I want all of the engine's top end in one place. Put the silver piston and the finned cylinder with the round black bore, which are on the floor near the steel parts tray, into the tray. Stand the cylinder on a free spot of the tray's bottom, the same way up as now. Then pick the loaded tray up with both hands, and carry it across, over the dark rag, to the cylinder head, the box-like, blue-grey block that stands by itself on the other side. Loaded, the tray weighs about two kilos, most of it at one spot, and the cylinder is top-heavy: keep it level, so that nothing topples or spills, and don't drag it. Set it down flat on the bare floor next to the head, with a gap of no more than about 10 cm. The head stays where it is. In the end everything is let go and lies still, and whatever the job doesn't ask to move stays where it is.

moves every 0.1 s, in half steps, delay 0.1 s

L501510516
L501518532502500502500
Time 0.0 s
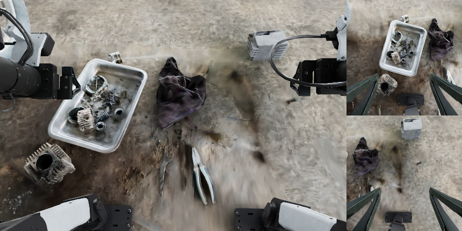C563 R577602319500589546600501498098 L429602320501590544600500498098

L503532555502498504495
L504542567501496506495
L503540560500496504500
L501540558499494506500
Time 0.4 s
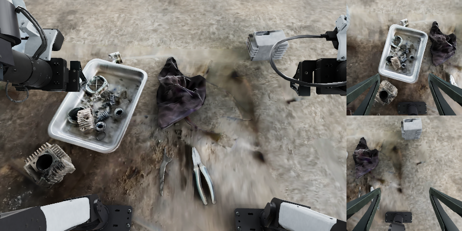C563 R577602319500589546600501498098 L429608330500589546600502497094

L500540564501494506500
L502544570501494506500
L500536548500494504500
L501536550500494504493
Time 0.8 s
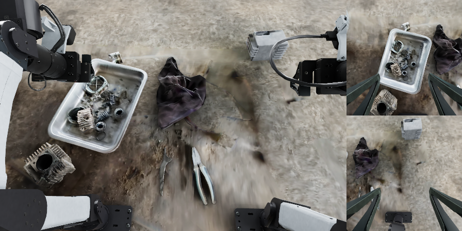C563 R577602319500589546600501498098 L430615341497589546600504498094

L503532558503496506493
L503542573503496506500
L501534550501496506500
L499532552501494506495
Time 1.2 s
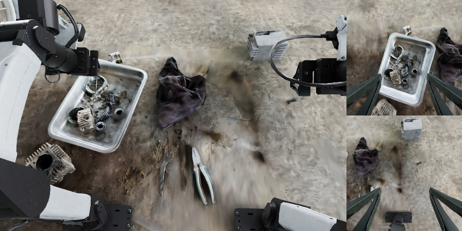C563 R577602319500589546600501498098 L431621351494588547600507499088

L501530560503494506495
L501538574503496506500
L501524558504496504500
L502510564509496507500
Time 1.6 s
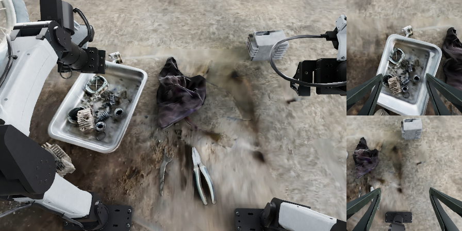C563 R577602319500589546600501498098 L431631359492589544600509500083

L503504577513496507500
L504514589513496507500
L500514562508496505500
L500514562507496507493
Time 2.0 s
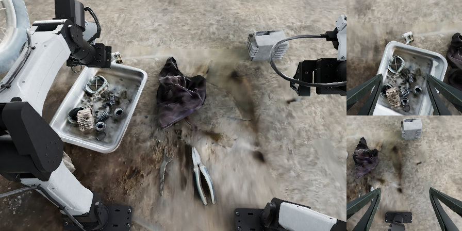C563 R577602319500589546600501498098 L432636369489588546599512500083

L501508576511496507493
L504514591513496507500
L502514564508496505500
L502516564508496505495
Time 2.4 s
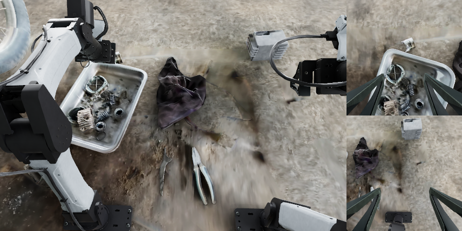C563 R577602319500589546600501498098 L432642379486587548599515501077

L501512576510496505495
L504518589511496507500
L504518565508496505500
L503516556506496505500
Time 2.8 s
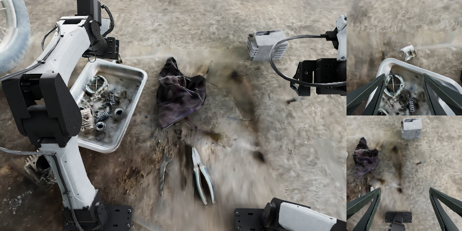C563 R577602319500589546600501498098 L433648388484586548599517502073

L501506556508496505500
L499506556508496503500
L500514544
L501512538502496502500
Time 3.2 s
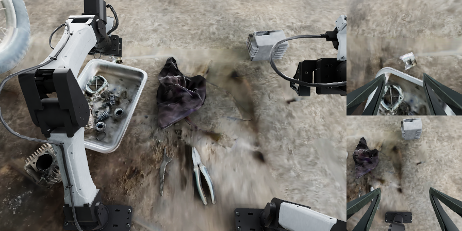C563 R577602319500589546600501498098 L432651396483585549598518503073

L501502528
L502498526
L502496524
L502500526
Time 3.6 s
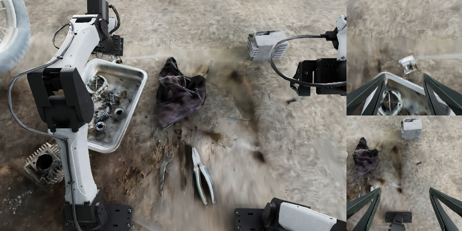C563 R577602319500589546600501498098 L432653399482585549598518504073

L502504524
L502506524502498502500
L502506522
L502500520
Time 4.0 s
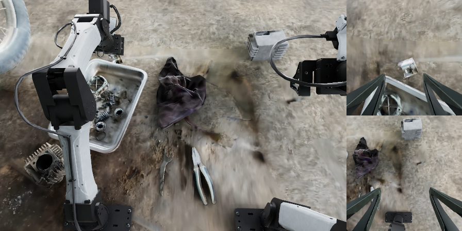C563 R577602319500589546600501498098 L432655401482586548598519503073

L503496514
L503492512
L503490512
L503490512
L503492512
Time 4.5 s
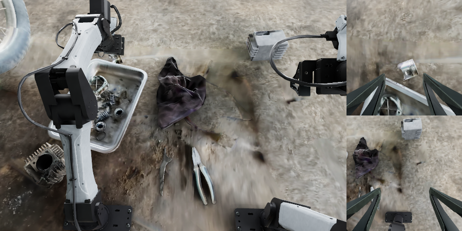C563 R577602319500589546600501498098 L432655401482586548598519504073

L501494508
L500500504
hold
hold
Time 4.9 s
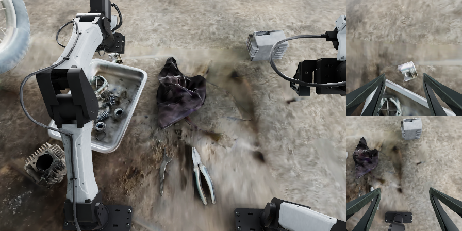C563 R577602319500589546600501498098 L432654402481585549598519504073

hold
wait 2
L499506506
L499516510498500500500
L497532514496502500500
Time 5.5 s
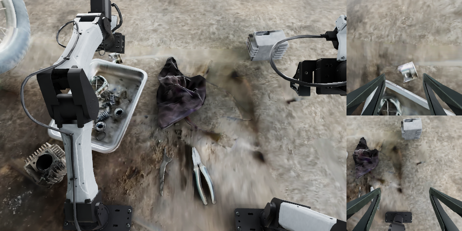C563 R577602319500589546600501498098 L432655404481585550598519505073

L497546514494502499500
L495554512492502499500
L495552510492502499500
L495544506494502499500
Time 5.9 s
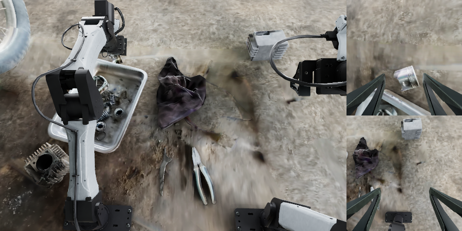C563 R577602319500589546600501498098 L432663406481586547598520504073

L498536502
L498524500
L498520498496502498500
L497524490492502499500
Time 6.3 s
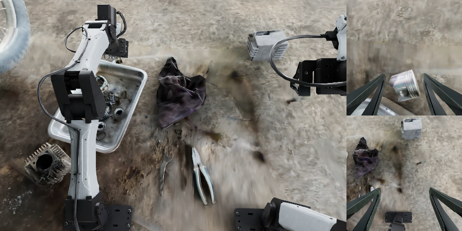C563 R577602319500589546600501498098 L432666407481586547598520504073

L499522492494502499500
L498512496
L498506496
L498506496498502498460
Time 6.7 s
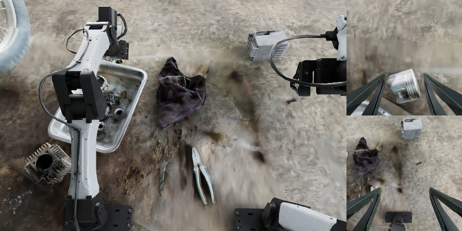C563 R577602319500589546600501498098 L432668407481587545598520504073

L496506496498502498460
L498508496496502498460
L500508496496502498460
L500506496498502498460
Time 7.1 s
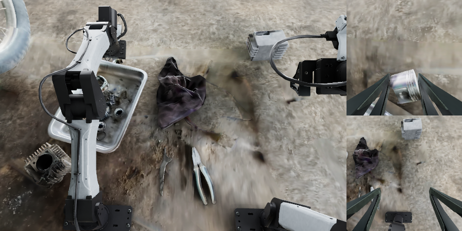C563 R577602319500589546600501498098 L432668407480587546598520504053

L500494496
L500484496500502498490
L500458496504502498490
L501432494508502499490
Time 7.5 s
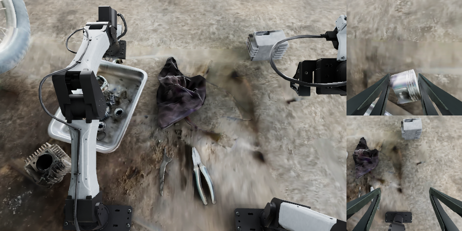C563 R577602319500589546600501498098 L432668407481587546598520503053

L501406490510502499490
L499378488514502499490
L497366494520502500490
L496364496522502502490
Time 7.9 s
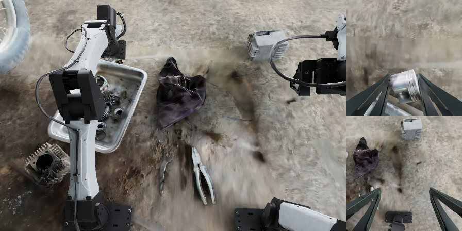C563 R577602319500589546600501498098 L434664404484588545598518501053

L492382499520500504490
L490392503520498504490
L488400505518498504490
L488412503516498505490
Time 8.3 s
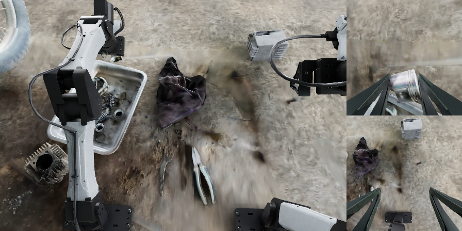C563 R577602319500589546600501498098 L434658404485587547599517500053

L488426503514498505490
L490426503514496505490
L490432503514496503490
L492448503510496503490
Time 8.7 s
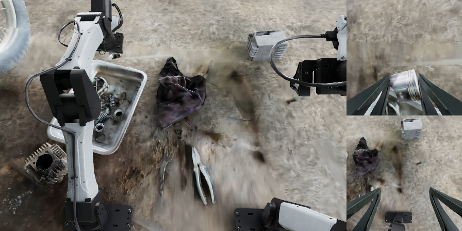C563 R577602319500589546600501498098 L433652404484585550598518501053

L494474503506498503490
L496498504
L500506502
L502506502
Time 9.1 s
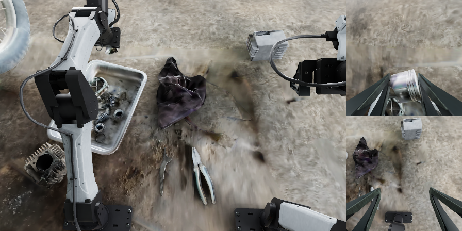C563 R577602319500589546600501498098 L432648404482583552598519502053

L502506502
L502506502
L502506502
L502506502
L502506502
L502506500
L502506500
L502508500
L500508498
L502508498
L502508498
L500508498
L500508498
L501506484
L503504470
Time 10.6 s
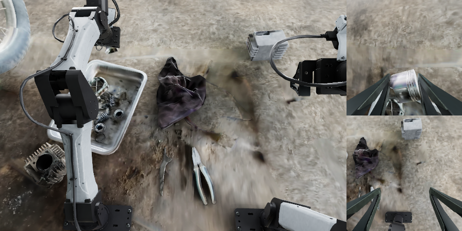C563 R577602319500589546600501498098 L432649404482583553598519503053

L507492440
L509458424
L507444442506500499490
L507454440
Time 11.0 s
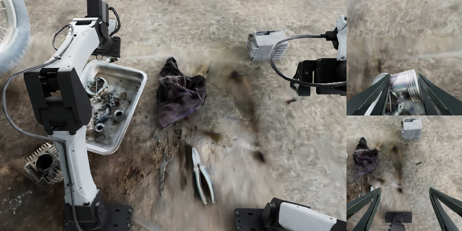C563 R577602319500589546600501498098 L432650394482585550598520502053

L510472433504502498490
L513484425
L517476425502510498490
L519474425502516496490
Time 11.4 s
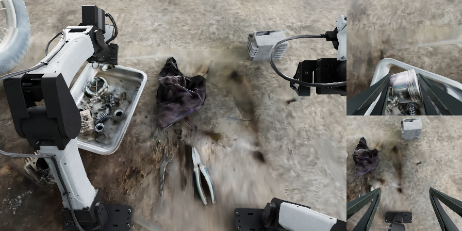C563 R577602319500589546600501498098 L432649383482585550598519502053

L521478420500520496490
L523484420500524496490
L522490416498528496490
L522496414496532496490
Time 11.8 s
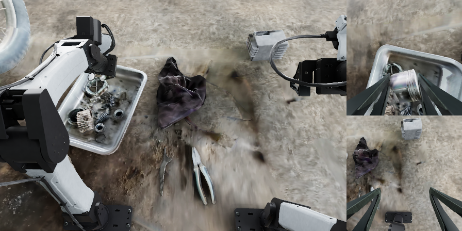C563 R577602319500589546600501498098 L435648369487585550598519492053

L520494440498526496490
L517494441499526494490
L516498431499528494490
L516500415497532494490
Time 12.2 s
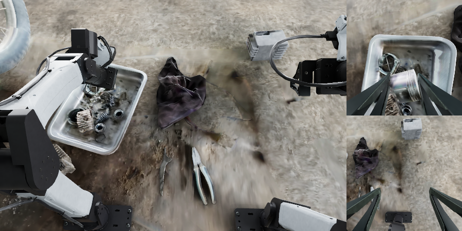C563 R577602319500589546600501498098 L437649357495587549596517480053

L516494439501526494490
L517498441501526494490
L518510429497528494490
L517514419495528493490
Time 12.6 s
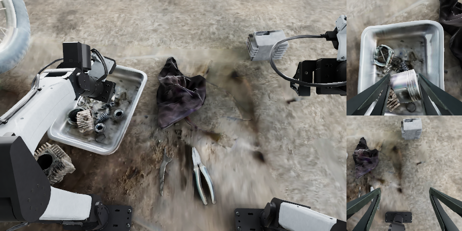C563 R577602319500589546600501498098 L438650346502588548594515468053

L519522421497528494490
L519532427497524494490
L517534443497520494490
L513536463498514496490
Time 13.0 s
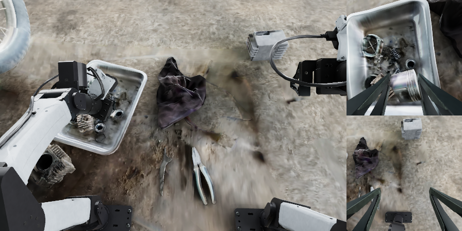C563 R577602319500589546600501498098 L439655333508589545590513458053

L512536475502510496490
L510536477500506496490
L510528479499504494490
L509520487499504494490
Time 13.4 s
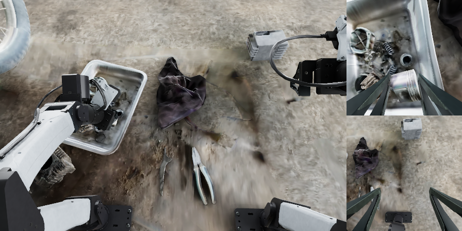C563 R577602319500589546600501498098 L440661330509589545589514456053

L509518493501504494490
L509518493
L509522491
L507520491
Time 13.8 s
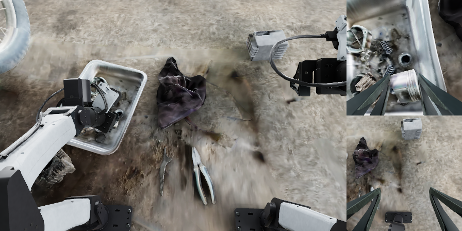C563 R577602319500589546600501498098 L440662330509588547589514456053

L507522491496502496490
L507526491496502496490
L507524491494502495490
L507522491494502495490
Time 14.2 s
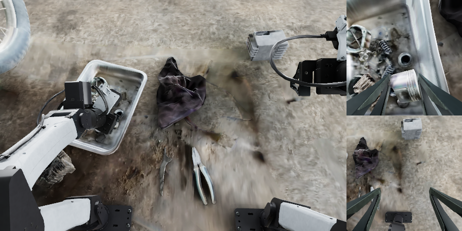C563 R577602319500589546600501498098 L440664330509587548589515456053

L507518491494502495490
L507516491494502495490
L507516491494502495490
L507516491494502495490
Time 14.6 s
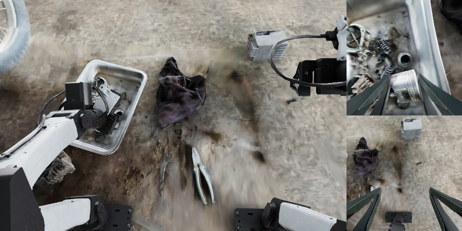C563 R577602319500589546600501498098 L440664330509587548589514456053

L507512493494502495490
L504506496
hold
hold
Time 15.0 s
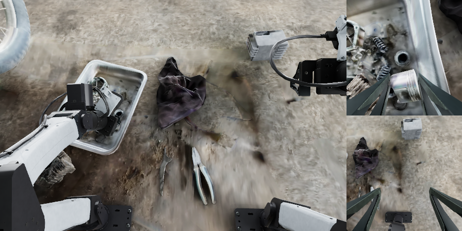C563 R577602319500589546600501498098 L441666329511588546588512455053

hold
hold
L498500500500500500514
L496502502500500500512
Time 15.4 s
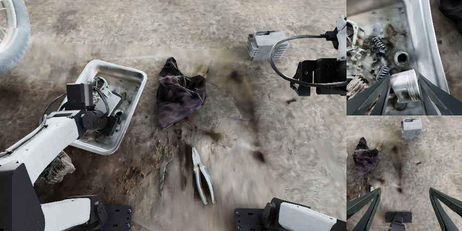C563 R577602319500589546600501498098 L441666329512588546588511455053

L498502502500500500510
hold
L500488502
L500474500
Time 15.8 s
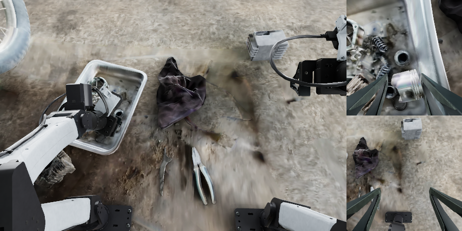C563 R577602319500589546600501498098 L441666329512589545589511455064

L496448500500494500500
L491418507506488501500
L479394510514476501500
L470392501512464499500
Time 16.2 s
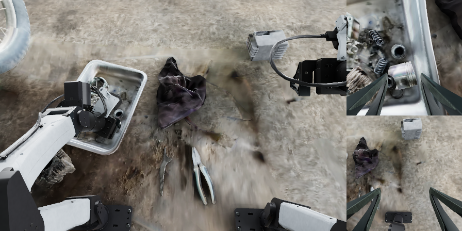C563 R577602319500589546600501498098 L441660325512591540590507457064

L453410484508452499500
L442424475508446499500
L435440464508444501500
L431450460508444501500
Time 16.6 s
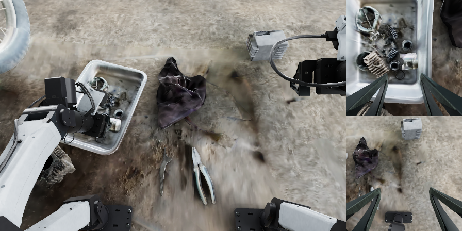C563 R577602319500589546600501498098 L433651318504591540598505479064

L446460473508458501500
L447470465506460501500
L442474455504458500500
L451478461504464502500
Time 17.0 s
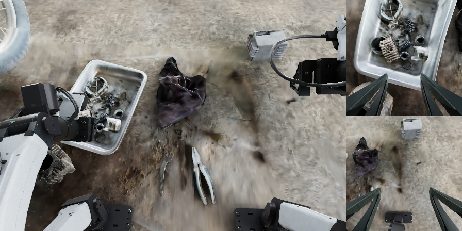C563 R577602319500589546600501498098 L424647311496591541600504501064

L452480457504462502494
L447486447500460500494
L454488454500464500500
L454488454500464500500
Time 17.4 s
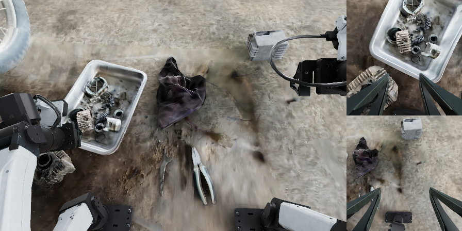C563 R577602319500589546600501498098 L417644305490591541598503519058

L449488447500460500500
L458488456502468500500
L456486456502466500500
L452490449500462498500
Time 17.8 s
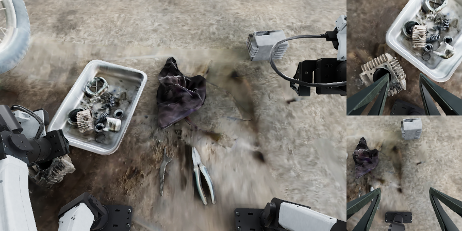C563 R577602319500589546600501498098 L409643295482592536592502540058

L465488463502472500500
L467486469504472502500
L467488469504470502500
L467490467502470502500
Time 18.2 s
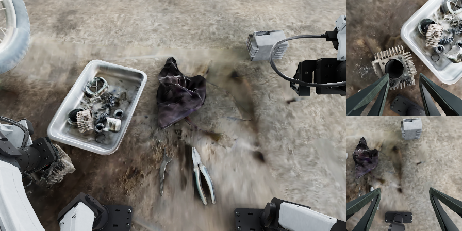C563 R577602319500589546600501498098 L402644288478592532583501556058

L470492471502474502500
L474492474502476502500
L478492478502478502500
L482494482502480502500
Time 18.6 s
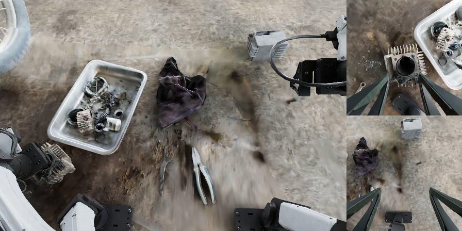C563 R577602319500589546600501498098 L398644284474592529575500566058

L483494484502484502500
L483494484500484502500
L483494484500484502500
L483496486500484502500
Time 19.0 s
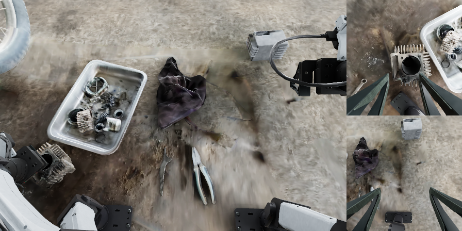C563 R577602319500589546600501498098 L396644281473592527570499571058

L485494489500486502500
L489494493500490504500
L490492495500494504500
L490492495500494504500
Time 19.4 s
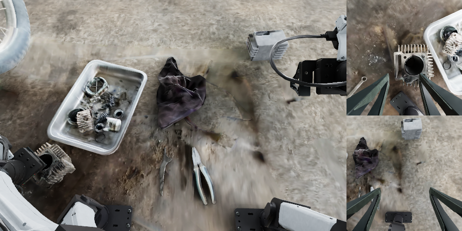C563 R577602319500589546600501498098 L395644280473593526567499574058

L490492497500494504500
L492492497500496504500
L492492497500496504500
L494492499
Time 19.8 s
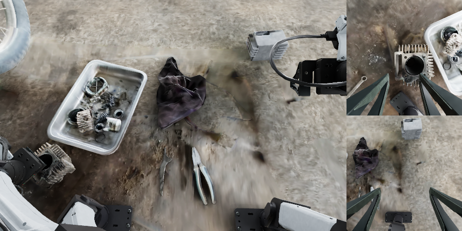C563 R577602319500589546600501498098 L395644280473593526567499575058

L494492499
L494492501
L496492502
L496494502
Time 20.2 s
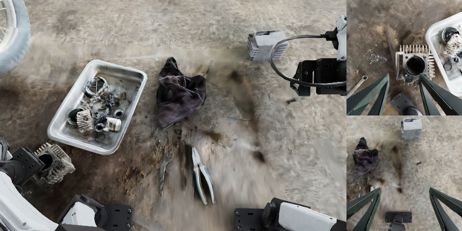C563 R577602319500589546600501498098 L395644280471592525566499575058

L498496502
hold
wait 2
L496510502
L490518501500502502500
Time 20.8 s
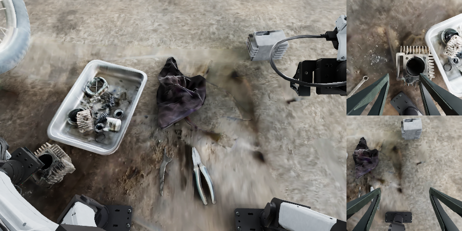C563 R577602319500589546600501498098 L394643280470592526566500576058

L488540501
L490564497497504494500
L500582496493506487500
L506584499493506487500
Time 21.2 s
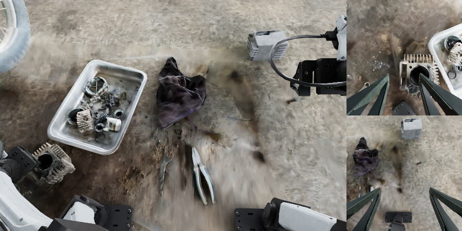C563 R577602319500589546600501498098 L388647282466590527565502576058

L512570501495506489500
L516562499495504489500
L518546498495504489500
L520538496495504489500
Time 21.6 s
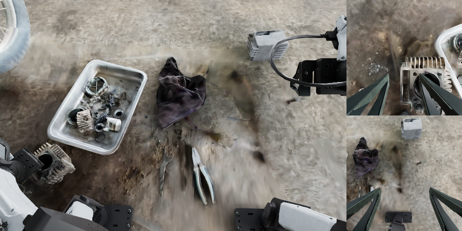C563 R577602319500589546600501498098 L386652283466590527565502576058

L521536494495504489500
L521536494495504489500
L521536494495504489500
L521536494495504488500
L521536494495504488460
L522536496495504489460
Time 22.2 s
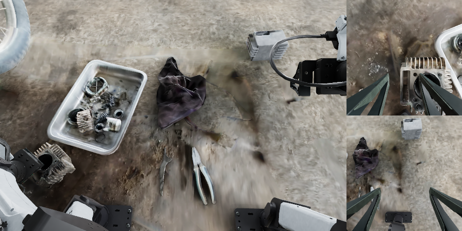C563 R577602319500589546600501498098 L387652284467590530566499575037

L517536488491502491463
L521536486491502489480
L520536484489500491500
L520534484491500491500
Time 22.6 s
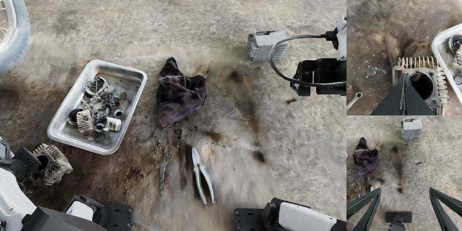C563 R577602319500589546600501498098 L387652284467589531567499574000

L520534484491500491500
L518534484491500491500
L515530485491500491500
L513526487493500493500
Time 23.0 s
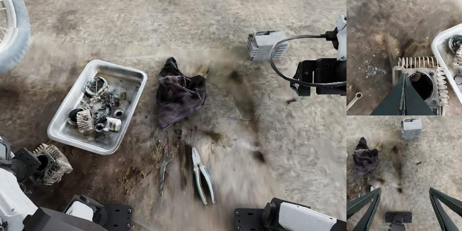C563 R577602319500589546600501498098 L387652284466589531567499574000

L509516489494500495500
L503508492496500498500
L499494494498500500500
L492480495
L492458495500500502500
L488438497
L490424499503500506500
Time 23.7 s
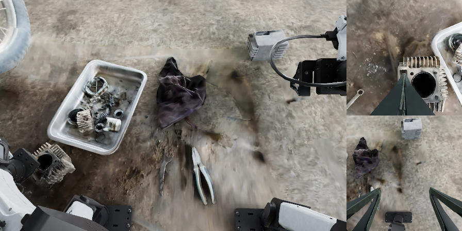C563 R577602319500589546600501498098 L388650283469591528566499575000

L492416501503502506500
L496426502503502506500
L496436502503502506500
L496456504503502506500
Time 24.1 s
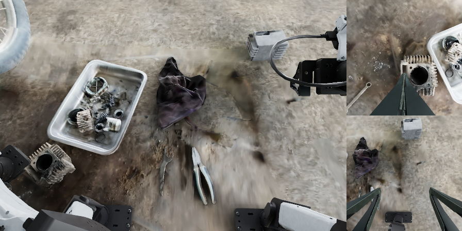C563 R577602319500589546600501498098 L388641282469591528566500575000

L493466505505502507500
L495474506506502505500
L495476506506502505500
L495476506504502504500
L495476506504502504500
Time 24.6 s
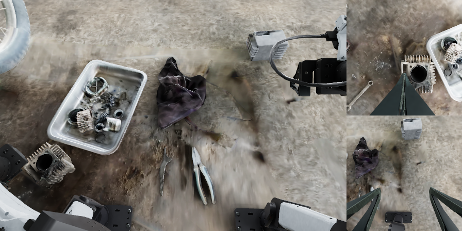C563 R577602319500589546600501498098 L388639282469591528566500575000

L496480504504502504500
L500490502
L502494502
L502494502
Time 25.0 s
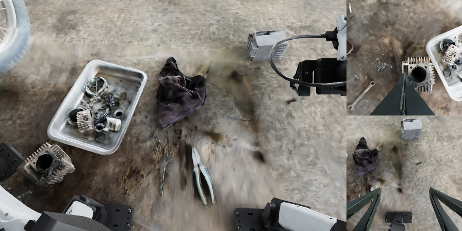C563 R577602319500589546600501498098 L387637282467590528566501575000

L502496502
L502498502
hold
hold
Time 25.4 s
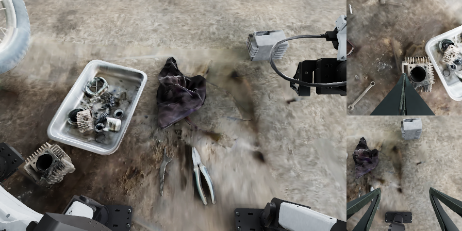C563 R577602319500589546600501498098 L387637282467590529567501575000

hold
hold
L502506498500500500540
L504510496498500498540
L511520493498500498538
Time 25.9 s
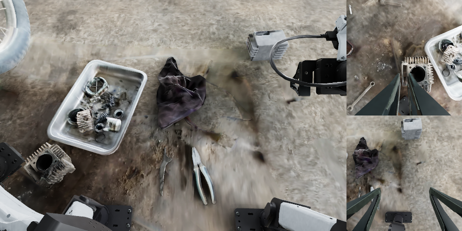C563 R577602319500589546600501498098 L387636282467590529567500574038

L517530491496500496517
L523544488495500493507
L523552486493500491500
L521556488493500491500
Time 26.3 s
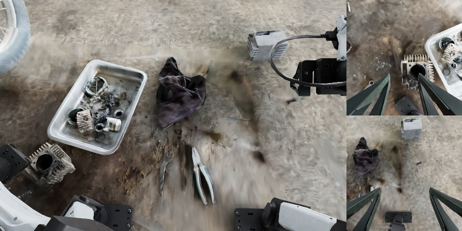C563 R577602319500589546600501498098 L389639281467590529567500574055

L517554491495500493500
L511556495494500495500
L506556499494500495500
L504556500494500495500
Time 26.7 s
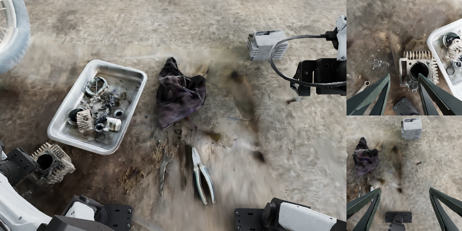C563 R577602319500589546600501498098 L390645281468590529567500574055

L502554500495498493500
L504552498493498493500
L506548499493498493500
L506546497493498493500
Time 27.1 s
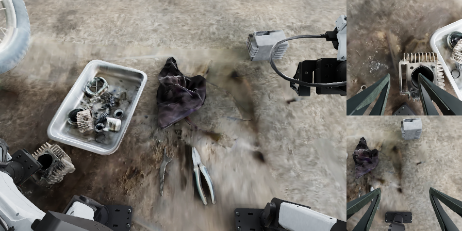C563 R577602319500589546600501498098 L389649282468590529567500574055

L506544497495498493500
L508542497495498493500
L508540497495498493500
L506540497493498493500
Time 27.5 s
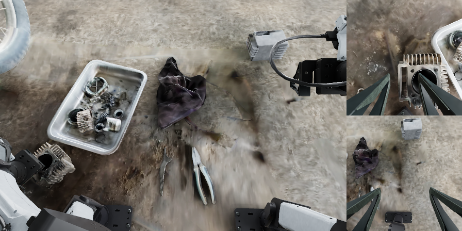C563 R577602319500589546600501498098 L388652283468590529567500574055

L509536495493498493500
L511532493493498493500
L511528493495498493500
L511528493495498493500
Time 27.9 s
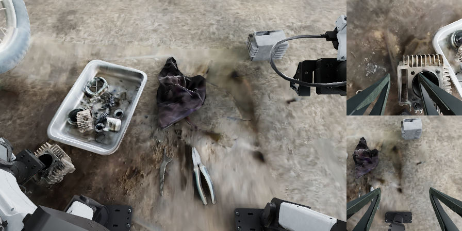C563 R577602319500589546600501498098 L388653283468590529567500574055

L511528493495498493500
L511528491493496493500
L511528493495498493500
L511528493495498493500
L515528489495498493500
L520528484495498493500
L522528482495498493500
L522526484493498493500
L513518489494498495500
L509512493
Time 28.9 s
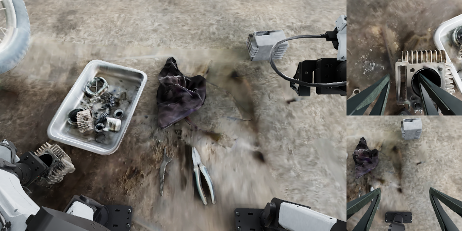C563 R577602319500589546600501498098 L390655282470591528567499574055

L509512493
L509512491
L509512491
L507510495
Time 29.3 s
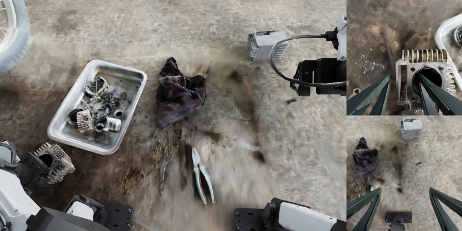C563 R577602319500589546600501498098 L390656281470591527567500574055

L504506496
L502502498
hold
hold
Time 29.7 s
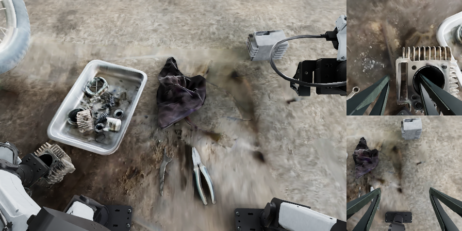C563 R577602319500589546600501498098 L391657281470592526566500575055

hold
L497500506500502500490
L493500509500502500490
L493500507500500500460
L491500505500500500460
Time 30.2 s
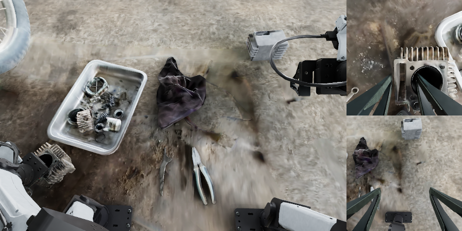C563 R577602319500589546600501498098 L391657282471592528567499575032

L492500499498500500468
L492500499498500500468
L492500499498500500468
L490496501
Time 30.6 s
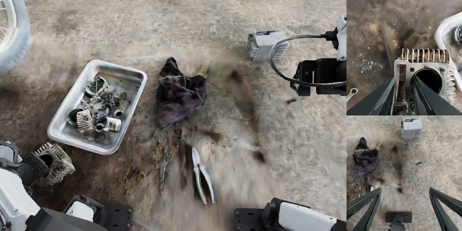C563 R577602319500589546600501498098 L391657282471592528567499575033

L488492503500500504490
L483482507501500506490
L479474508503500508490
L473458510505500511490
L469444511507500513490
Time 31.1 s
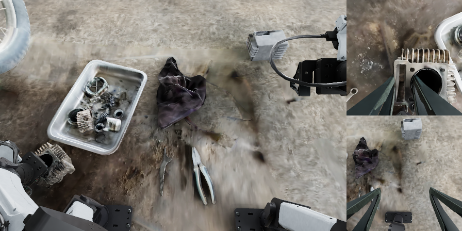C563 R577602319500589546600501498098 L391657282471592527566499575033

L469424511509502515490
L465402513511502517490
L462384519514502519490
L459370528520502522490
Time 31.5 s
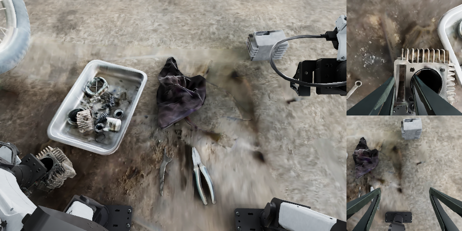C563 R577602319500589546600501498098 L392654278475595520566501575033

L461376531522502522490
L469390529520502520490
L471410528520502518490
L471424530520502518490
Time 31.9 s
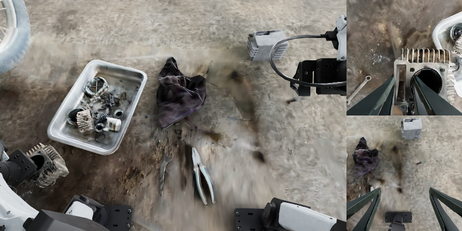C563 R577602319500589546600501498098 L392646278475595520566502575033

L469430531520502518490
L469430529520502518490
L469430529520502518490
L469430531522502520490
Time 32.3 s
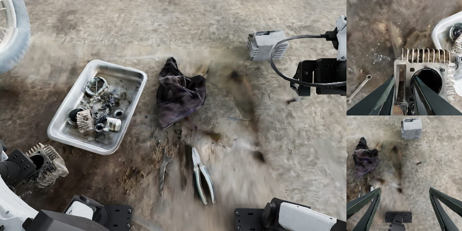C563 R577602319500589546600501498098 L391645278474594520566502575033

L473438530520502518490
L482452524517504514490
L491466515511502509490
L495478510507502507490
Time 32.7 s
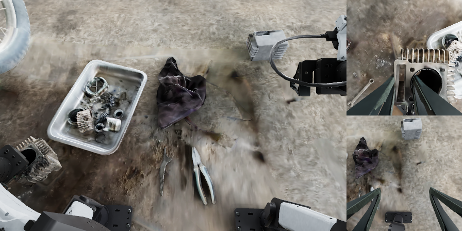C563 R577602319500589546600501498098 L388638281469591527567501575033

L498488504504500504490
L498494502
L498496502
hold
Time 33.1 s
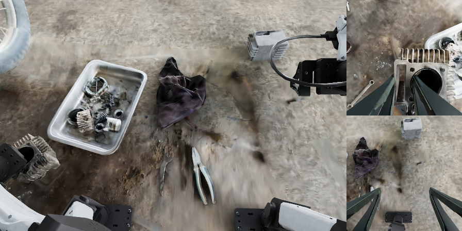C563 R577602319500589546600501498098 L388637282468590529567500574033

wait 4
L505496511500504500490
L512492521500508500490
L524488546500518500490
L537486562500524498490
L528494547498518496490
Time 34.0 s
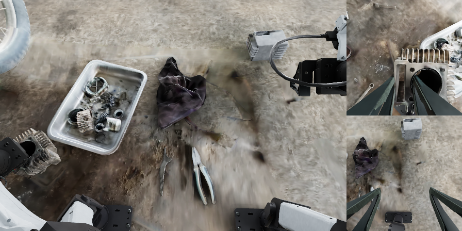C563 R577602319500589546600501498098 L391634289468589533574501567032

L528502547494516495490
L533510553493520493490
L537512560491522493490
L538512564492524495490
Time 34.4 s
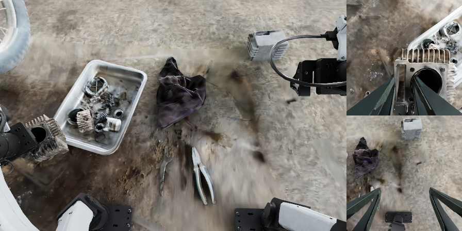C563 R577602319500589546600501498098 L397633299474589537583501556032

L536512568492524497490
L536514570492524499490
L520512546492514499490
L520514546492514499490
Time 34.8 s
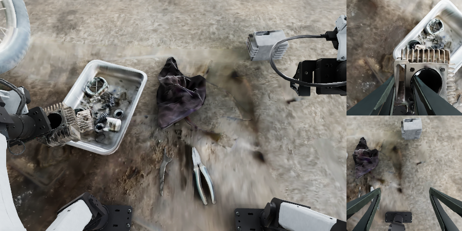C563 R577602319500589546600501498098 L404633310482590540591500542032

L525512553492520501490
L534514569492526501490
L526514549494518499490
L524514548494518499490
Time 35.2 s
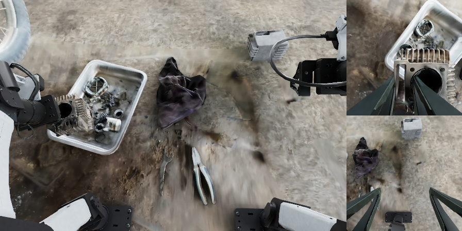C563 R577602319500589546600501498098 L409633320486590540595501531032

L529512555492522499490
L536514572492528501490
L528514551494524501490
L530514547494524501490
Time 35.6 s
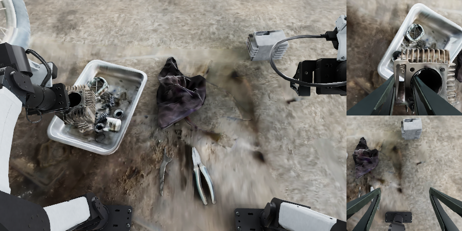C563 R577602319500589546600501498098 L414634330491591541598500520032

L533514553492528501490
L540514568492532501490
L532516545492526501490
L534516543492526499490
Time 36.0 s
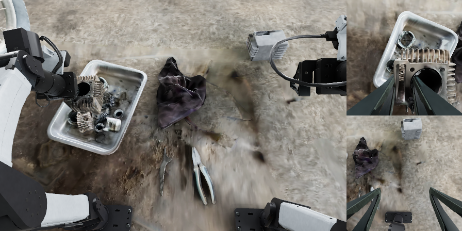C563 R577602319500589546600501498098 L419634340496591540600501507032

L535514551494530501490
L542514568494534499490
L536516545494526499490
L538520544492528499490
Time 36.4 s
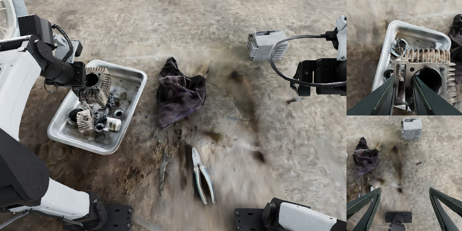C563 R577602319500589546600501498098 L424635351501592540600501494033

L540522548492530499490
L541522558494532499490
L543536554492530499490
L544548546492528499490
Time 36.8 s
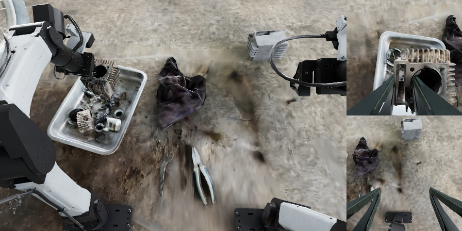C563 R577602319500589546600501498098 L429636361506592539598502481033

L535564531492522499490
L526574518492516497490
L516558503492510497490
L513560491490508499490
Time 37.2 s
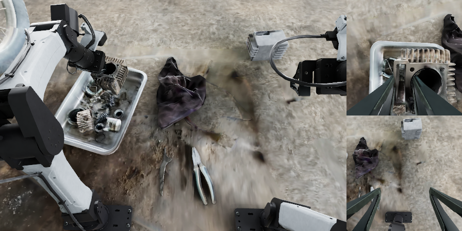C563 R577602319500589546600501498098 L433643369508592539597502474033

L514566483488506499490
L514568479486506499490
L515576471480506498490
L513576467480504498490
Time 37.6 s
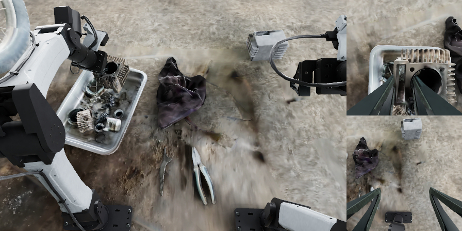C563 R577602319500589546600501498098 L433646370509591540596503474033

L511570471482504498490
L509564471484504499490
L509562471484504499490
L509562469484504499490
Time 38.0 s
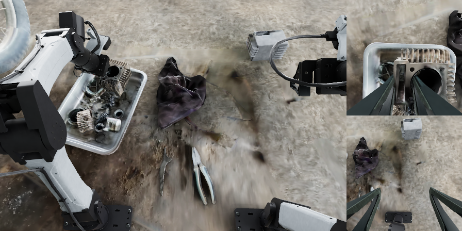C563 R577602319500589546600501498098 L433650370509592539596502473033

L509558467484504499490
L509558467482504500490
L509558467484504501490
L509554469484504501490
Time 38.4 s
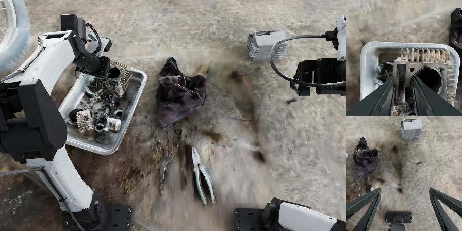C563 R577602319500589546600501498098 L433652370509592539596502473033

L509550469484504501490
L507546468484504501490
L507546468484504501490
L507544468486504501490
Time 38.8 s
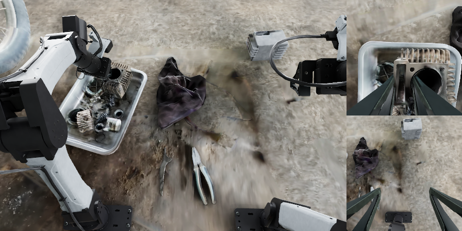C563 R577602319500589546600501498098 L434653370509592538596502473033

L507542468486504501490
L507538470486504501490
L504524480492502499490
L504524482492502499490
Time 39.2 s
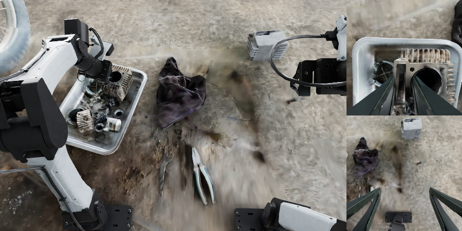C563 R577602319500589546600501498098 L434655369509593536596501473033

L504530482492502499490
L504536482492502499490
L504534482490502499490
L503540484490502499490
L503546484490502499490
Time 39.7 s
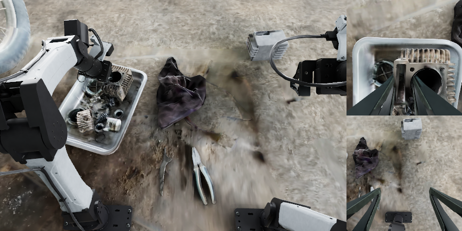C563 R577602319500589546600501498098 L434655369509592537596501473033

L503546484490502499490
L503546484488502501490
L503546484488502501490
L503546484488502501490
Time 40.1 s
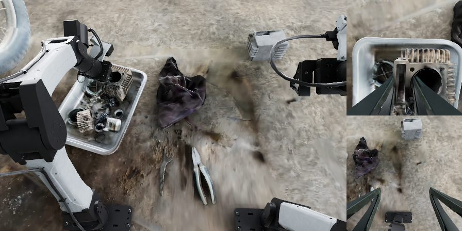C563 R577602319500589546600501498098 L434655368510592537596501473033

L503546484488502501490
L503546484488502501490
L503546484488502501490
L503546484488502501490
L503546484488502501490
R484506505500502502500 L495536484484502503522
R467514511502502504500 L488528483480500502522
R444524517501506508494 L489518485482500502518
R432532516501510512494 L484506497489500505500
R437526510501512512500 L482510498489498507500
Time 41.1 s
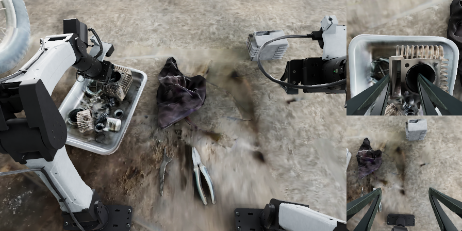C563 R569605323496588547600505500093 L435654367512594533596498471053

R437524510503516512494 L482506498491498507500
R435526512503516512494 L480502500491498507500
R428530514503516512500 L480500498491498507500
R453522506501516508500 L480504500493498507500
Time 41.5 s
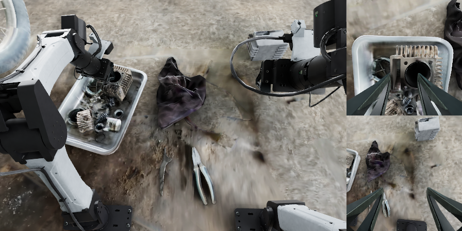C563 R556610326491587549599511498088 L435650366512594532596498471053

R455522508501518508494 L478498500493498507500
R449524513501518510494 L476488496493496505500
R432532518501516512500 L474474500495496506500
R453530512497514508500 L474484500495496506500
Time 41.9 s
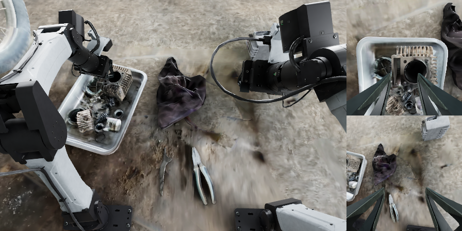C563 R545612328488585552598517495082 L435647366513594531595497470053

R453536514495514508493 L460488498498496502500
R446538519499516508494 L444492493498496500500
R432542522499514510500 L433490490500494498500
R455538512495514506500 L444490493
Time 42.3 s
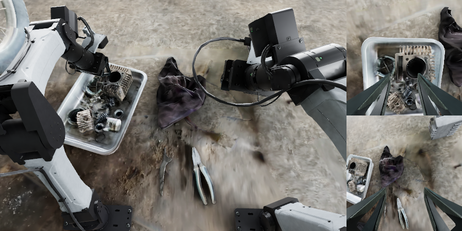C563 R536615331485584553597522493076 L432645366515594532596495471053

R455538514497514506494 L437498490505496494495
R446536519501514508494 L423504487507496491495
R432542520499514508500 L405512481507494487500
R455540512495514506500 L428518477501496490500
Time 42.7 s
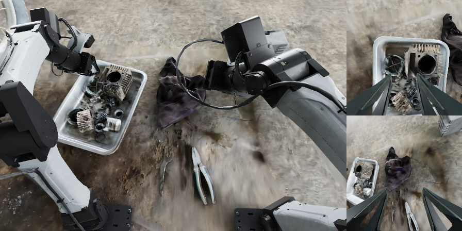C563 R524620335481582554595529490071 L420643365520590538596489474049

R455538514497514506494 L436526476501500488495
R448536519501514508494 L432534478503500486495
R432542522499512508500 L420544475504498482500
R453542512496512504500 L434546476499498486500
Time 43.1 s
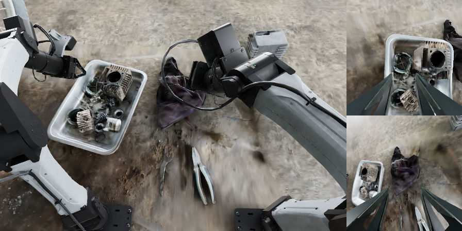C563 R514624338479580556593534487065 L409643363526586544595484475044

R453538514498512504494 L447556481495500488500
R444526523503514508494 L455572484491500487500
R429532526503512510500 L451580486491500487500
R448524519501512506500 L453570484491498491500
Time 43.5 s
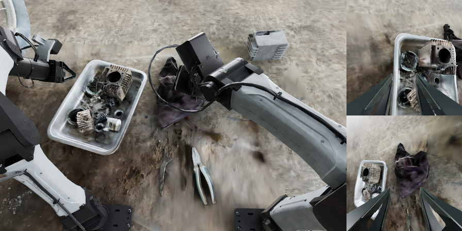C563 R504632340477580555591537483060 L403646362532582547594478474044

R448514523505512509494 L465560487493498493500
R437504530509512511494 L477556490492500497500
R423510535509512513500 L479562490490500497500
R444512525505510509500 L477564484486498497500
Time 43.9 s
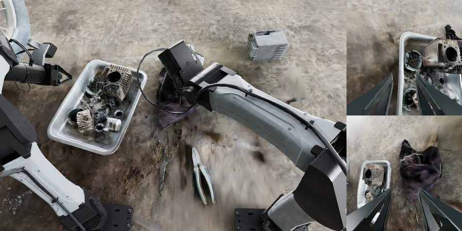C563 R494636343475578557589542481055 L400647363533581549594478473044

R445514525505512509494 L480562482484496497500
R437510530507512511494 L484556482486496497500
R421514533509512513500 L486552483486496497500
R444514521505510509500 L486552483486498497500
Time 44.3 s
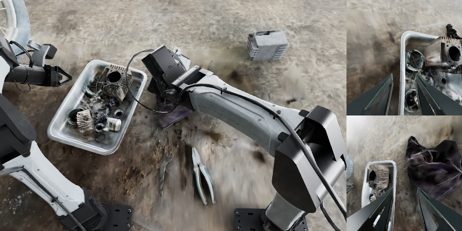C563 R484640347473576559586547479049 L399648363533580549594478473044

R448522521505510507500 L486552481484496497500
R445522527507512509500 L488546483486498497500
R439526529507510509500 L493530487490498499500
R460522516504508504500 L495514491
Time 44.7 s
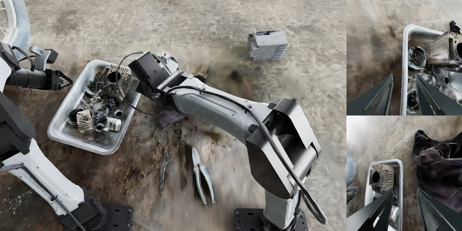C563 R475646349472575560583550477049 L397654361535582545593474475044

R471520513504508502500 L496504496
R474512516506506503500
R472514518506506503500
R475520512504504502500
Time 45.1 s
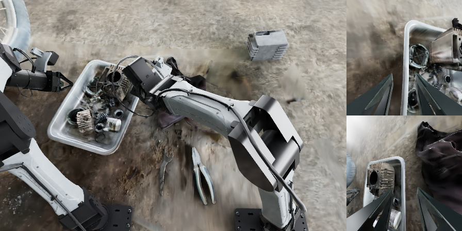C563 R471651351472574560583551476049 L397655361534583545594475476044

R477516512504504502500
R483508509504504500500
R485506509504504500500
R483504511506504501500
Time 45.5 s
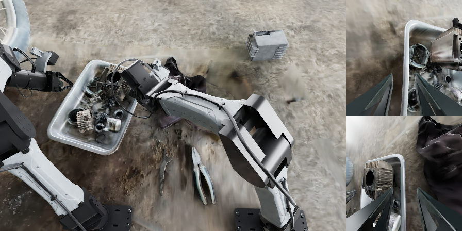C563 R470654351472575560583551475049 L397655361534583544594475476044

R483506511506504501500
R483510511504504500500
R485510509
R485502509506504501500
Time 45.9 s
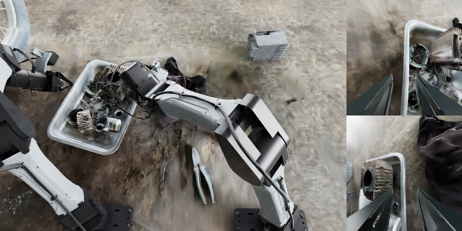C563 R469656352472575560582551475049 L397655361534583544594475476044

R487496507506502501500
R489494507
R491496507
R491496507
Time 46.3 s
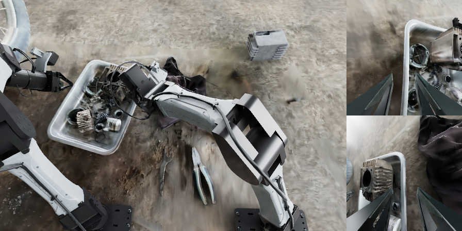C563 R468656352472574561582551475049 L397655361534583544594475476044

R491496507
R493496505
R496498504
hold
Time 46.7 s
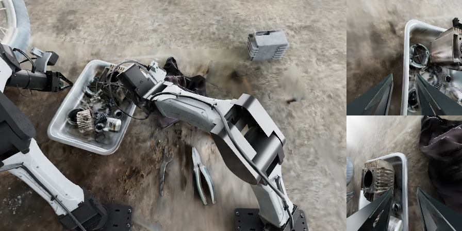C563 R467656352472573562582552476049 L397655361534583544594475476044

hold
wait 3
R496504498 L502508500500500496500
R494508497498500500500 L504516500499500492500
R492516495496500498500 L508532497495500484500
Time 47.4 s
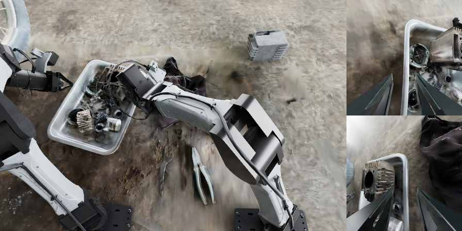C563 R467656353472573563582552476049 L397656361534583544594474476044

R491522493494500495500 L514542497494500477500
R493530491493500493500 L518544498496500474500
R493534491493502493500 L522536500498500474500
R497526494494502495500 L520520502500500480500
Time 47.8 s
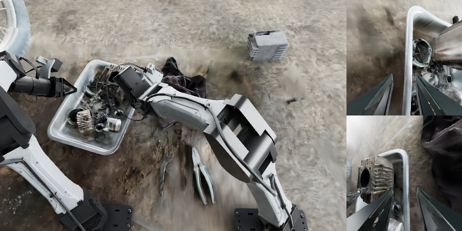C563 R464660352474575561583549475049 L399665359544581540590462478044

R498526496494502495500 L520514502502500482500
R500524498494502495500 L518512500501500486500
R500522498494500495500 L514510499499500488500
R502522496494500495500 L512508497499500490500
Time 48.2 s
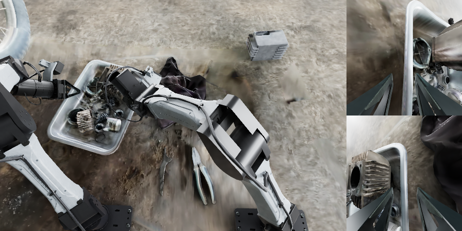C563 R464664352476577559584547473049 L400667360548578540588457478044

R501520494 L508506499501500492500
R500514496496500498495 L506500501
R498510496498500498495 L506500499
R494504499498500498491 L506500499500500496492
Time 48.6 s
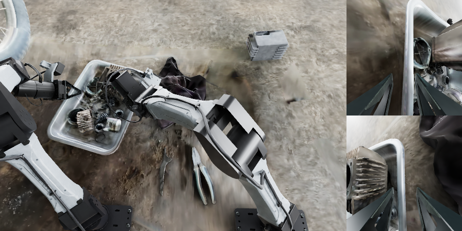C563 R463666352476578558584546473045 L401667360550577540587455478044

R494504499498500498493 L506500499500500496492
R494504499498500498488 L504502498498500498488
R496506500498500498490 L504502496498500498491
R500506498498500498467 L502504498498500500468
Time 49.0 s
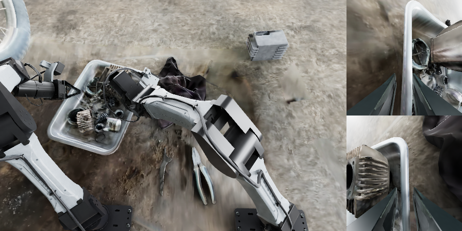C563 R461666352476577558584547473029 L401667360551576541586455478029

R502506498498500498472 L502504498498500500471
R500504498498500498488 L500504498498498500486
R500504498498500498488 L500504498494494499486
R500504498498500500488 L500504496492494497486
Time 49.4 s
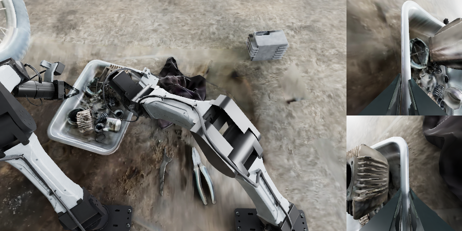C563 R461666352477578558585546473014 L401667360552575541586455474014

R500504498 L500504496494494497490
R500504498 L500504498494494499490
R500504498 L500504498494494499490
R500504498 L500504496494494497490
R500504498 L498504496494494497490
R500504498 L500504498494494499490
R500504498 L500504498494494499490
R500504498 L498504496494494499490
R500504498 L498504496494494499490
L498504496494494499490
L498504496494494499490
L498504496494494499490
L498504496494494499490
L498504496494494499490
L498504496494494499490
L498504496494494499490
L498504496494494499490
L496504496494494499490
L498504496494494499490
L498504496494494499490
R500490500 L498496500498498500490
R500478502500500498490 L498486502502502502490
R499460506 L497472506
R497442510504500500490 L495458512
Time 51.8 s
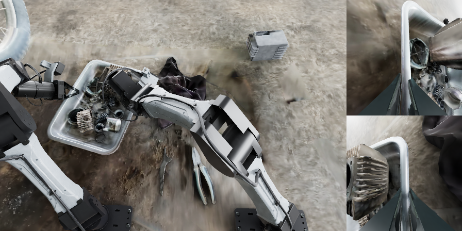C563 R462666352478579557585544472014 L401667360552575541586455474014

R495436508504500504490 L495448510
R495430506505500507490 L495444512504500504490
R495432506507500507490 L495444514508502505490
R495430508507500509490 L493444513508502505490
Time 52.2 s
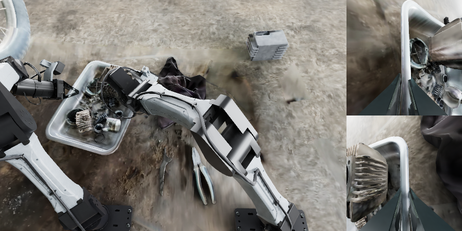C563 R462665351479582554586541470014 L402665358552577537586454477014

R495432508509500509490 L493446515510500505490
R493434509509502509490 L492448517512502505490
R493434509511502507490 L492450519514502503490
R493434511511502509490 L492450519514502505490
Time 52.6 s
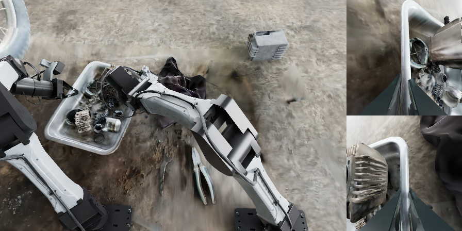C563 R462665351479583552586541470014 L402665358551578535586454478014

R493434511511502509490 L492450519514502503490
R493436511511502507490 L492450519514502503490
R495438512513502507490 L494452522516502503490
R495442514513502507490 L496456524518502504490
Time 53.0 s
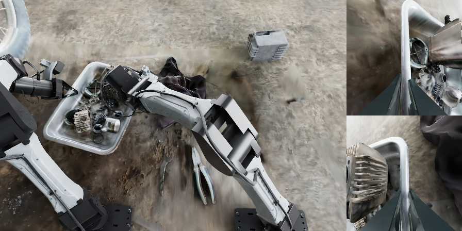C563 R462664350479583551586540469014 L402664357551579534586454479014

R497444514514502505490 L498458522518502502490
R497444514514502505490 L498460520516502501490
R497446514514502505490 L498460520516502501490
R497448512512500505490 L498464518516502501490
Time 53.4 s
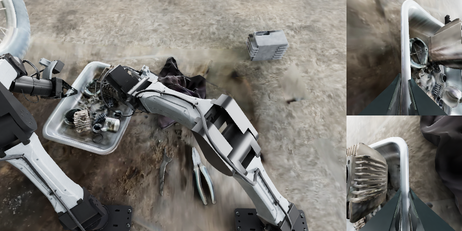C563 R462664351479583552586541469014 L402663358551579534586454478014

R497452510512500505490 L499468514512502499490
R495460506508500505490 L497474510510500501490
R494468503505500507490 L495482506508500501490
R492480499501498506490 L494494501
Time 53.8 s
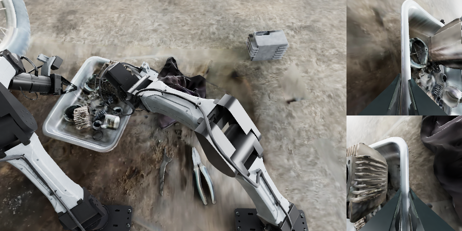C563 R463659352480580556586542471014 L402659360552577538586455475014

R492490497 L494502499
R492496497 L494510497
R492498497 L494510497
R492498497 L494510497
R498490496 L502502496500502502490
R506484497 L511496495502504504490
R520470496 L525482494
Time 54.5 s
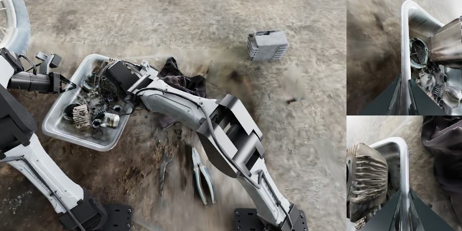C563 R463658352479580557586543471014 L403658360551576539586455474014

R533460495 L539472491
R555454493498498502490 L561468489
R571458490 L576472487496504500490
R583470491 L586484484492502499490
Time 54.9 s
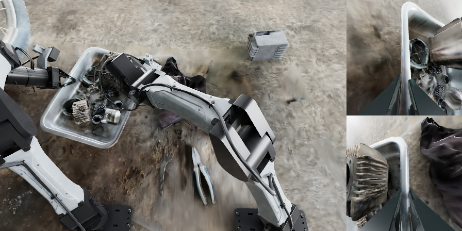C563 R468647352478577559585545472014 L408647361550575543586458471014

R587482492494498497490 L590494482490502499490
R569500492492496499490 L572510480488502499490
R569510490490496499490 L572520478486500501490
R571518490490494499490 L576526477486500503490
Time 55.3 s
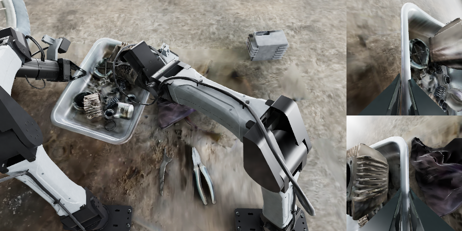C563 R481639352479576561585545472014 L421640361552573545585458470014

R569524490490494501490 L574530477484500503490
R573526493490494501490 L576530477484498505490
R579530495490492501490 L580532477486498505490
R575536495488492501490 L579536473484496505490
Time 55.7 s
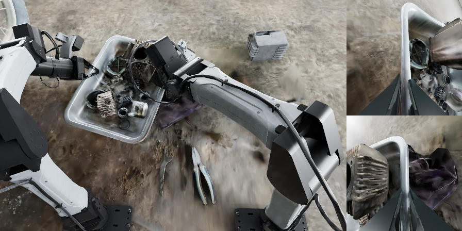C563 R494637352479576561585545473014 L434638361553572545585457469014

R573540493488490501490 L579540473483496507490
R577546493488490501490 L581544475483494507490
R573548495488490503490 L577546475483494509490
R573550493488488503490 L577548473483494509490
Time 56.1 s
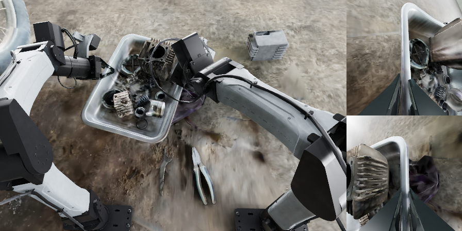C563 R508635351479576561585545473014 L448637360553572545585457470014

R573552495488488503490 L577548473483492509490
R569554494488488503490 L573550472483492509490
R571554496488486503490 L575550473483492509490
R571554496488486503490 L575550473483492509490
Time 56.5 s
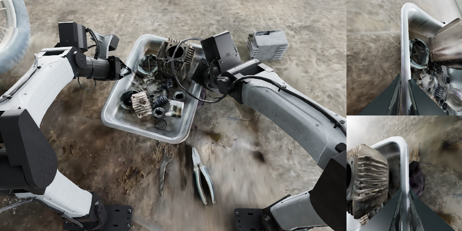C563 R522635351478576561586545474014 L462638359553572546585456471014

R569556496486486505490 L573548472485492511490
R569556496488486505490 L575548473487492511490
R571556496488486505490 L575546475489492513490
R567558494486486505490 L571544474489492513490
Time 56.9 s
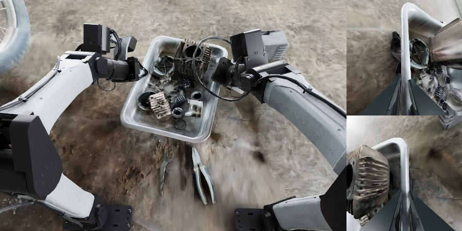C563 R536635352478576561586544476014 L476639358552572545585454474014

R567560494485486507490 L572544476491492513490
R569562494485486507490 L574546477491494515490
R567564492483486509490 L572548478493496515490
R569568492483486509490 L574550481493496515490
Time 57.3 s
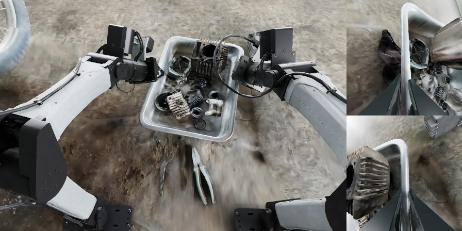C563 R549635352477576561587544478014 L488638356551573546586453479014

R573566495485486509490 L580550485495498516490
R573566495485488509490 L581550489495498516490
R577566497485488509490 L585548494497500516490
R578564503487488511490 L585544498499500516490
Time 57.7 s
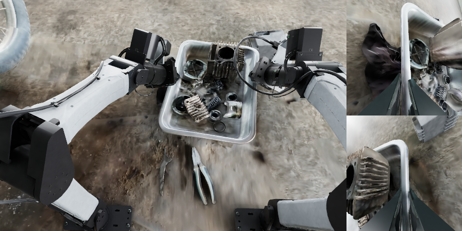C563 R562636351477577560588543479014 L502640353550574545586452482014

R572562507487486513490 L580540501502498518490
R571562512489484513490 L580538505504498518490
R573560519491484515490 L580536507506496519490
R567560518491482515490 L574536509508496521490
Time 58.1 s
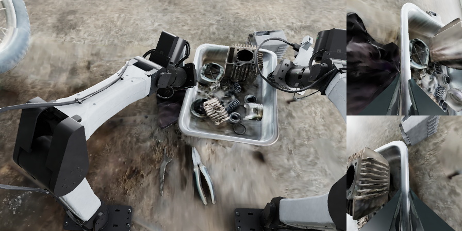C563 R576637350478578559588542478014 L516641352551575543586451484014

R567566516491482515490 L576540507508496521490
R569574516490482517490 L578546507510496521490
R551576515492484519490 L560544507510496523490
R549586512492484519490 L556554505510498523490
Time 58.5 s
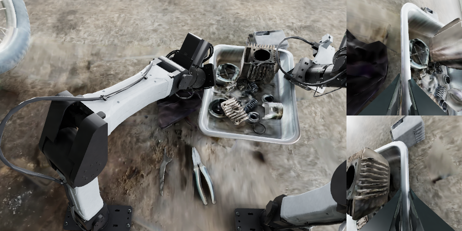C563 R589638350478579558589540479014 L529643351551575543586450486014

R549592512492484519490 L558560507512498523490
R545600512492484521490 L556572507512498523490
R539610510494484522490 L550580507514500523490
R524614506494486522490 L533584507514500523490
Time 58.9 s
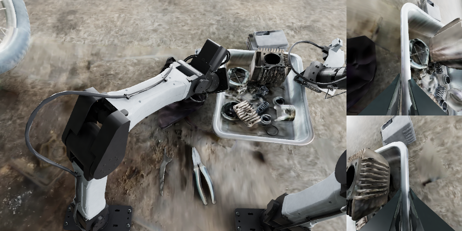C563 R599644351478580556590539479014 L538650351550576542585449488014

R511616507496486524490 L521584508516502524490
R500614504496488524490 L511580507516502526490
R494620495494488526490 L504584502516504526490
R487630485487488529490 L498590496512504527490
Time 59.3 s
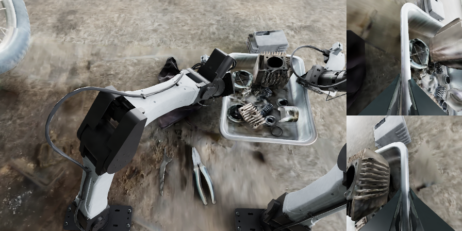C563 R603648355479578559591538483014 L542655353551573545585448489014

R484638476485490529490 L493598489509506529490
R478632472483490531490 L487590485509506531490
R477630468483490531490 L488588483507506531490
R479624468483490531490 L488584483509506529490
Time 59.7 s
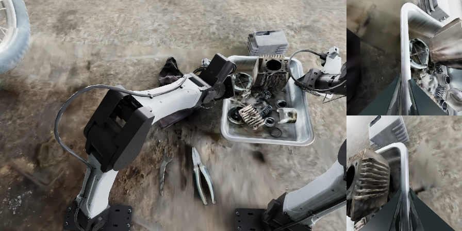C563 R603654355479578559591538483014 L543660353550574545585448490014

R479622470483490529490 L487582485509506529490
R477616470483490531490 L485576485509506529490
R475616466483492531490 L486576483509508529490
R477616466483492531490 L486576483509508529490
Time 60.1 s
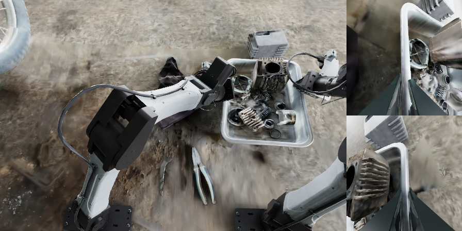C563 R604656355479578558591538483014 L543663353550574544585448490014

R477618464483492531490 L486578483507508529490
R477618464481492530490 L486578481507508529490
R477618462481492530490 L486578481507508529490
R477612464483492531490 L486574481507508529490
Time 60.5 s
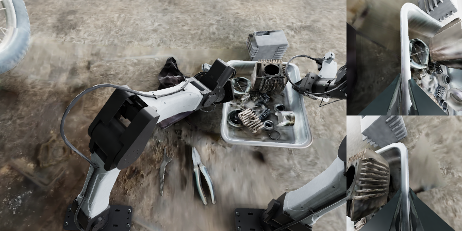C563 R604659355478579557591538483014 L543665352550575544585448491014

R475606464483492531490 L486570483509508529490
R475606464483492529490 L486568483509508529490
R475606464483492529490 L486568483509508529490
R475606464483492529490 L486568483509508529490
R475606464483492529490 L486568483509508529490
R475600466481492528490 L483566484508508527490
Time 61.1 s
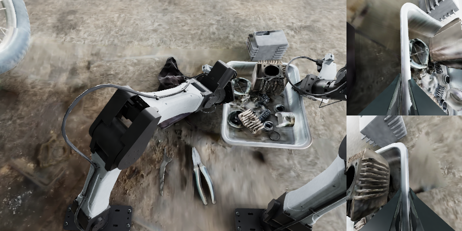C563 R604661354476578558590540484014 L544666352548575546586450490014

R473588467482494524490 L483560486504508524490
R472574473482496518490 L483556488498506520490
R474558480485498515490 L483550490497504514490
R477544486487498511490 L485546491493500509490
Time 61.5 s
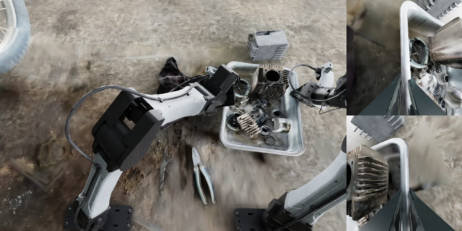C563 R605666352471577557588545484014 L544667351546575548588456485014

R479544486487498511490 L485546491493500509490
R489532489487498509524 L483534492493500509529
R499520492487498509524 L481522492493500509529
R506508497489500507517 L479512492493500509520
R523478514 L474500496493498507500
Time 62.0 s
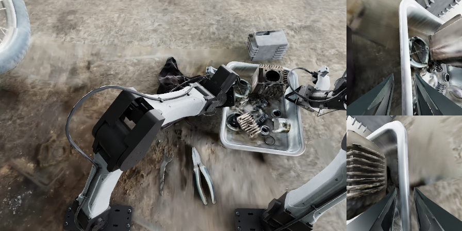C563 R603670349466580550586548482036 L544668351545576546589457483041

R527468516 L478488500495496506500
R521474512 L479478506498494504500
R523470508 L481460512500494502500
R528462507 L482442516502494500500
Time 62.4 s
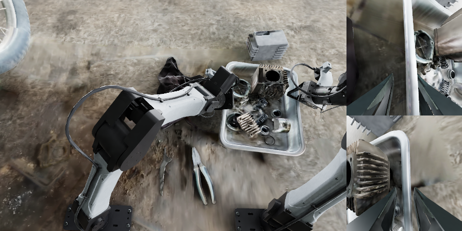C563 R604666350466580550586547483036 L542670348543580543590461483041

R537444507506506499500 L484414523506492497500
R544432506510506499500 L482390526511492493500
R548420506514508497500 L475372530515490489500
R552410507518508496500 L467364533519488490500
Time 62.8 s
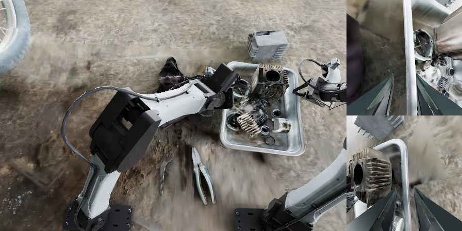C563 R608660350466579551586548482036 L541664348542580543590461483041

R544414506518508496500 L465380531517486491500
R538418505517508493500 L463402527514486495500
R524438506512506495500 L468432523510488497500
R518452506510504497500 L470450521508488499500
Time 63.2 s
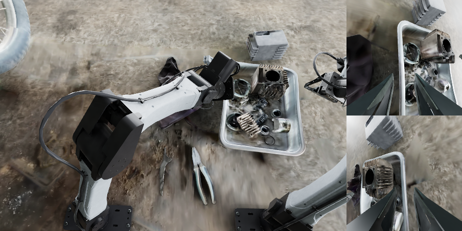C563 R613652350468577556586548483036 L539652350545575548589459481041

R514462505508504497500 L472460520506488499500
R514466503506504497500 L472462520506488499500
R514466503506504497500 L474460518506488499500
R516466503506504497500 L474462518506490499500
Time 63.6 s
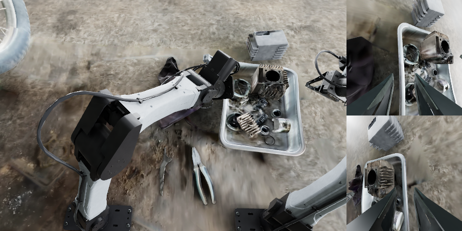C563 R613651350468576556586549483036 L539652350545575549589459482041

R514470505506504497500 L476466516504490500500
R508480503 L485480509502494500500
R502492500 L495492506
L502496502
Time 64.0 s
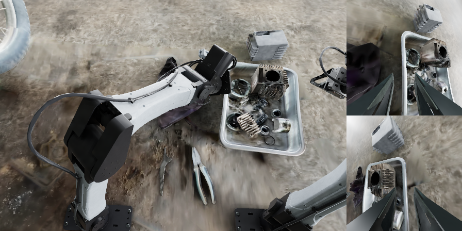C563 R614647351470575559587547484036 L536648352542574552590460484041

L502496502
L502496502
L504498500
hold
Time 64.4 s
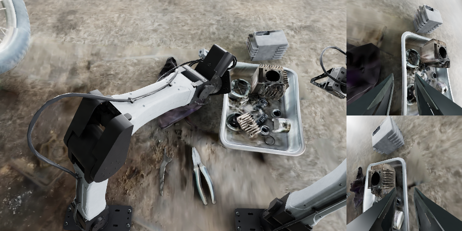C563 R614647351470575559586548483036 L536647352543574552590459484041

hold
hold
hold
hold
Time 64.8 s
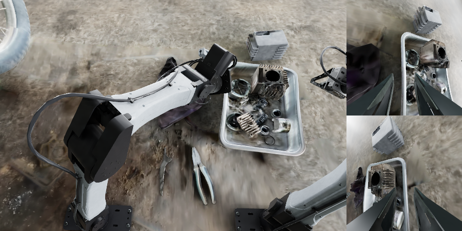C563 R614647351470575559586548483036 L536647352543574552590459484041

hold
hold
hold
hold
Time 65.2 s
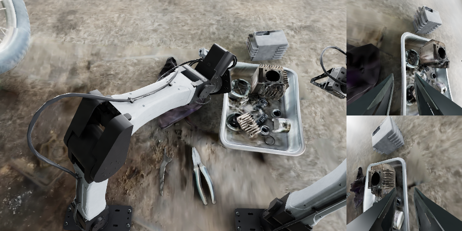C563 R614647351470575559586548483036 L536647352543574552590459484041

hold
hold
hold
hold
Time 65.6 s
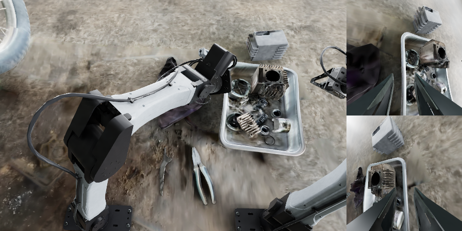C563 R614647351470575559586548483036 L536647352543574552590459484041

done
